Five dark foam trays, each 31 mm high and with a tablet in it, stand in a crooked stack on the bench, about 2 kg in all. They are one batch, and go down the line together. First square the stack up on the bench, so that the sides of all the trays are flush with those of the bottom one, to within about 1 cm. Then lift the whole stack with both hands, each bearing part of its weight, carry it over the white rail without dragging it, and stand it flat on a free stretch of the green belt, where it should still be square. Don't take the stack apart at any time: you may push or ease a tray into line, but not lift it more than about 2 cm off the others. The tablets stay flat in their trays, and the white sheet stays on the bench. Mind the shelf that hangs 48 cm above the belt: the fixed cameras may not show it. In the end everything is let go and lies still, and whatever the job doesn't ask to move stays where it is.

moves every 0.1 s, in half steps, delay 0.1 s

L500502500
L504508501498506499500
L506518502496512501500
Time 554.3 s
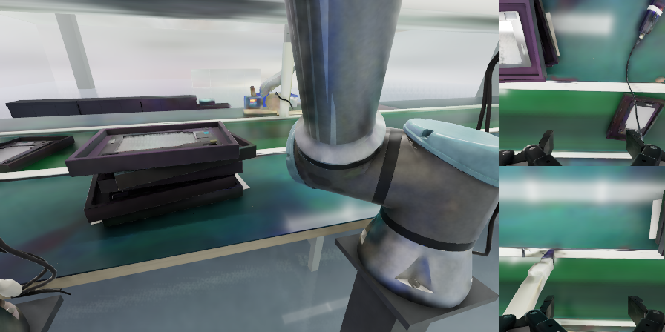C525 R557477410489588546404502473088 L380477364488588545404501472087

L512532503491520502500
L515546504487528501500
L519560505485536500500
L523570507484544499500
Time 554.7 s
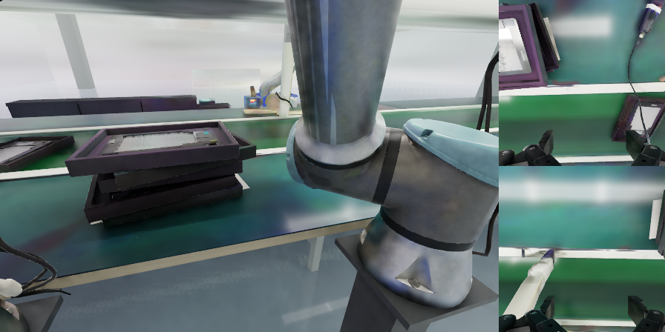C525 R557477410489588546404502473088 L381480364490590543402500479087

L527582506482550499500
L532590505480558496500
L534596503481564495500
L537600500484568491500
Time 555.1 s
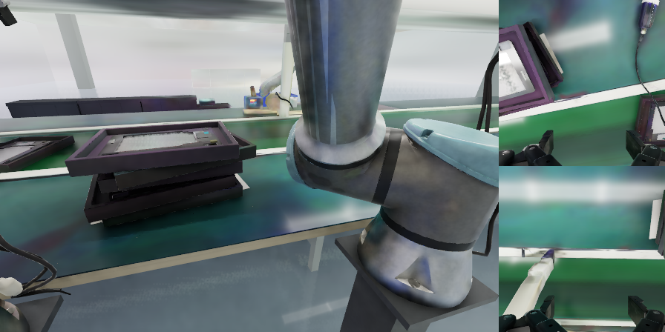C525 R557477410489588546404502473088 L384489365499593537400499499087

L540604499487572488500
L541604495489576487500
L541604493494578484500
L542602491497578481500
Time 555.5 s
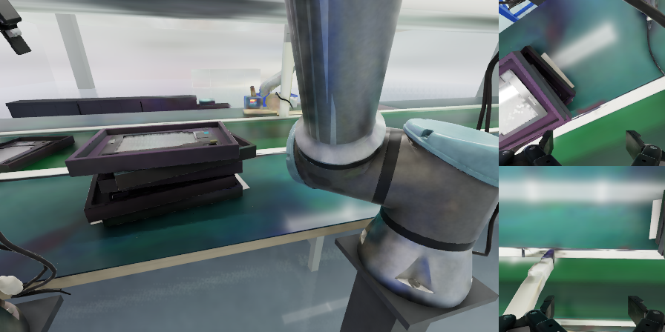C525 R557477410489588546404502473088 L389501364513595529404504529087

L543600489502578478500
L543594489507576475500
L541590487511574474500
L539582486516570471500
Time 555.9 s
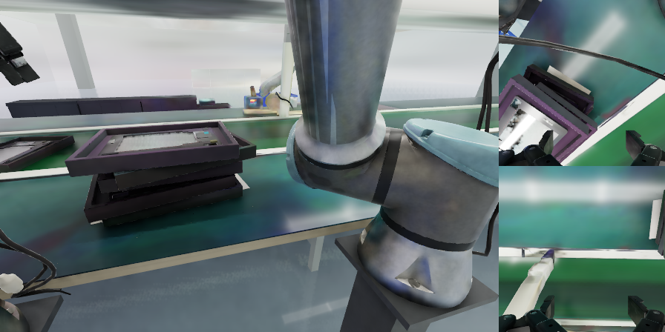C525 R557477410489588546404502473088 L393512364527593523417511554087

L537576486520568472500
L535568485525562472500
L533560486529558473500
L530554488530552473500
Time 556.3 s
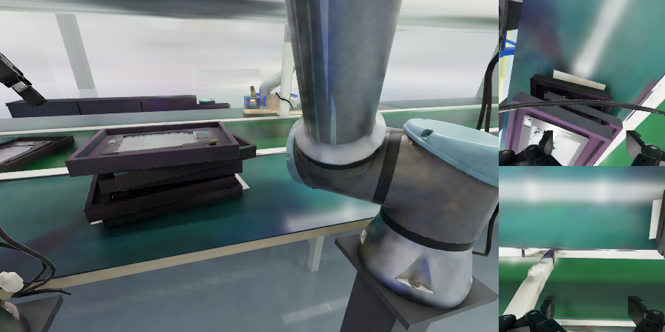C525 R557477410489588546404502473088 L398523362546587518441515579087

L528546489530546473500
L526540491530542475500
L521532491529536477500
L517526492528530481500
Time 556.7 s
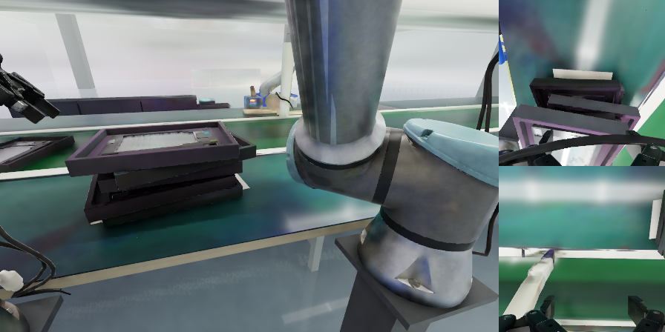C525 R557477410489588546404502473088 L402529360559579517460510591087

L514522494525524484500
L510516494520518487500
L507512496515512492500
L505508497508508494500
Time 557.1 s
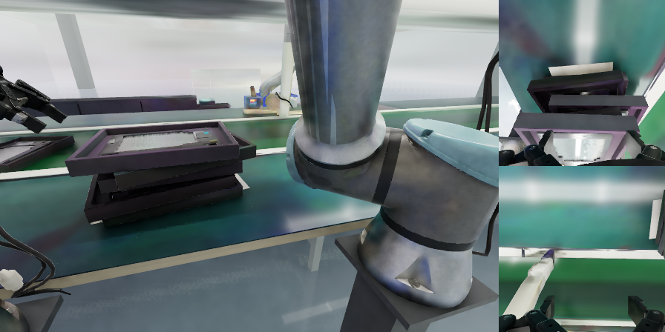C525 R557477410489588546404502473088 L404531360566573519470502595087

L502504499505504497500
hold
hold
hold
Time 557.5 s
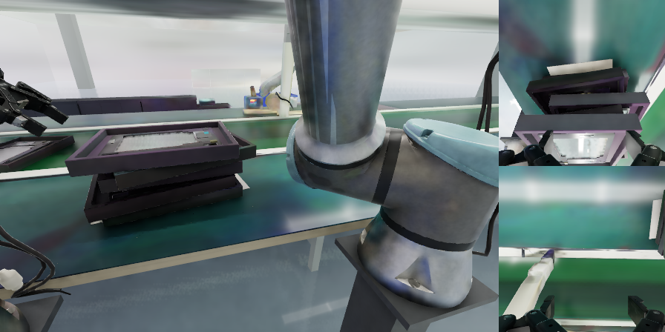C525 R557477410489588546404502473088 L404532359568571519473500596087

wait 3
R498504501500498500500
R491514502498490499500
R478528504496480501500
R463548504494466500500
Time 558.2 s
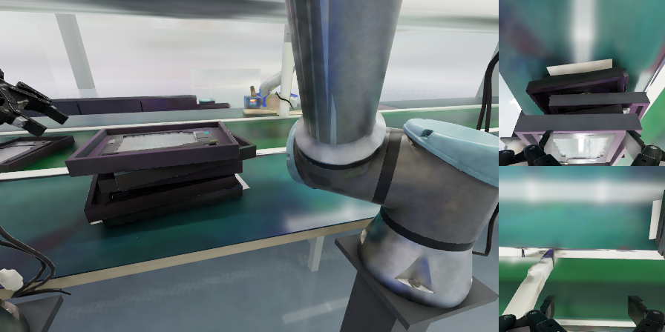C525 R557477410489588546404502472088 L404532359568571519473500596087

R446568506493452502500
R431586503491440504500
R417600499490428506500
R402612493492418508500
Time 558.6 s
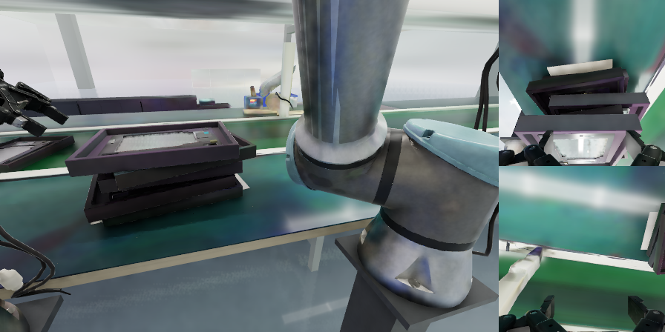C525 R551484411480589540411500455088 L404532359568571519473500596087

R392622486493410510500
R382628475496404513500
R375630465499400518500
R369628455500398521500
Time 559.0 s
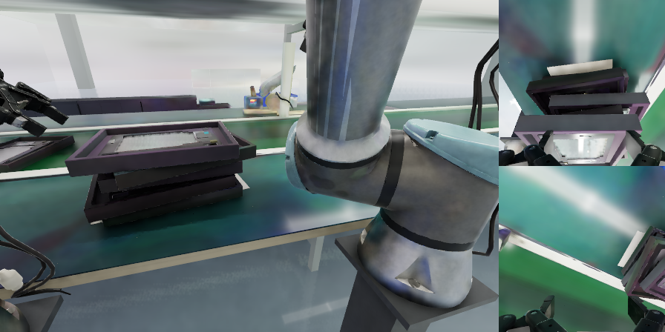C525 R538498409464590527433495426088 L404532359568571519473500596087

R368626444504398524500
R369620436507402527500
R373612429508406529500
R380602424510412532500
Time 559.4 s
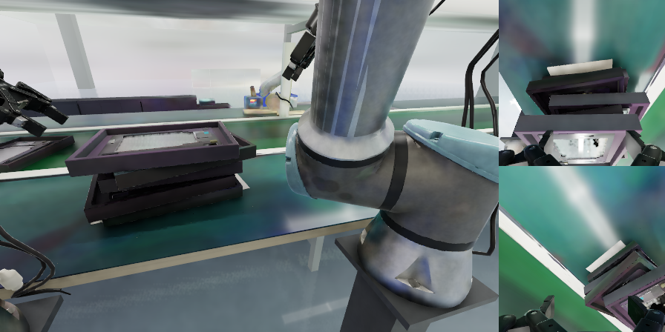C525 R525512405450586511465492407088 L404532359568571519473500596087

R389592423510420532500
R399580424510428532500
R412570427510438530500
R427558434509448526500
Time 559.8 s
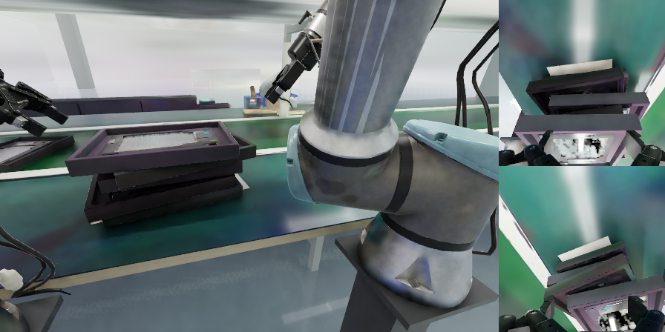C525 R509525395438578492505494400088 L404532359568571519473500596087

R443544444508458523500
R458532459506470516500
R472520473503480511500
R483512485502490507500
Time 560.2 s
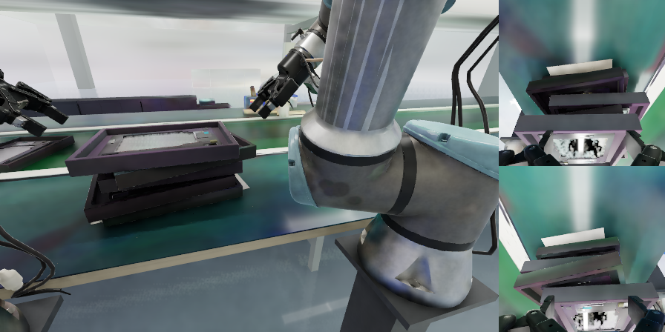C525 R502531388433572483524499403088 L404532359568571519473500596087

R492506492501494502500
R495502495
hold
hold
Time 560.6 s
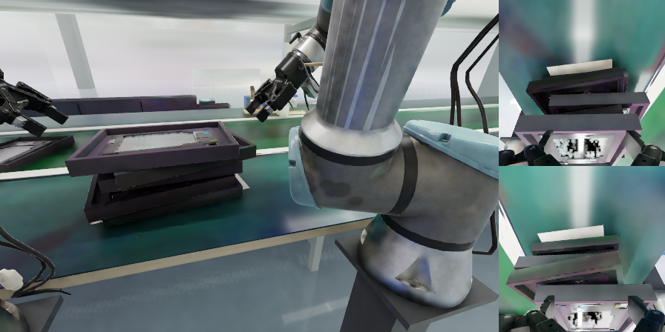C525 R500532387432571481527500404088 L404532359568571519473500596087

hold
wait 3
R495508496501500496460 L507510498499500504500
R488514490502500492460 L514520494498500508500
R481520486503500488460 L521528491497498512500
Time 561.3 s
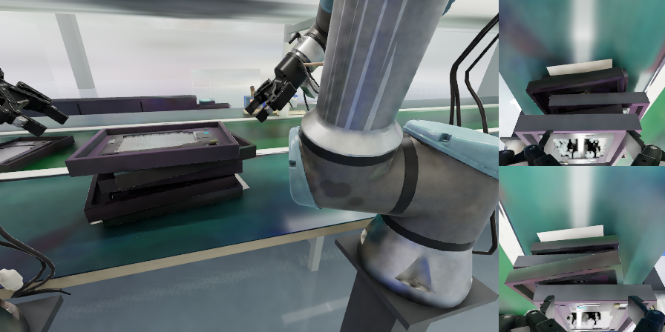C525 R500532386432571481528500404088 L404532359568571519473500596087

R478522483504498487490 L526532489496498515500
R476522483504498487463 L526532489496498515500
R478520483504498487478 L526530489496498515500
R480520484504498487492 L524528490496498513500
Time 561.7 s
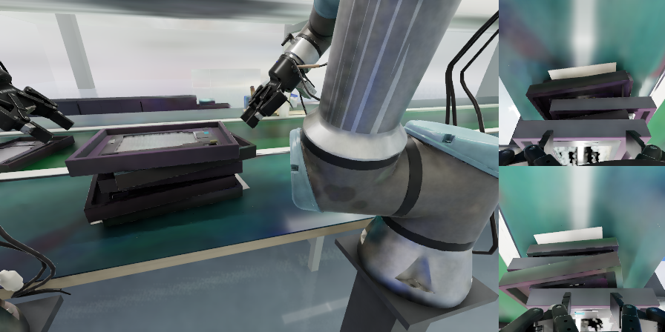C525 R498534385436575481528500404051 L407535359564574519472500596087

R482518484503500488495 L522526490497498512500
R483516487503500488500 L519524491497498512500
R486512490503500490500 L515520492497498510500
R486512492502500492500 L514518496498498508500
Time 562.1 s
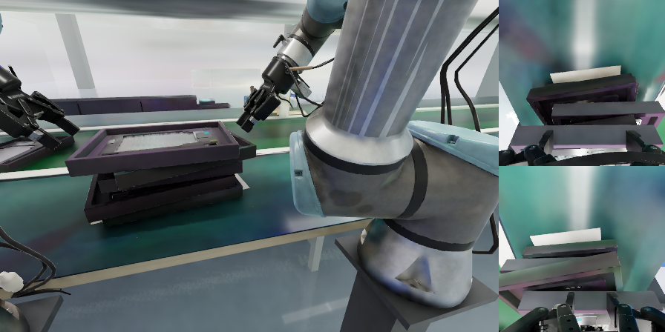C525 R495537382441579482529500404043 L410539357559578518471500596087

R487512494502500494500 L513516499498500506500
R487512494 L512516501
R487514496499500496500 L512514501498500506500
R488512497 L512514501
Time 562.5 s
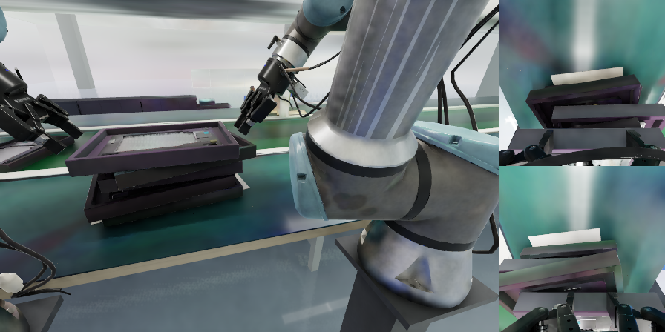C525 R494538382443580483529501404043 L411541357557580517471500596087

R488512497499500496500 L512514501
R490510497 L510512503
R490510497 L510510503499500504500
R492508498501500496500 L508508502
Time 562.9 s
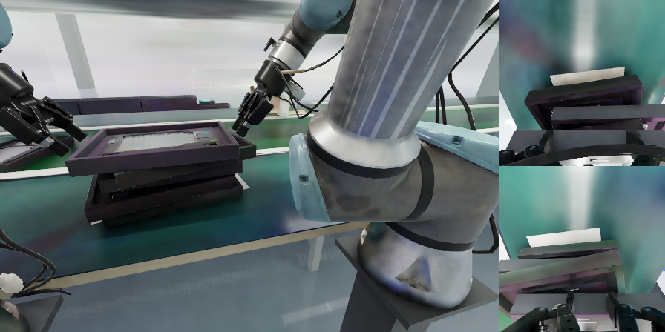C525 R492540381444581483529500404043 L413542357556581517471500596087

R492508498 L506508502
R494506498 L506508500
R494506498 L506508500
R494506498 L506508500
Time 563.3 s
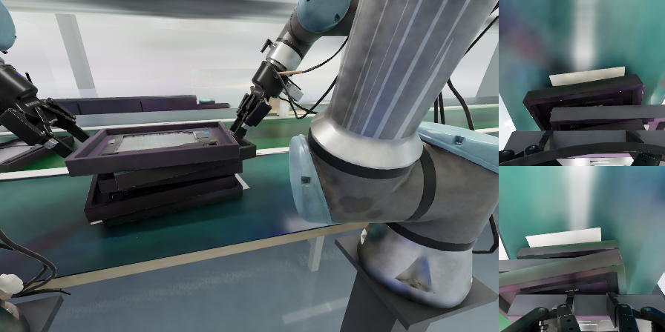C525 R491540381445582483529500404043 L414543358555582517471500596087

R494506498 L506508502
R494508498 L506508502
R494508498 L506508502
R494506498 L504508501
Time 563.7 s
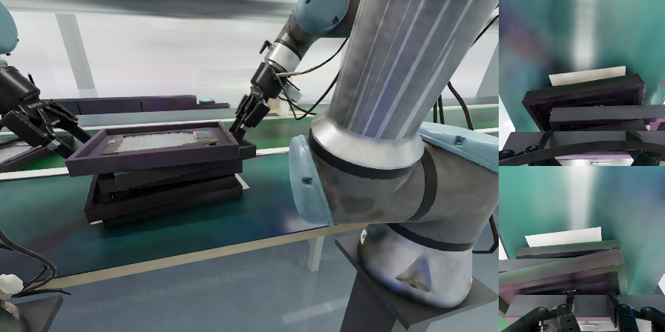C525 R491541381445582483529500404043 L414543358555582517471500596087

R494504498 L504506499
R494502498 L506502500
R492500498 L506502500
R494500498 L506500502
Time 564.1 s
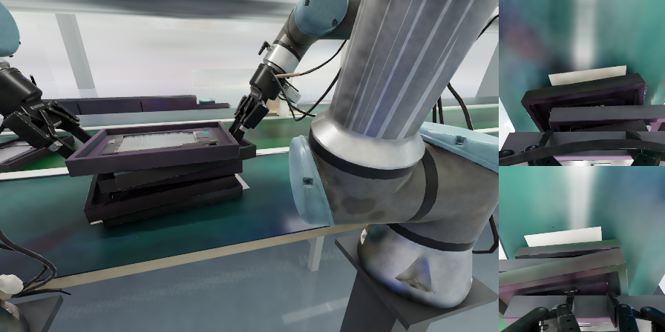C525 R490542381446582483529500404043 L415544358555582517471500596087

R496500499
hold
hold
hold
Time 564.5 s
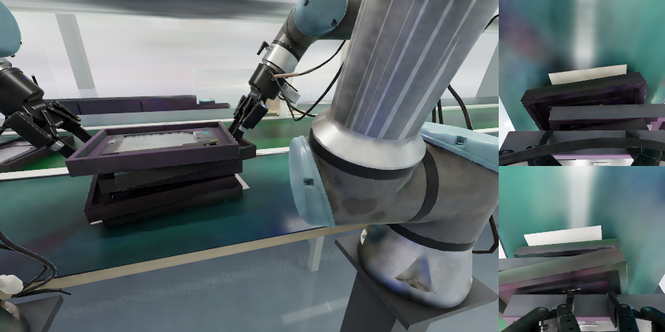C525 R489542380446582483529500404043 L416544358555582517471500596087

hold
R498500499
R496500499 L502500501
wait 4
R499492498 L502494499
R497486497 L504488499
R499486510499496502500 L511486499500496500500
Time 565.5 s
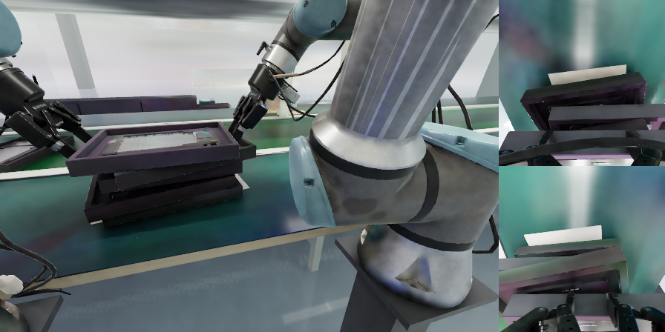C525 R489542380446582484529500404043 L416544358554582517471500596087

R502486521499490502500 L517488499498490499500
R503490534499486502500 L523488500501486498500
R505492541499482502500 L529492500501484498500
R506494543500480500500 L531492500501482498500
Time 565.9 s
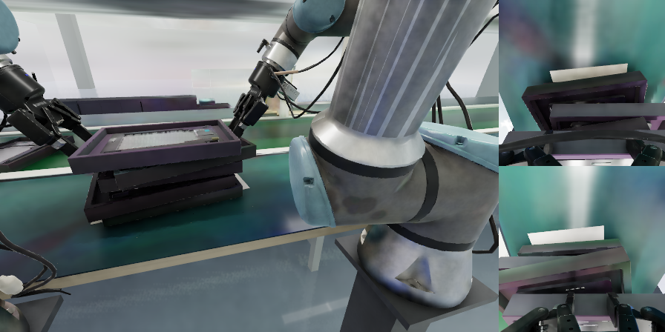C525 R490540383446582482532500405043 L417543358554582518468500595087

R506494545500480500500 L533494501501480498500
R504496537500484500500 L527494501501484498500
R504496537499484502500 L527496501501484498500
R504498537499484502500 L529496502501484498500
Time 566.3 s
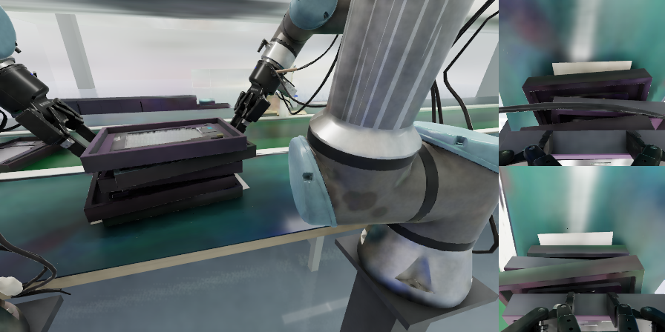C525 R491540388448582478539500408043 L420543358552582522461500592087

R503498540499482502500 L531496500501482498500
R504498543499480502500 L535496502501482498500
R504500545499480502500 L535496502501480498500
R503500534498484499500 L529496502500484500500
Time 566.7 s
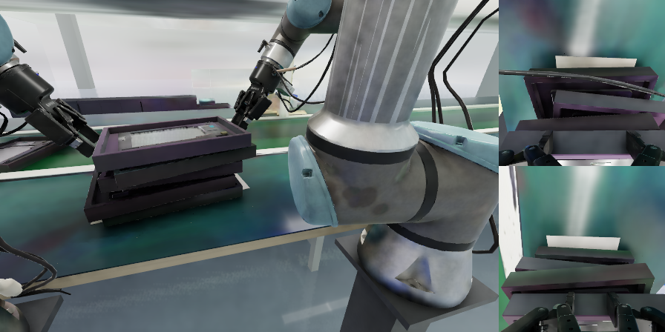C525 R491540393449582474546500411043 L423543358551582526454500589087

R503502528498486499500 L524500503500488500500
R500506521498490499500 L520502502502490501500
R499508512500492500500 L514508502502494501500
R498512508 L510510501
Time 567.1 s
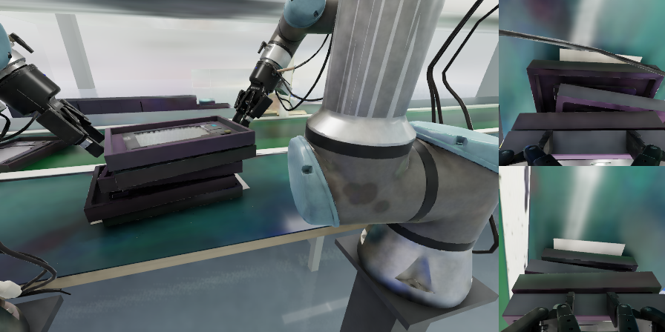C525 R492540397451582471551500414043 L426543358549582528449501586087

R504512507 L499510498
R512510510 L490508493
R512520508 L490518493
R512528508 L490530493
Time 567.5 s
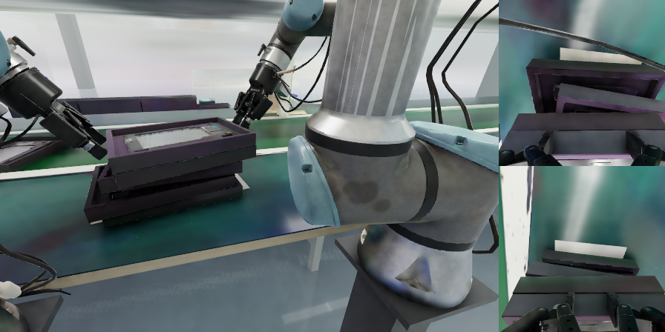C525 R492541398452582470552500415043 L427544358548582530448500585087

R511538505 L493540494
R509544505 L497546497
R508538502 L499540498
R501534498 L504534501
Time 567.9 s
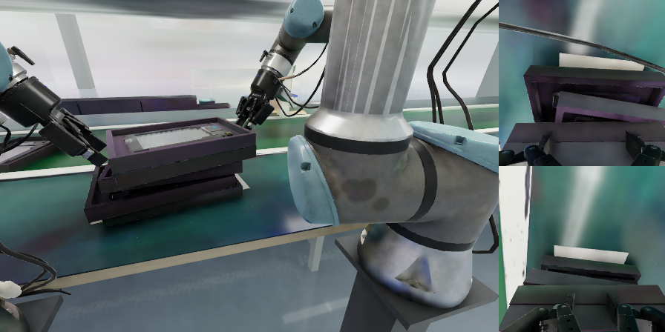C525 R493545399451582470553500415043 L426548357548582530448500585087

R495528495 L509528505
R491518493 L510518507
R488510492 L512512508
R490498493 L509500507
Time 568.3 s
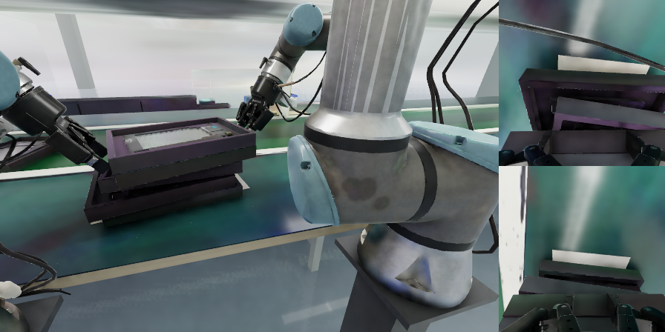C525 R493549398451582470553500415043 L426551357549582530448500585087

R493488496 L507490504
R493486494500504500500 L495488511500504500500
R492486492499510502500 L488486520501510498500
R491488489499514502500 L480488528501514498500
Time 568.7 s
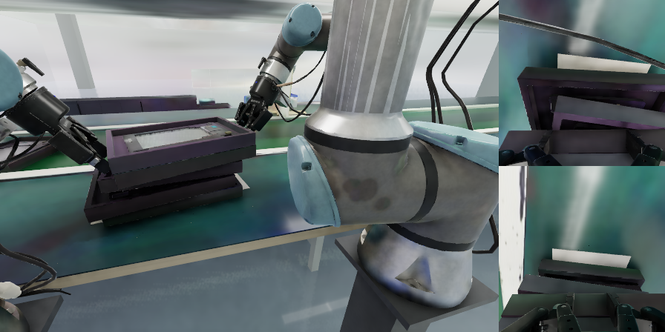C525 R492549398452582470552500415043 L427551358548582530448500585087

R489492487499518502500 L474490532501518498500
R487492486499520502500 L473490536501520498500
R489494488499516502500 L477492531501518498500
R489496488499518502500 L476492533501518498500
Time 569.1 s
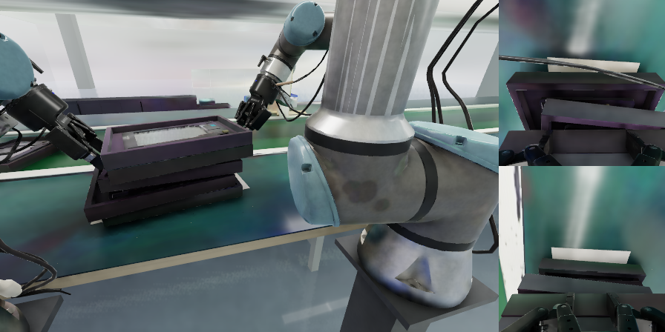C525 R492548397450582474546500411043 L423551361550583526453500588087

R487496488499518502500 L476494533501518498500
R487496486499518502500 L476494535501520498500
R485496485499520502500 L475496537501520498500
R487496488499518502500 L478496533501518498500
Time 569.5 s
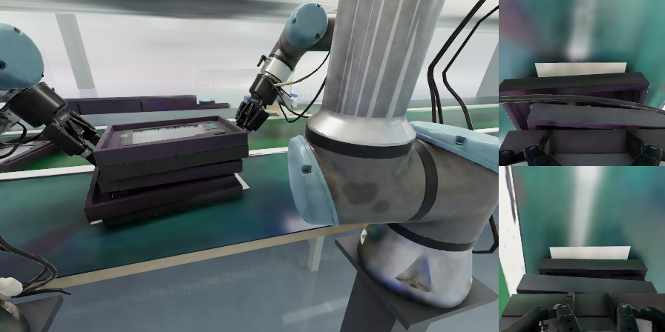C525 R491548396448582477541500409043 L421550364551583523459500591087

R486500490499514502500 L482500528501516498500
R488502490499512502500 L485502523501512498500
R490508493499508502500 L491508516501508498500
R493512496 L497510512501506498500
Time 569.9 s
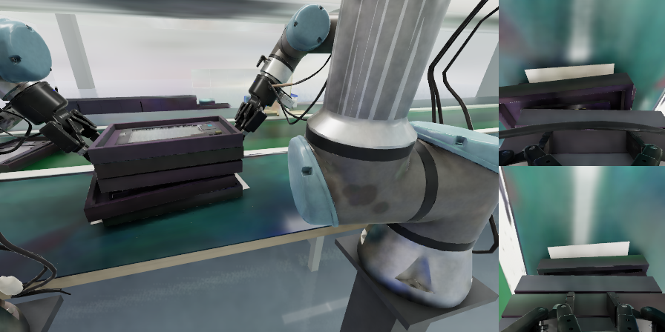C525 R490548394447582481534500406043 L417551368553583519466500594087

R502512499 L493510504
R510510503 L485510500
R512506503 L486506498
R512512503 L488512497
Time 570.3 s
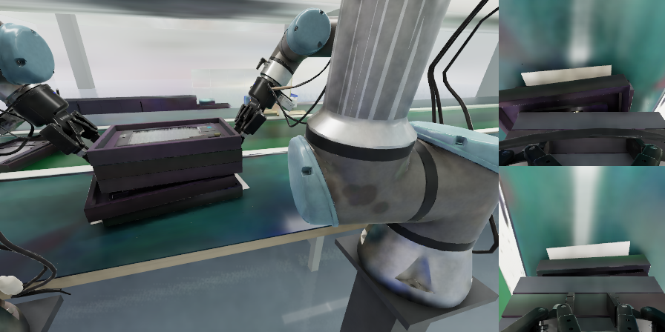C525 R490549394446582482532500405043 L416552369554582518468500595087

R512518503 L490518497
R508522502 L494522498
R506522502 L496524499
R504522501 L498524499
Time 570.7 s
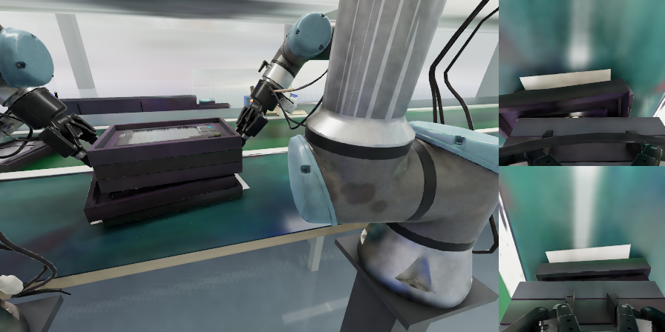C525 R491551394445582481532500405043 L415553369554582518468500595087

R504522501 L499522498
R504520501 L501520498
R503518503 L501518498
R503516503 L501516498
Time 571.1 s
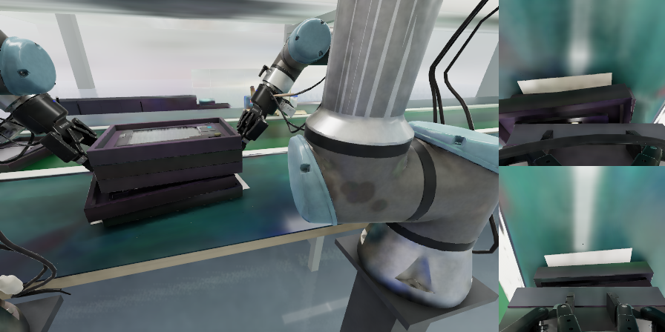C525 R491553394445582481532500405043 L415556369554582518468500595087

R503514503 L500516500
R504514501 L500514500
R504510501 L500512500
R502510501 L500510500
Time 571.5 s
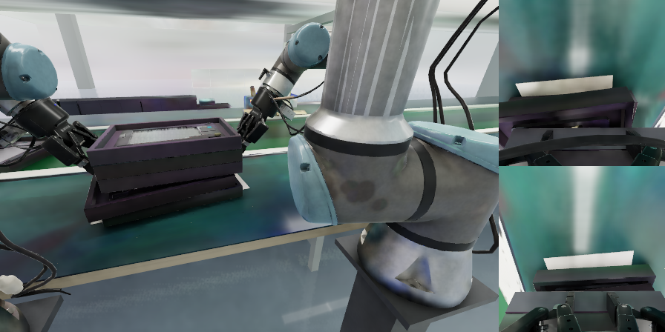C525 R491555394445582481532500405043 L415558369554582518468500595087

R500508500 L502508499
R498506499 L504508499
R498506499 L504508499
R496506499 L506508502
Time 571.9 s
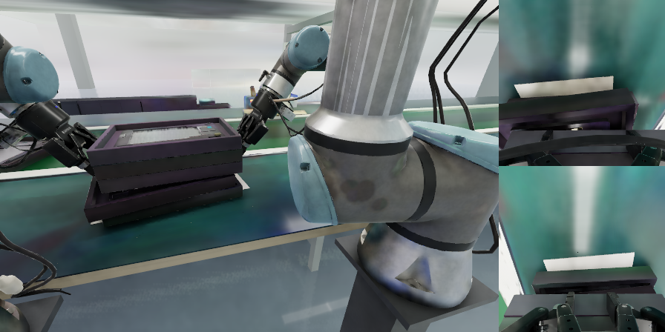C525 R491556394445582482532500405043 L415559369554582518468500595087

R496506499 L506508502
R494506498 L506508502
R494506498 L504506501
R494504498 L504504501
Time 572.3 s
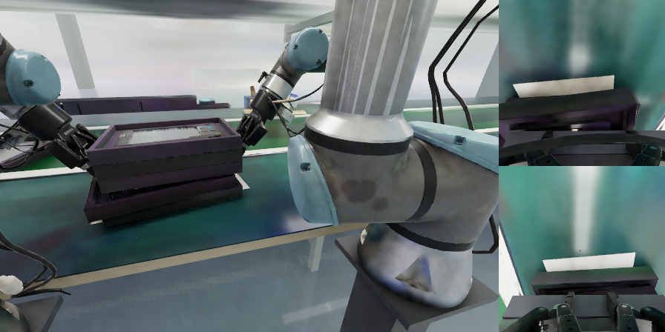C525 R490557394446582482532500405043 L416559369554582518468500595087

R494502498 L504502501
R494500498 L506502502
R494498498 L506500502
R497498497 L504500501
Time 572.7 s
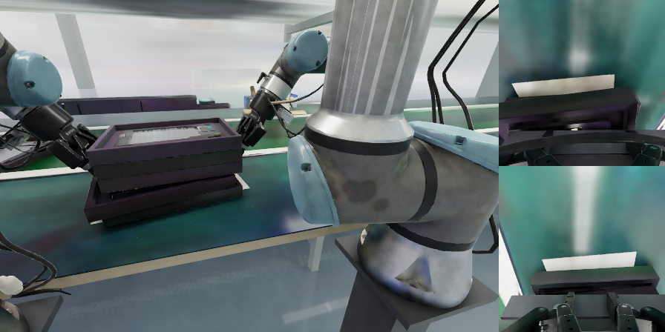C525 R490557394446582482532500405043 L417560369554582518468500595087

R497498497 L504500499
R497498497 L504500499
R497498497 L504498499
R497498497 L504498499
R496498499 L504498499
R496498499 L504498499
R496498499 L504500499
R496498499
R496498499
R496498499
R496498499
R496498499
R496490499 L504492501
R496482499 L504484501
R489482495500496500500 L501482488501496498500
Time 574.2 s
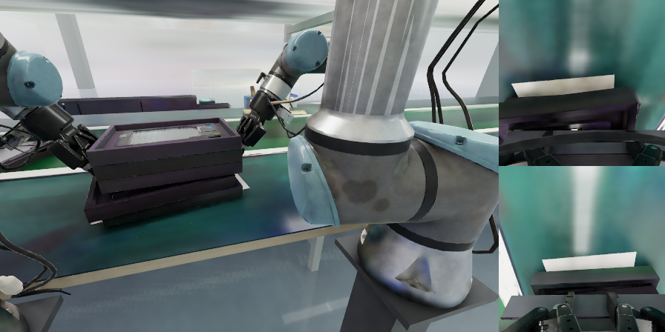C525 R490557394446582482532500405043 L417560369554582518468500595087

R484482491500492500500 L500484477501494498500
R478486490500490500500 L497486468501490498500
R473490486499486502500 L494490461501488498500
R471492486499486502500 L493492459501488498500
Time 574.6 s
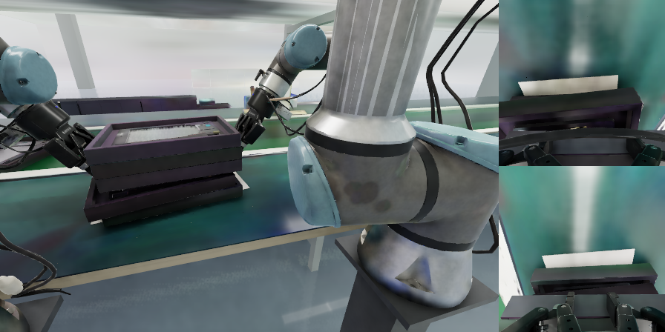C525 R489556393447582480534500406043 L416558367553582519465500594087

R472494488499488502500 L494492463501488498500
R473494486499488502500 L494494463501488498500
R471496486499488502500 L494494461502488499500
R471496486499486502500 L493496459502488499500
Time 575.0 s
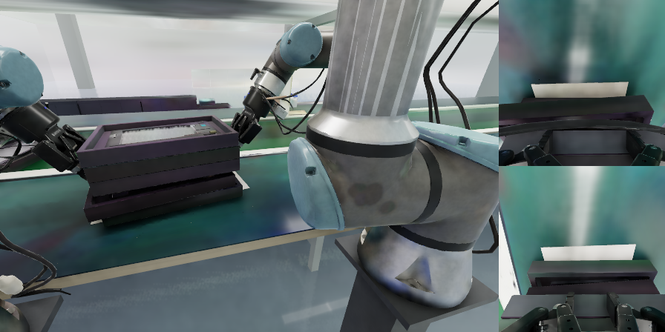C525 R486555392448582478539500408043 L415558362552582522461501592087

R469498485499486502500 L492496456502486499500
R471498486500486500500 L492496460502488499500
R475500487500488500500 L495500467501490498500
R478504490500490500500 L497502474500492500500
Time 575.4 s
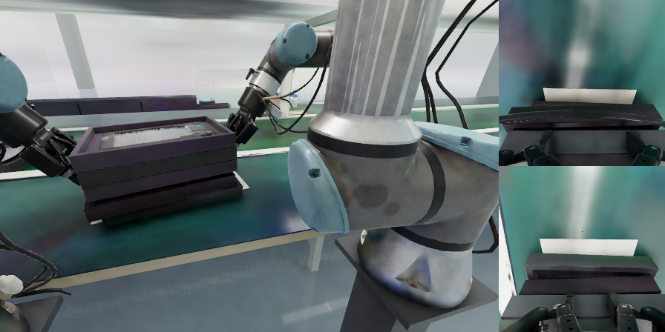C525 R483555391449582475544500410043 L414558357551582525456500590087

R484510491499494502500 L499508483
R487514494 L500512492
R498514499 L494512492
R509512505 L486512492
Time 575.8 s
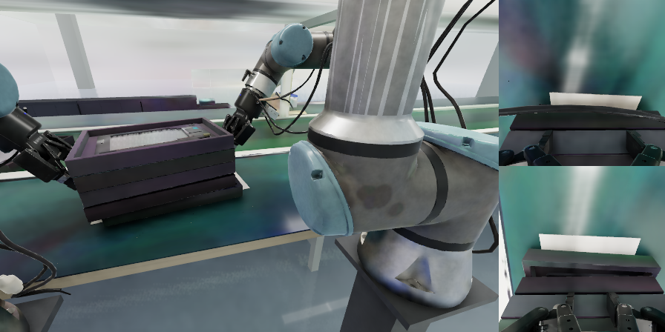C525 R482556390450582474546500411043 L414559354550582526453500588087

R511520505 L488520492
R511528505 L490530493
R511538505 L493540494
R507544504 L497546497
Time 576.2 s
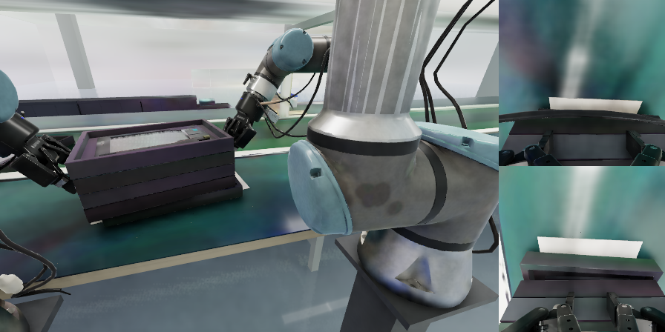C525 R482559390449582473547500412043 L412561353550582527453500588087

R506538502 L499538498
R500532500 L504532501
R495528496 L510528503
R491518495 L513518506
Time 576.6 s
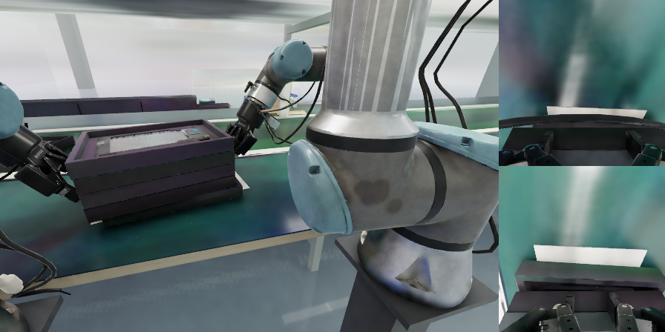C525 R482563390449582473547500412043 L412566353550582527453500588087

R488510492 L515512506
R489496495 L511498505
R493484496 L507486504
R504482499500504500500 L509482513501504498500
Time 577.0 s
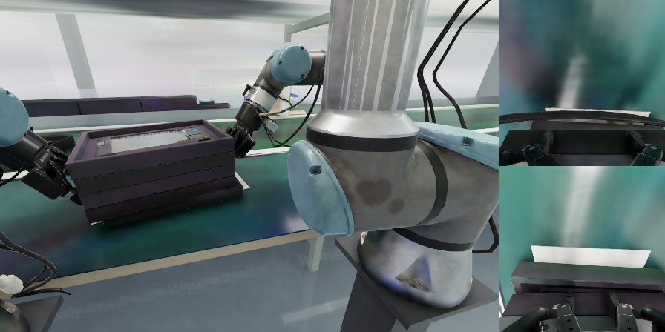C525 R481565390449582473547500411043 L413567354550582527453500588088

R515482500500508500500 L514482525501508498500
R520486502500510500500 L516484532501512498500
R527490501500512500500 L520488539502514499500
R530494502500514500500 L523492542502516499500
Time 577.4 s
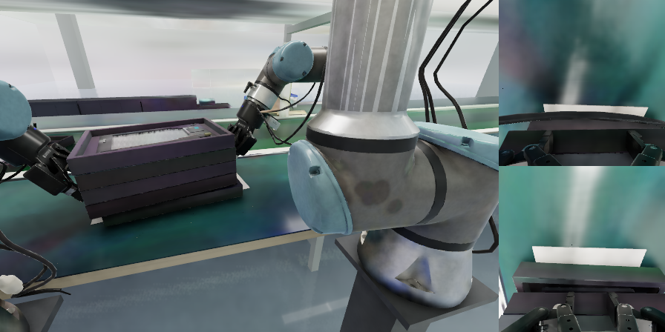C525 R483563390449582475544500410043 L414566356550583525455500589087

R525496501500512500500 L521494537502514499500
R520500502499510502500 L518498530501510498500
R512504501499506502500 L514500523501508498500
R506510500 L512506516
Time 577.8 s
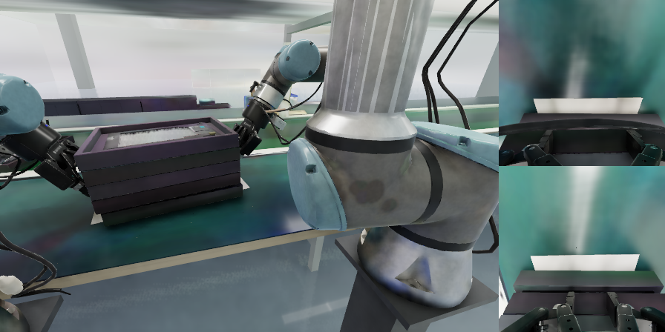C525 R486563391448582477540500408043 L416566360552583523460500592087

R502514499 L509512511
R508514502 L499512504
R513514504 L490512499
R513510504 L488508497
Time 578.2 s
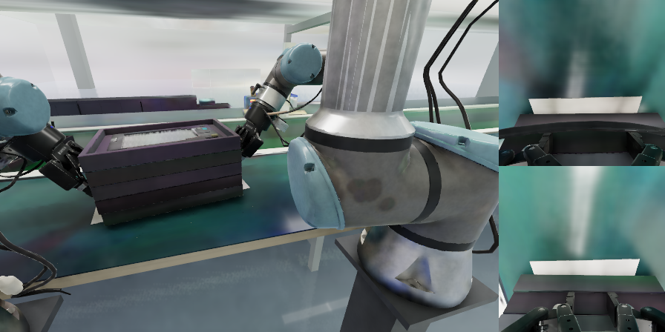C525 R487564391448582478539500408043 L417567361552582522461500592087

R513514506502504501500 L488514497
R510518507502506501500 L492518498502498501500
R508522508504508501500 L494522500
R506524508504508501500 L496526499502496501500
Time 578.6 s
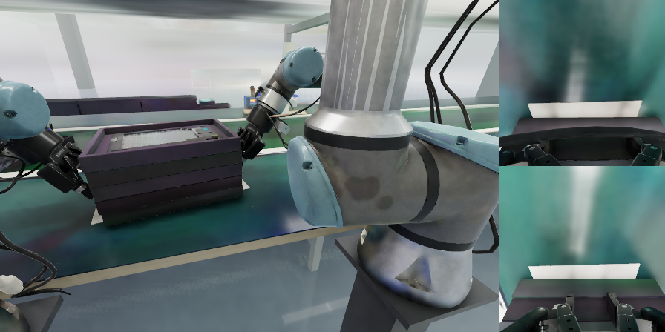C525 R488566391447582478538500408043 L415568361553582522461500592087

R504524507504508501500 L496526499
R502522507504508501500 L496524499502494501500
R502522507504508501500 L497522497
R503520505504508501500 L499520498
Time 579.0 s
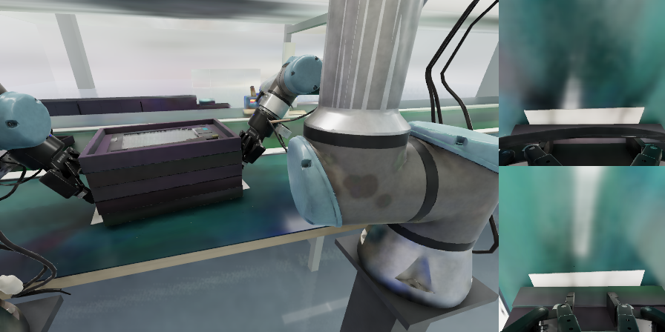C525 R489569392446582481535502406043 L415571361552582524460499592087

R503518505502506501500 L499518498
R503516505 L498518499502496501500
R503514505502504501500 L498516499
R503512505 L498514499
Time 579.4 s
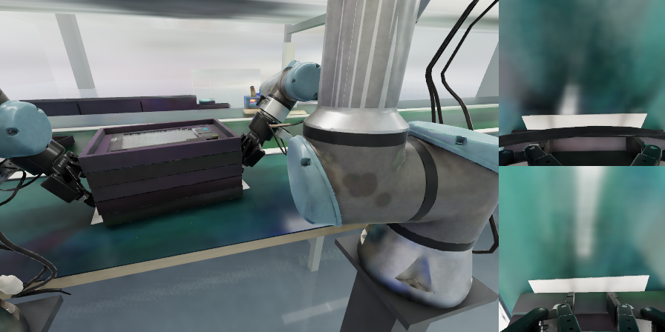C525 R489571392445582484533503406043 L415573360552582525459498591087

R501508502 L499510498
R499508502502504501500 L501508498
R499506502 L502508501
R498506499 L504508501
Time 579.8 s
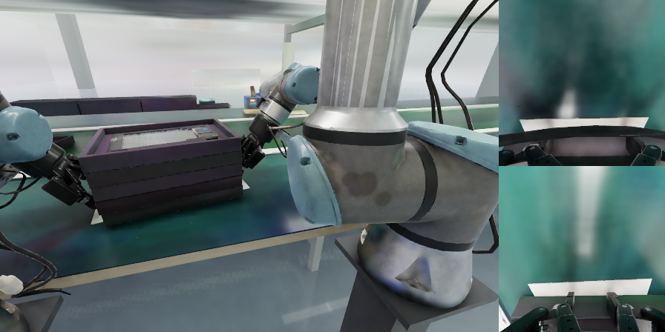C525 R489572393445582485532504405043 L415575360551582526458498591087

R498506499502502501500 L504508501
R496506499 L504508501
R496506499504502501500 L504508501
R494506498 L504508501502498501500
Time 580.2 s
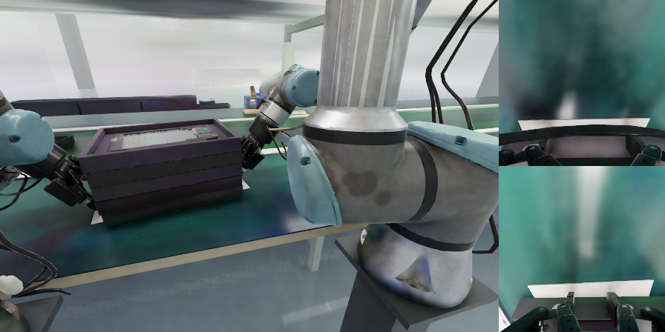C525 R489573393444582486530504405043 L415575361551582526458498591087

R496506499 L504506501
R494504498 L504504501
R494502498 L506502502
R493500496 L506502502
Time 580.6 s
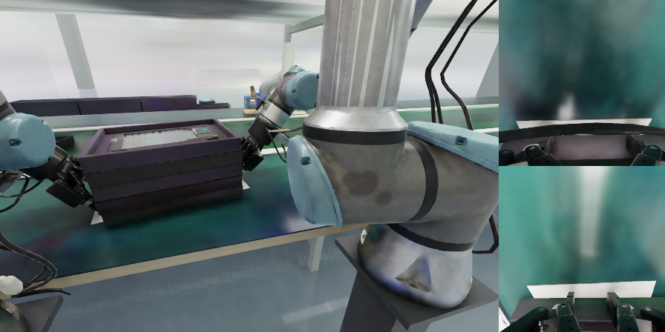C525 R488574393444582487530506405043 L416576361551582527457497590087

R493498496 L506500502
R495498496 L504502501
R495498496
R495498496
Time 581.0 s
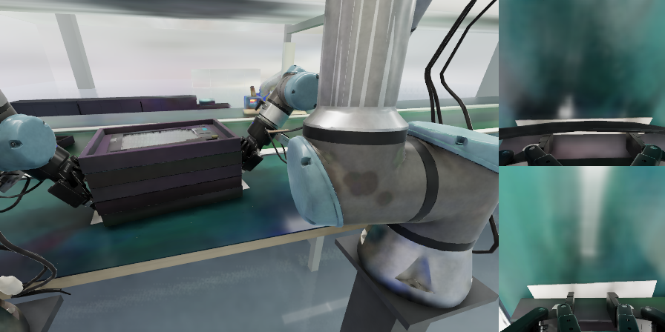C525 R488574393444582488530506405043 L416576361551582527457497590087

R495498496
R495498496
R495498496
R495498496
R495498496
R495498496
R495498496
R495498496
R495498496
R495498496
R495498495 L504498501496500499500
R493498494 L506498500494500498500
R493498494 L507492498479500492500
R495498496 L509486496467498484500
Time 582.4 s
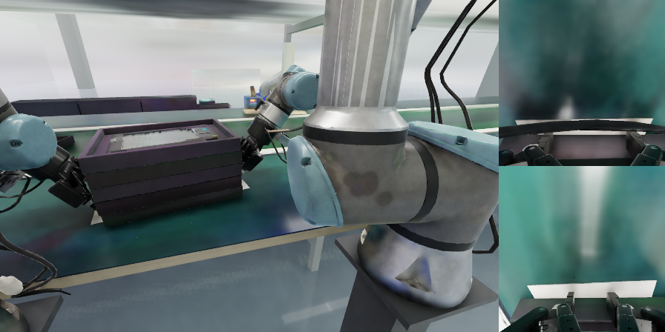C525 R488574393444582488530506405043 L416576361550582526457498590087

R495498496 L510478493454496479500
R497500495 L512470493449496475500
R497500495 L514466496451496476500
R497500495 L514468496454498479500
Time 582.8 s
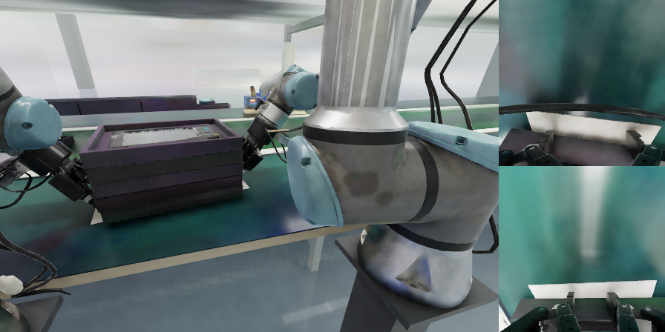C525 R488574393444582488530506405043 L417576360554582515456513589087

R495500495 L513470497458498480500
R495500495 L516472496460500480500
R495500495 L518478501472512480500
R495500495 L521484506485526479500
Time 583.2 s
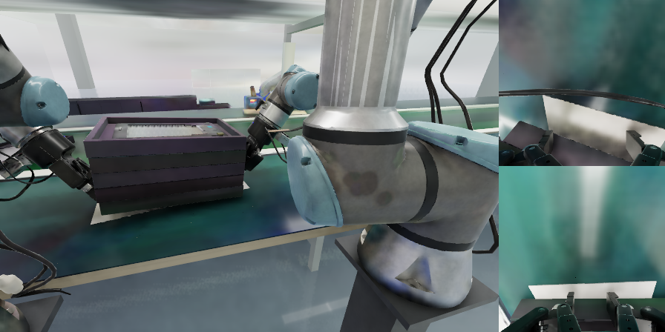C525 R488574393444582488530506405043 L418572359562579498457536583087

R495498495 L518488509502526486500
R495500495 L513490512514520494500
R497500497 L503494511521522498500
R501500498 L496498507524526496500
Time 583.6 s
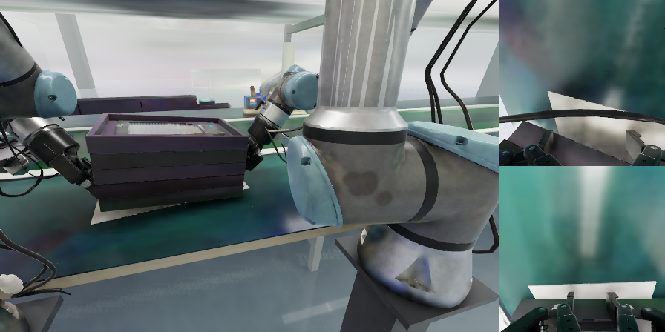C525 R488574393444582488530506405043 L420571359566575490467540586087

L492498506521526498500
L491506504527522501500
L492510506529516506500
L494514507533512509500
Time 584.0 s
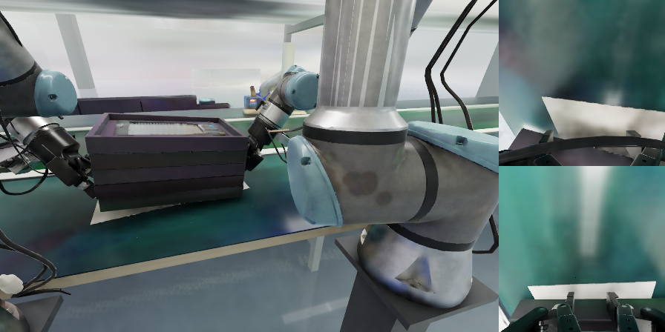C525 R488574393444582488530506405043 L419571359565576491476531592087

L495512505527508508500
L496510505526504510500
L498510506526500510500
L500510506526498510500
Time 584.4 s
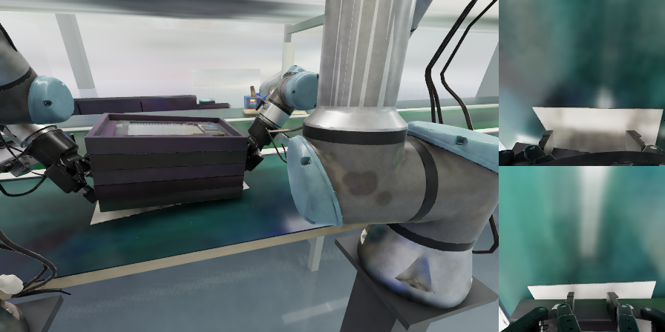C525 R488574393444582488530506405043 L418573360562579498479519596087

L500510506526496510500
L500508506524496509500
L502506507521494508500
L502504507517490507500
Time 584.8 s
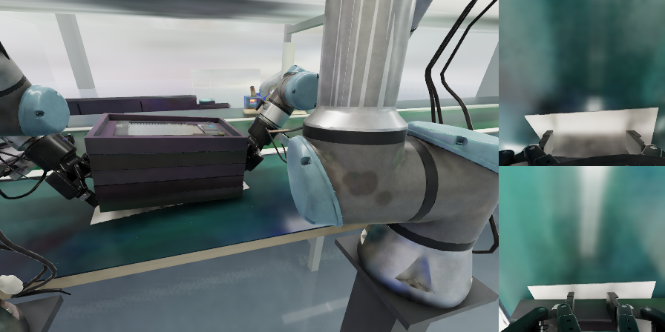C525 R488574393444582488530506405043 L418575361558581507477508597087

L504502507515488506500
L504502507513486506500
L506504508511486505500
L505502505510488503500
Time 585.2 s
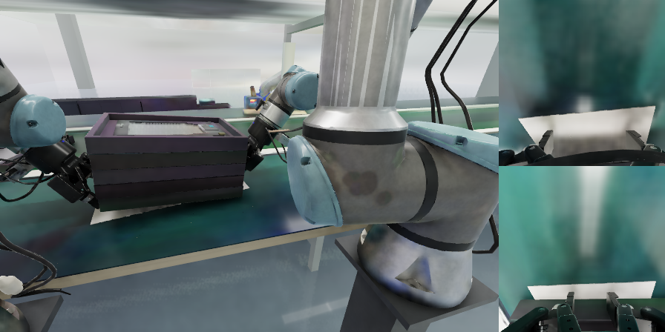C525 R488574393444582488530506405043 L418575361555582515472502596087

L505500505506488502500
L507498504502486501500
L507498504499484498500
L507498504497484497500
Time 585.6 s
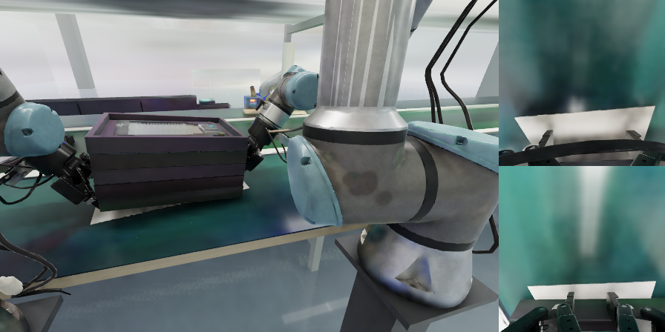C525 R488574393444582488530506405043 L419575362553582520467499594087

R499498498 L505498504497488497500
R497498497 L504498501498492499500
R497498497
R497498497
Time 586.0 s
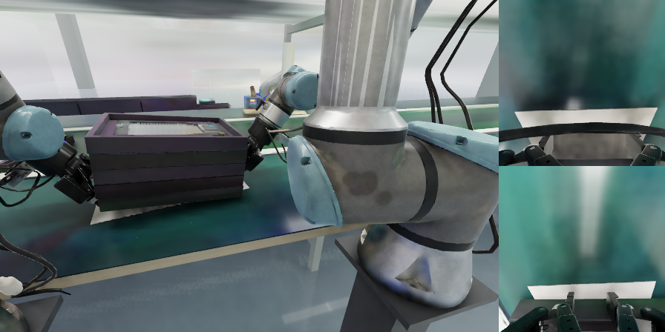C525 R488574393444582488530506405043 L419575362553582522462500592087

R497498497 L501498502
R497498497 L501498502
R497498497 L503498503
R497498497 L503496503
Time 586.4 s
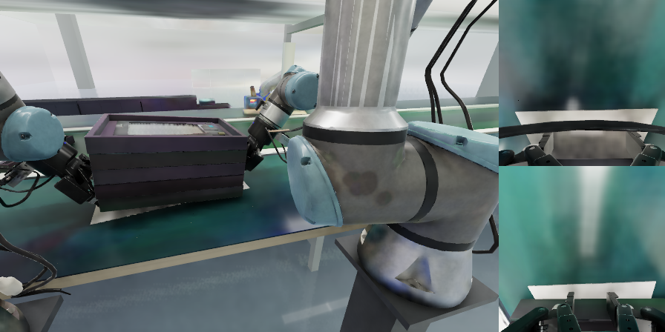C525 R488574393444582488530506405043 L419576362552583522461500592087

R497498497 L503496503
R497498497 L503496503
R497498497 L503496503
R497498497 L503496503
R497498497 L503496503
R497498497 L503496503
R497498497 L503496503
R497498497 L503496503
R497498497496500501500 L503496503
R495498496494500500500 L503496503
R495494496479500494500 L503496503
R495490495468500489500 L503496503
R496486493457498484500 L503496503
R496484493450498480500 L503496503
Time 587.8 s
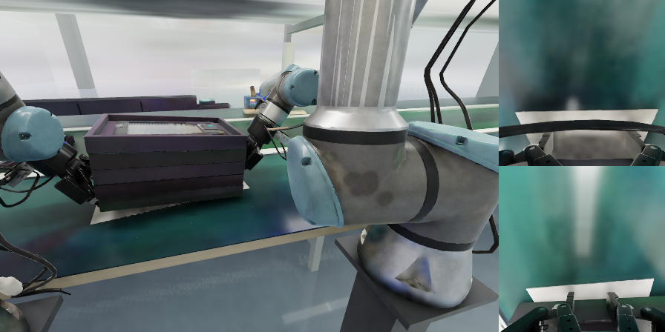C525 R488573393446582482529499404043 L419576362552583522461500592087

R496482491446498478500 L503496503
R496480491444498478500 L503496503
R497480489442500477500 L503496503
R497480489440500477500 L503496503
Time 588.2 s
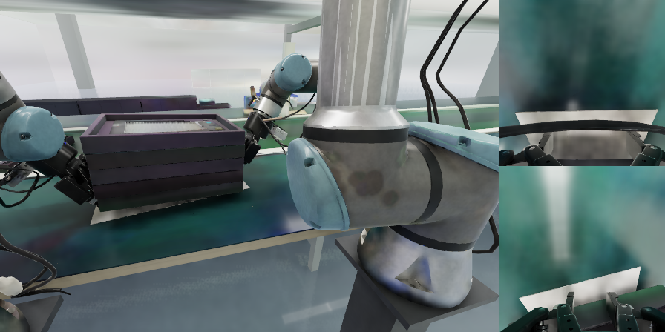C525 R489572392454581464529476407043 L419576362552583522461500592087

R497480489442500477500 L503496503
R497480489443498480500 L503496503
R497480487443498480500 L503496503
R497480487445498480500 L503496503
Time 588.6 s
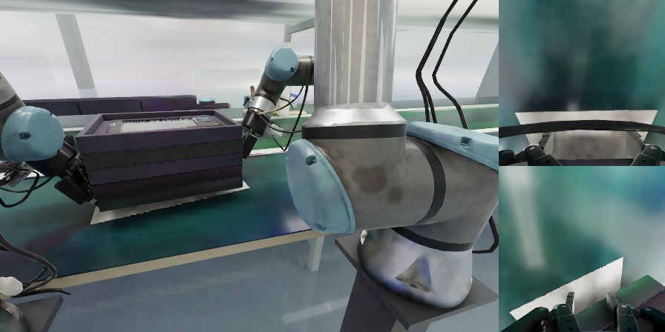C525 R489570391462574445525452416043 L419576362552583522461500592087

R497480487443498480500 L503496503
R497478487441498479500 L503496503
R495482488447492489500 L505496504
R493484490453486497500 L505496504
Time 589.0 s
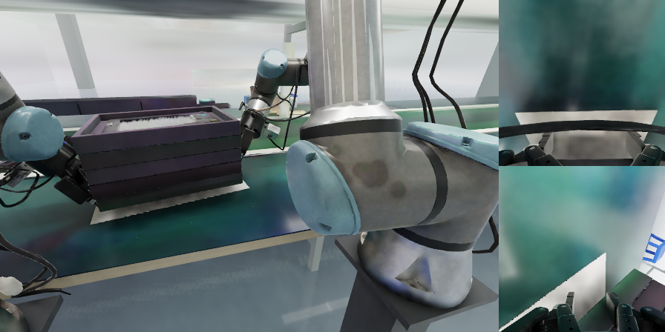C525 R489568390467564431522434428043 L419576362552583522461500592087

R490490493467478514500 L505496504
R487494494480472526500 L505496504
R488496499498476530500 L505496504
R489498501512480530500 L505496504
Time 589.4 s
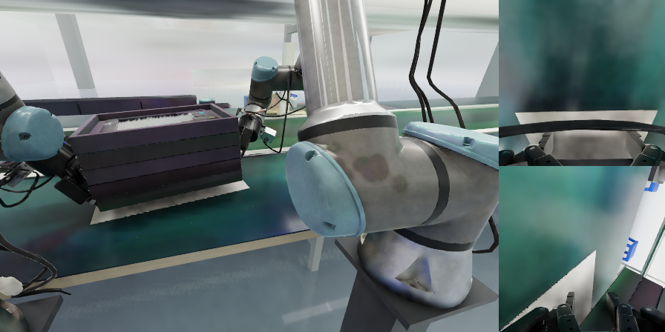C525 R489567389473550418528423443043 L419576362552583522461500592087

R495500505514478533500 L503496503
R500502508511474536500 L503496503
R502504507521474537500 L503496503
R504508507529474537500 L503496503
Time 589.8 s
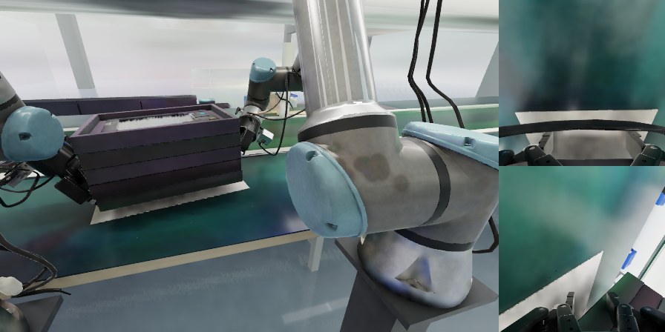C525 R488567389474550417544430444043 L419576362552583522461500592087

R505512505535482531500 L501496502
R503510503537488525500 L501496502
R501508502536494521500 L501496502
R499506502534496518500 L501496502
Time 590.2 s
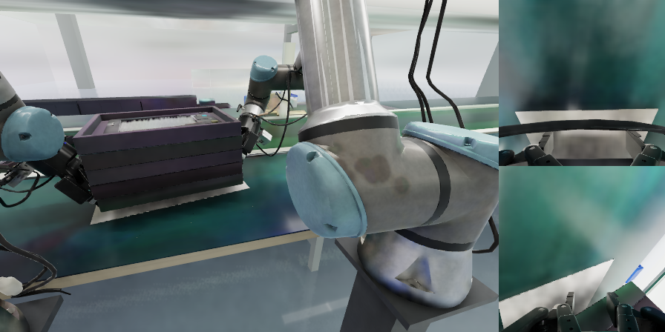C525 R488569390474557422557444440043 L419576362552582522461500592087

R499506504535498516500 L501498502
R499506504535500516500 L501498502
R499506504535500516500
R497506503535500516500
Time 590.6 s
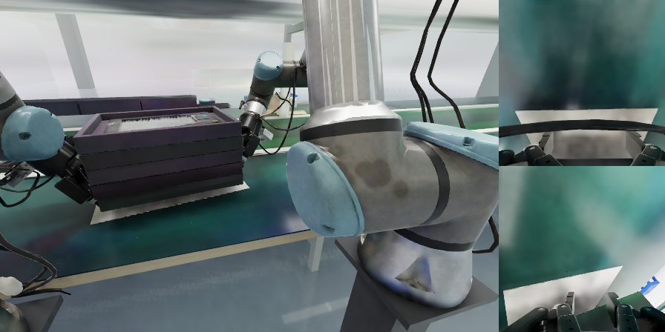C525 R488570390470566430561457434043 L419575362552582522461500592087

R496508505541502518500
R496510507548502520500
R494510507554508522500
R493510509558514523500
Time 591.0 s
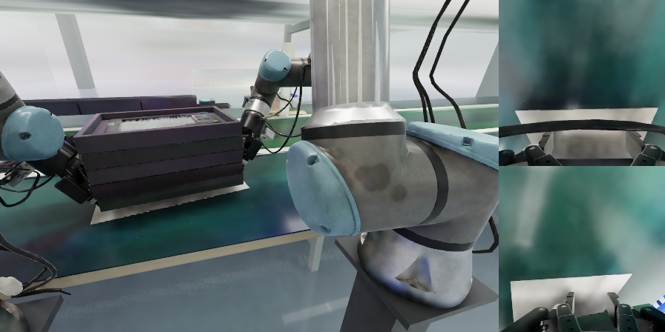C525 R488572390465574442563473427043 L419575362552582522461500592087

R490508506555526520500
R488506505549536518500
R487502503536548512500
R487498501523554508500
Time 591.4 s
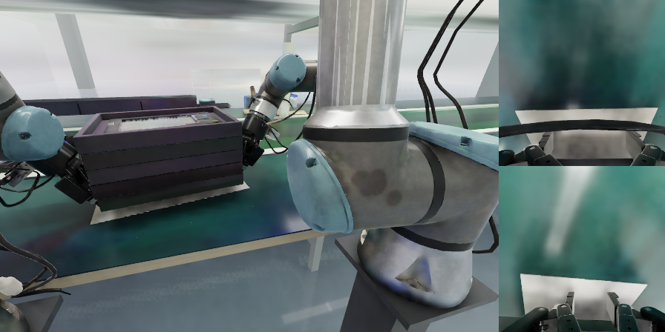C525 R487573391455581464557495418043 L419575362552582522461500592087

R490492497509544505500 L501494502
R493488496498530499500 L501488502
R497476497496518499500 L501478502
R498466499494510498500 L501466502
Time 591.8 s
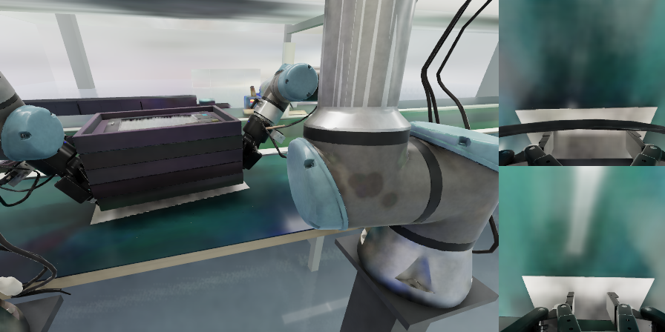C525 R486573391448582478541502409043 L420575362552582522461500592087

R498460499 L500460500
R498466501 L500468500
R498474501 L500476500
R498484501 L500486500
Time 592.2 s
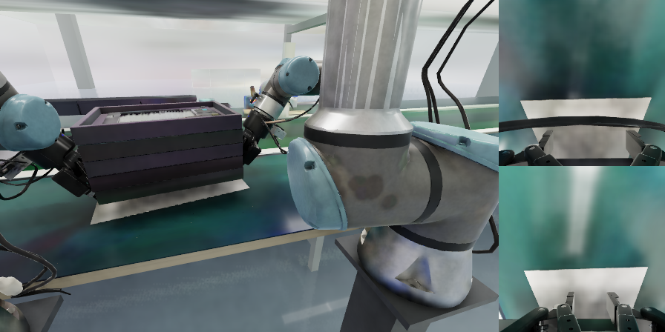C525 R486569391448582478538499408043 L420571362552582522461500592087

R498490501 L499492502
R498494501 L499496502
R499494502
R499496502
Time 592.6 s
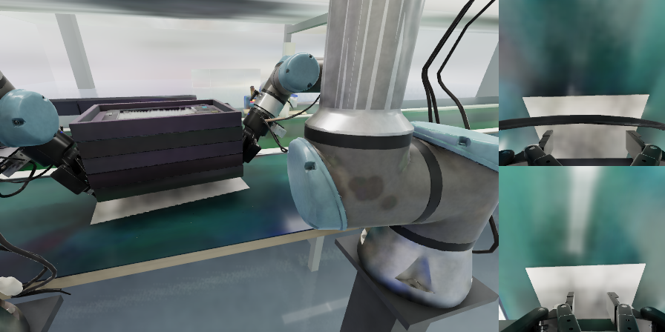C525 R486568391448582477538499408043 L420570362552582522461500592087

R499496502
R499496502
R499496502
R499496502
R499496502
R499496502
R499496502
R499496502
R496492513 L499496512
R493488523 L495494524
R493486523 L495494526
R492490529 L491496531501502498500
R489492532 L490498535
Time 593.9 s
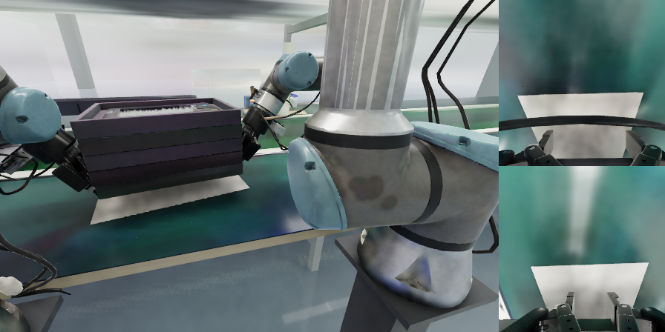C525 R486567392448582478538499408043 L419569364552582522461500592087

R487494538 L489498540
R486496542501502502500 L487500544
R487496544 L487500546500502500500
R487498544 L486500548
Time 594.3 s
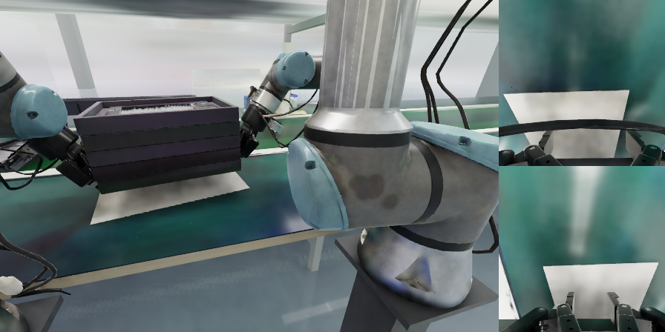C525 R485567396447582478538499408043 L418569369553582522462500592087

R487498544 L486500548
R487498544500502500500 L486500548500502500500
R490498537 L489500538
R490498537 L489500538
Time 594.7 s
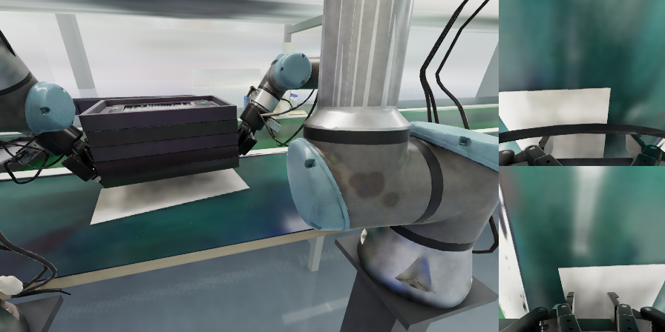C525 R483567402447582478537500407043 L416569374553582521463500593087

R490498537 L489502538500502500500
R489498538500502500500 L488502542
R488498542 L487502544
R487496544 L487500546500504500500
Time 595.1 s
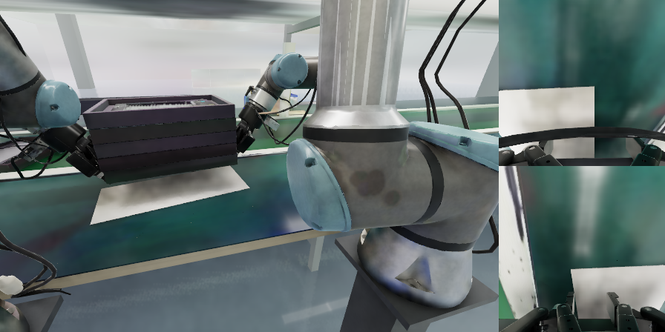C525 R482567406447582479537499407043 L415569379553582521463500593087

R487496544 L486500548
R487496544502502501500 L486500548
R487498544 L486500548
R490498537 L489502538
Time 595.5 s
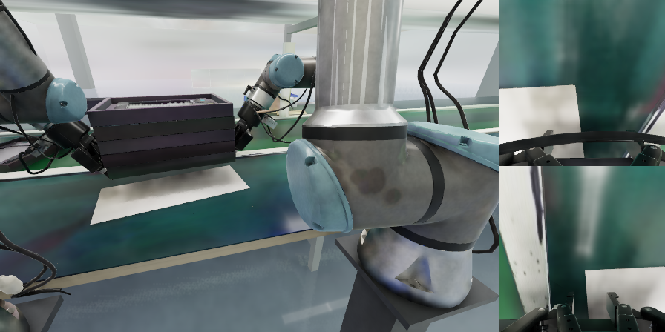C525 R481567410447582479536499407043 L414569384553582520464500593087

R490498537 L489502538
R487496538500502500500 L489502538
R487496540 L488502542500502500500
R486496542 L487500544
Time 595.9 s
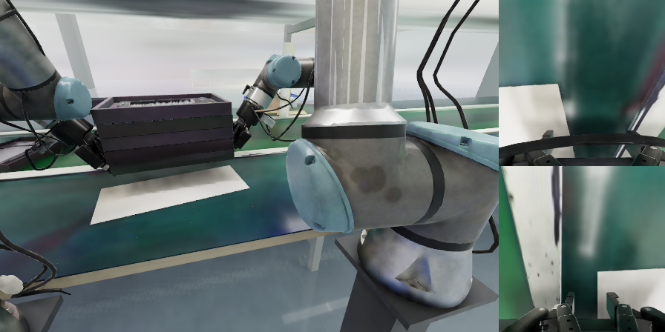C525 R480567415447582480535500406043 L412569390554582520465500594087

R488498542499502502500 L489500547
R487498544 L488500549
R487498544501504502500 L488500549500502500500
R487498544 L486502548
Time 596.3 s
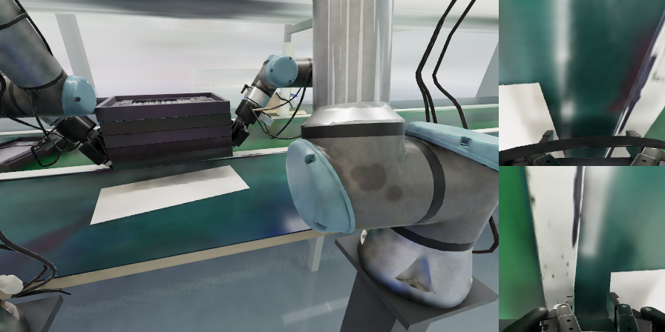C525 R479567420447582480535499406043 L411569395554582520465500594087

R488496536 L489502538
R488496536 L489502538500502500500
R488496536 L489500538
R487496540 L488500542500504500500
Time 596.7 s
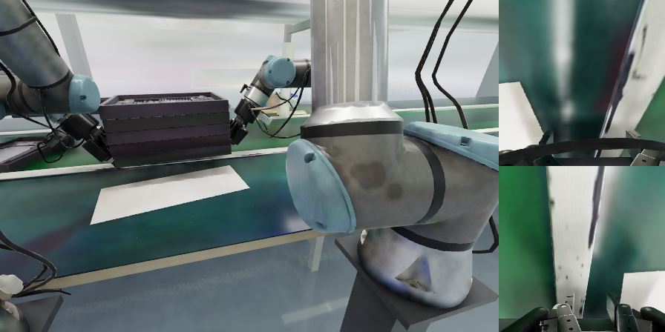C525 R478567424446582481533500406043 L409569400554582520466500594087

R488496542500502500500 L487500544
R487496544 L489500547
R487496544 L488502549
R487498544 L488502549
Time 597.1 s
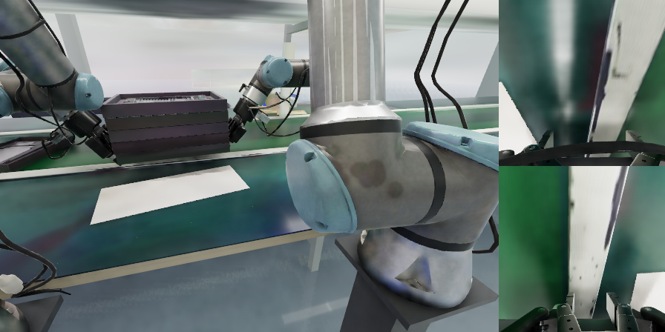C525 R476567430446582481533500405043 L408569405554582519467500594087

R486498544 L488502549
R488498534 L489502538
R488498534500502500500 L489500538498502499500
R488498536 L489500538
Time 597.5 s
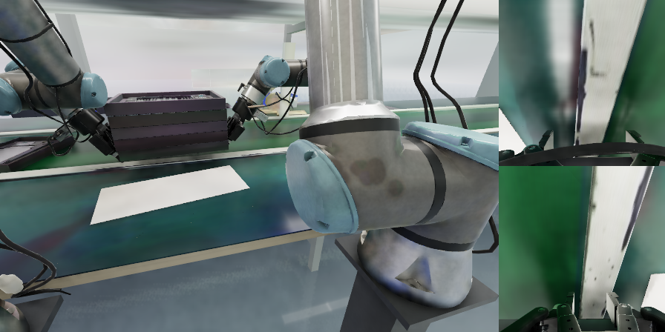C525 R475567434446582481532500405043 L407569410554582519468500595087

R487498538 L488500542
R486496542 L489500545501502498500
R486496544 L489502547
R486496544500502500500 L488502549501504498500
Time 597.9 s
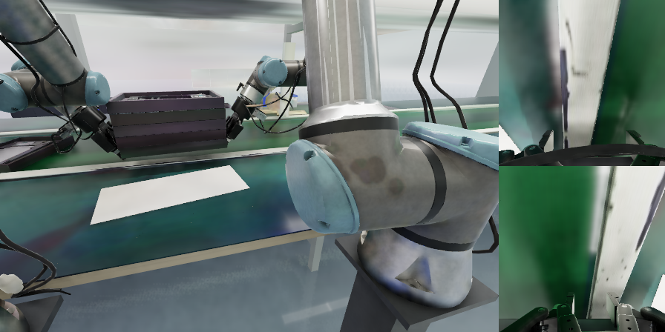C525 R474567439446582482531500405043 L405569416554582518468500595087

R486496544 L488502549
R487498544 L488500549
R490498535 L491500539
R490498535502502501500 L491500539
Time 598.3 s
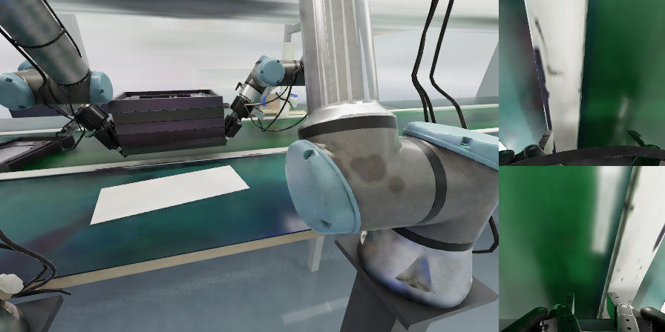C525 R472567444446582482531499405043 L403569422555582517469500595087

R488496536 L489502538
R487496538 L488502542
R486496542500502500500 L487502544500502500500
R486496544 L487502546
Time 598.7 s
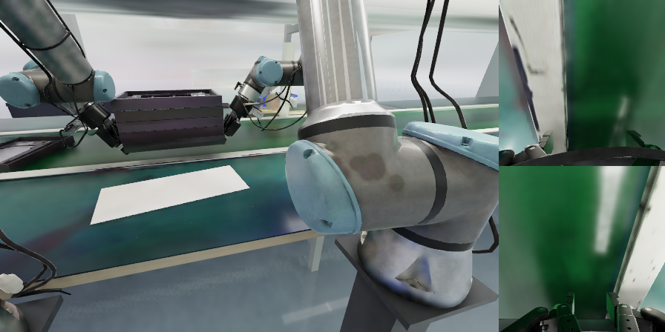C525 R471567448446582483530500405043 L402569426555582517470500595087

R486498544 L487502546
R486498544499502502500 L488500549
R487498544 L488500549500502500500
R488496534 L491500539
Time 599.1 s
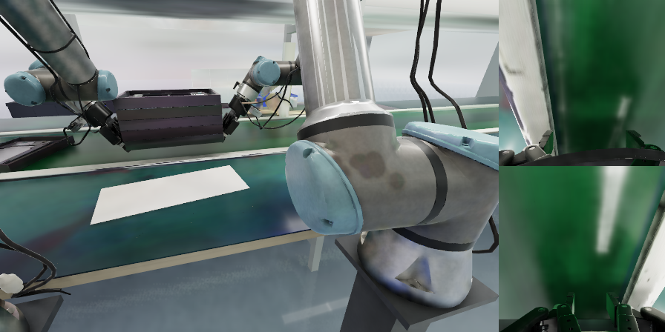C525 R470567453446582483529499404043 L401569432555582517471500596087

R488496534 L489502538
R488496536500502500500 L489502538500502500500
R487496538 L488502542
R486496542 L487502544
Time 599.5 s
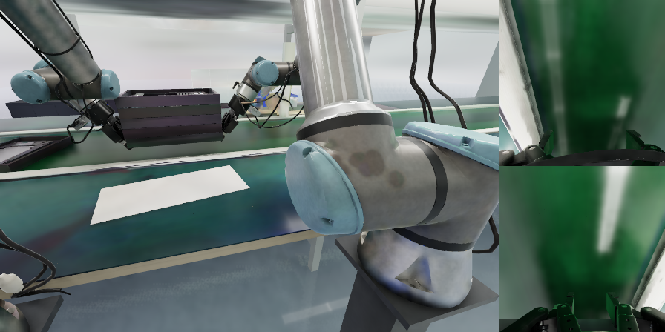C525 R469567458445582483528499404043 L399569437555582516471500596087

R486496542502502501500 L487502546500504500500
R487496544 L488502549
R487498544 L488502549
R487496544500502500500 L488502549
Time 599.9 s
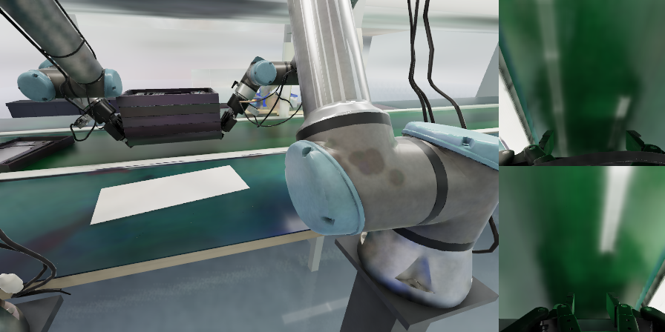C525 R468567462445582484528499404043 L398569441555582516472500596087

R488496536 L489502538
R488500534 L490506537
R488506534501502498500 L490510537499502502500
R488510536501502496500 L489514538
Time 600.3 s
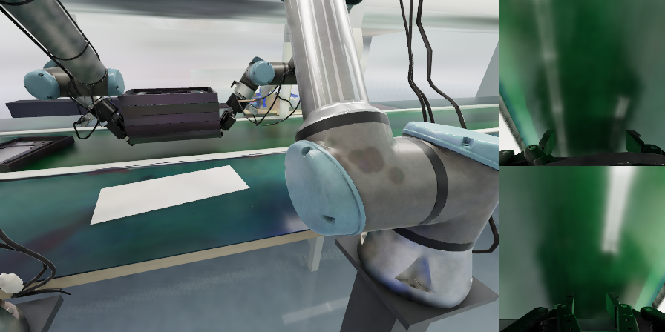C525 R466567467445582484527499404043 L397569447555582515473500596087

R490508528 L491512531
R493516525504502495500 L490522526499502504500
R495524519505500491500 L492530521
R495532517505500489500 L493538519498502506500
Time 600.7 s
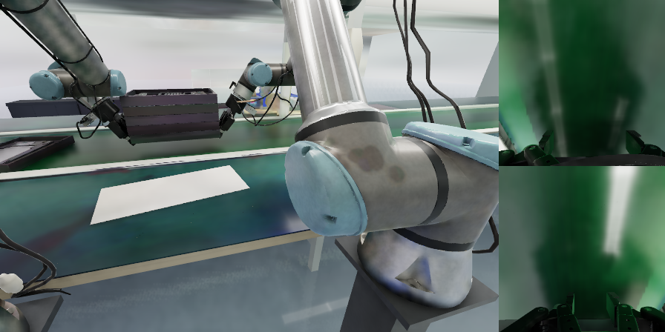C525 R465569471447583485526499403043 L395571451554583515474500596087

R496528515503500490500 L494534513
R499528512503500488500 L495534509498500506500
R500526508503500488500 L496534505498500506500
R502524507503500490500 L497530503
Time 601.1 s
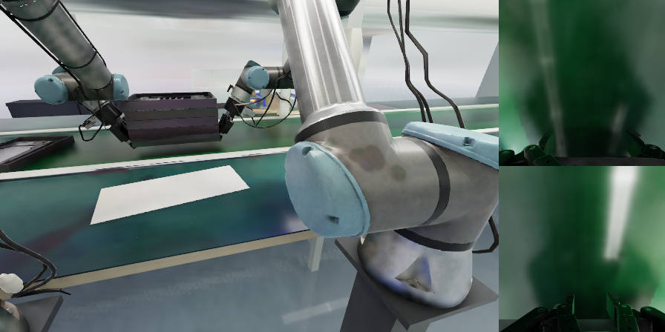C525 R465573472450586486526499403043 L395575453553584514474500597087

R503520505504500495500 L496526501
R503514505 L496520501
R505508504 L494514498
R506504502 L492508498
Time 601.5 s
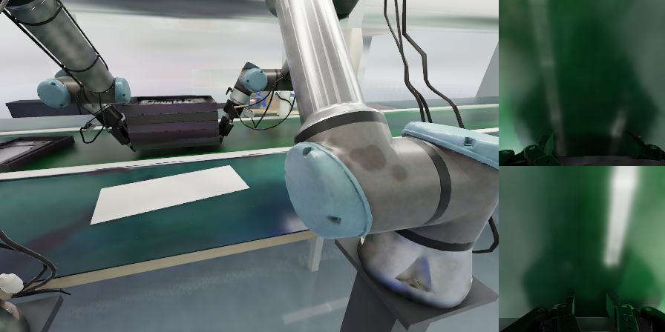C525 R465575473453587487526500403043 L394577453552585514474500597087

R508500502 L490506497
R509498505 L490504497
R511494505 L490504497
R509492505 L490504497
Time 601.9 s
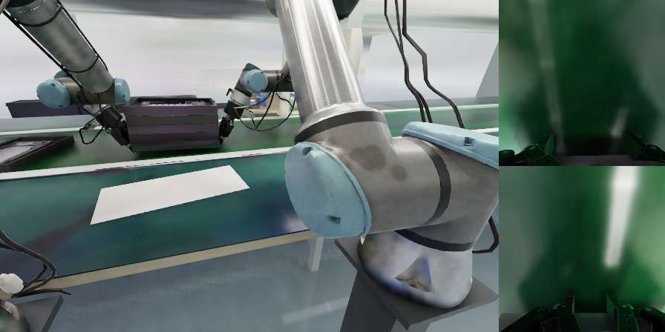C525 R466576473453587487526500403043 L393578453551585514474500597087

R511490505 L490504497
R513488506 L488500497
R515486506 L487496496
R519480507 L483488495
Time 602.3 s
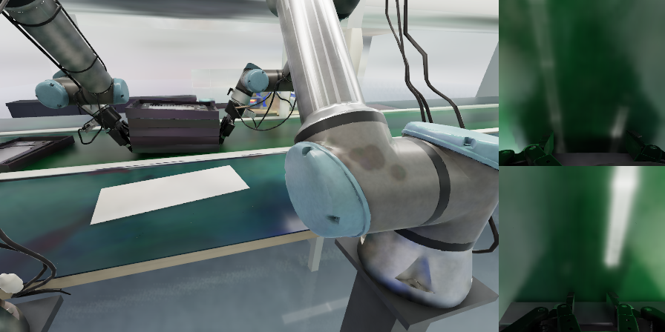C525 R467576473453587487526500403043 L392578453551585514474500597087

R524476509 L477480493
R526468510499500504500 L473472492
R528462510 L471468492501500498500
R528458510498500506500 L471464492
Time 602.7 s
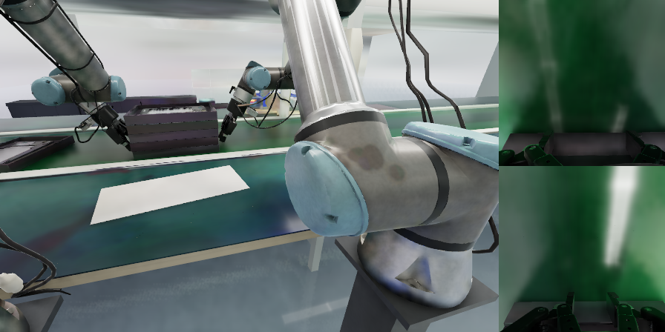C525 R469574473453587487526500403043 L390576452552585514474500597087

R528458510498500506500 L473464492
R523466508 L479472494
R515476506 L485482494
R509484505 L491490495
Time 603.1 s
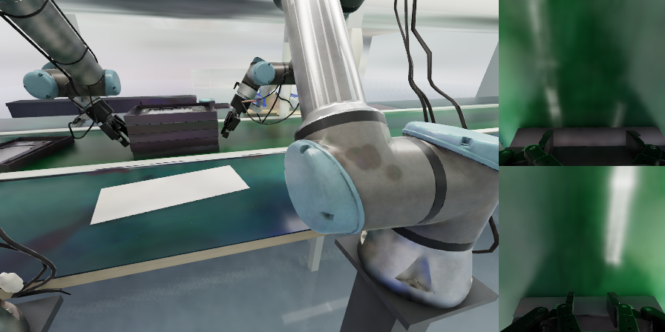C525 R472570474451586486526499403043 L387572451552584514474500597087

R507488504 L495496496
R505492505 L496500499
R503492505 L496500499
R503494503
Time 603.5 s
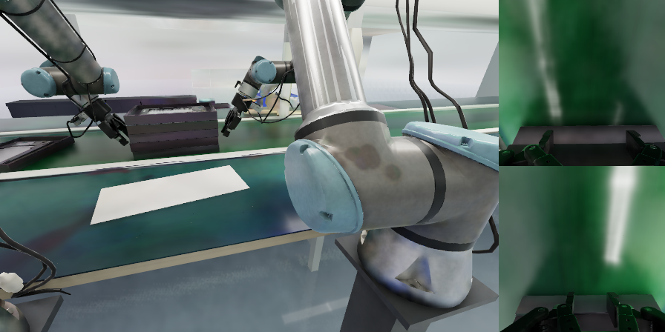C525 R473568474450586486526499403043 L387571451552584514474500597087

R501496502
hold
hold
hold
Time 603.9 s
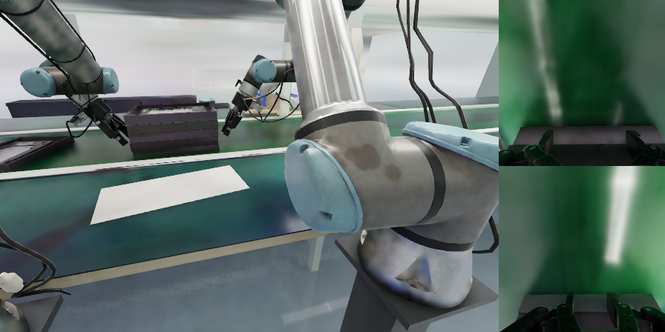C525 R473568475450586486526499403043 L386571451552584514474500597087

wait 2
R500490500499500502540 L500490500501500498500
R501480498499500504540 L498478499501500496500
R501468498499500504540 L498466499
R501460498498500506540 L496456499502500494500
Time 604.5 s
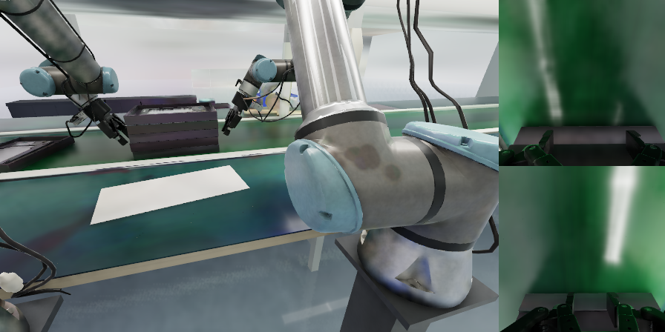C525 R473567475450585486526499403047 L386570451553584514474500597087

R501458498498500506537 L496450499
R500456500498500506523 L496448499
R500454500498500506508 L496448499502500494500
R500464500499500504505 L496460499
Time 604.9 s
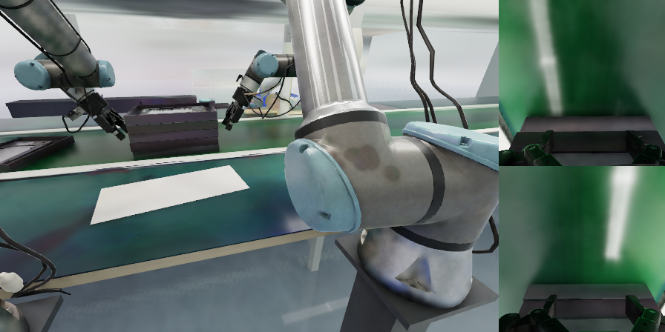C525 R473563475448584486526499403083 L386565451554583514474500597087

R500464500498500506500 L496460499
R501464498 L496458499
R501460498498500506500 L496454499501500496500
R501458498498500506500 L496452499
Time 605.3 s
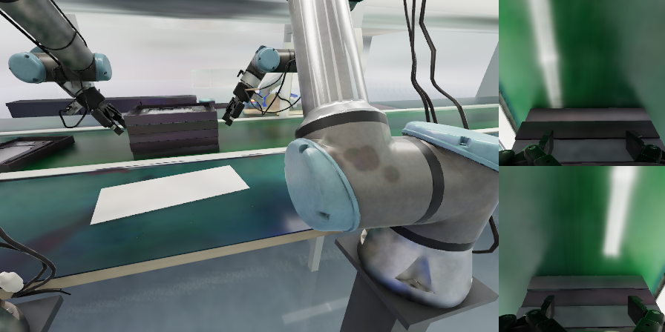C525 R473558475446583485526499403087 L385560451555582515474500597087

R501456498500500506500 L496450499502500494500
R501454498500500506500 L496448499
R500454500498500506500 L496448499
R500464500 L496458499
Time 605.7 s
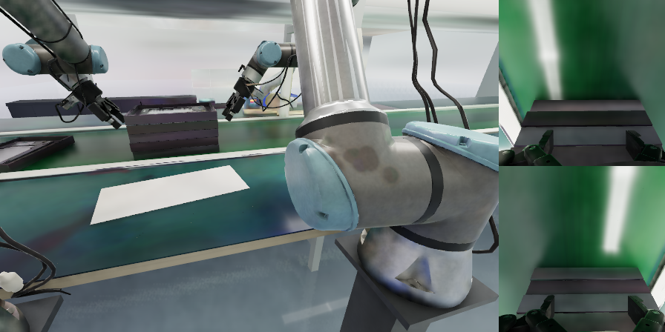C525 R473553474444582485526500403087 L385555451557581515474500597087

R500464500499500504500 L496458499501500496500
R500464500498500506500 L496458499
R501460498 L496456499502500494500
R502458499498500506500 L496452499
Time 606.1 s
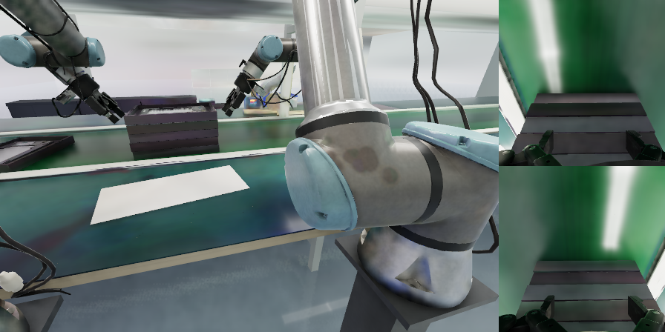C525 R473548474443580484526500403087 L384549450558580515474500597087

R502456499498500506500 L496450499
R502454499498500506500 L496448499502500494500
R501454498498500506500 L496448499
R500464500 L498460499
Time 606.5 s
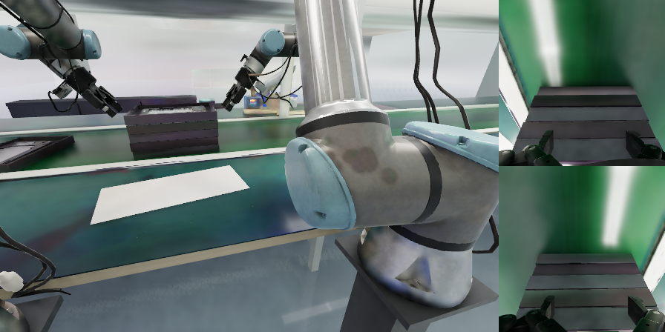C525 R473543474441579484526500403087 L384543450559579516474500597087

R500474500 L498472499
R500484500 L500482500
R500492500 L500490500
R500496500 L500494500
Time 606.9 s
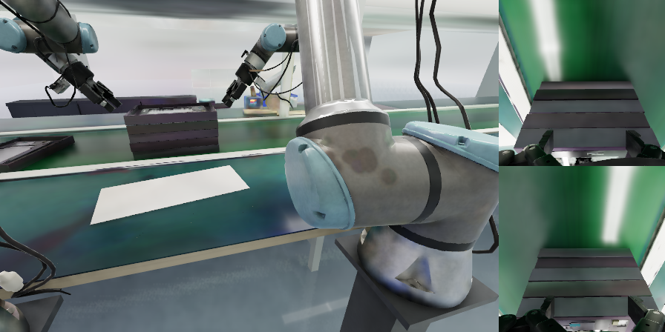C525 R473539474440578483526500403087 L383540450560578516474500597087

hold
hold
hold
hold
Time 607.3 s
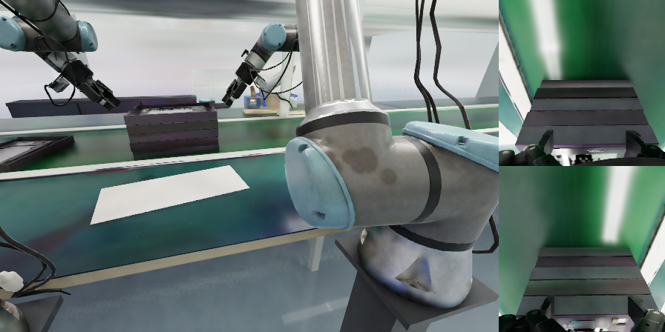C525 R473539474440578483526500403087 L383539450561578516474500597087

hold
hold
hold
hold
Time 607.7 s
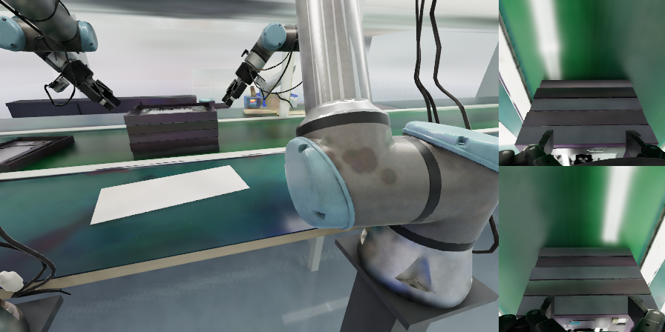C525 R473539474440578483526500403087 L383539450561578516474500597087

hold
hold
hold
hold
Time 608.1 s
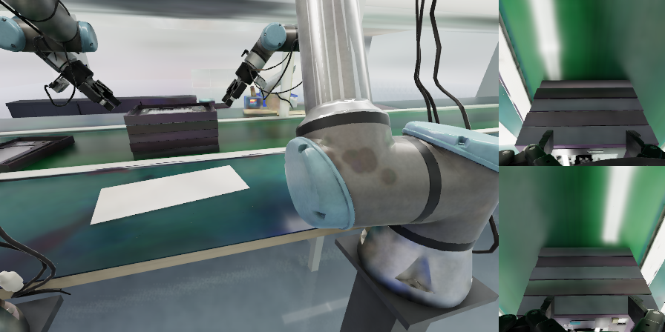C525 R473539474440578484526500403087 L383539450561578516474500597087

hold
hold
hold
hold
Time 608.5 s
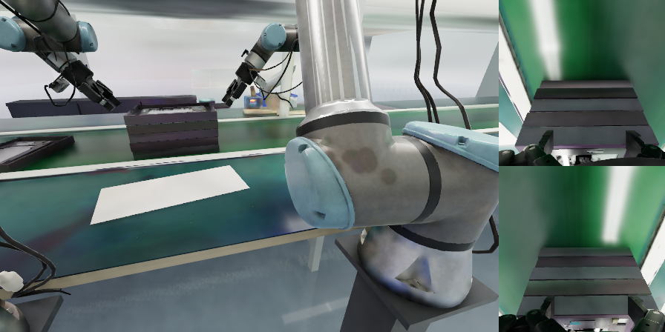C525 R473539474440578483526500403087 L383539450560578516474500597087

done
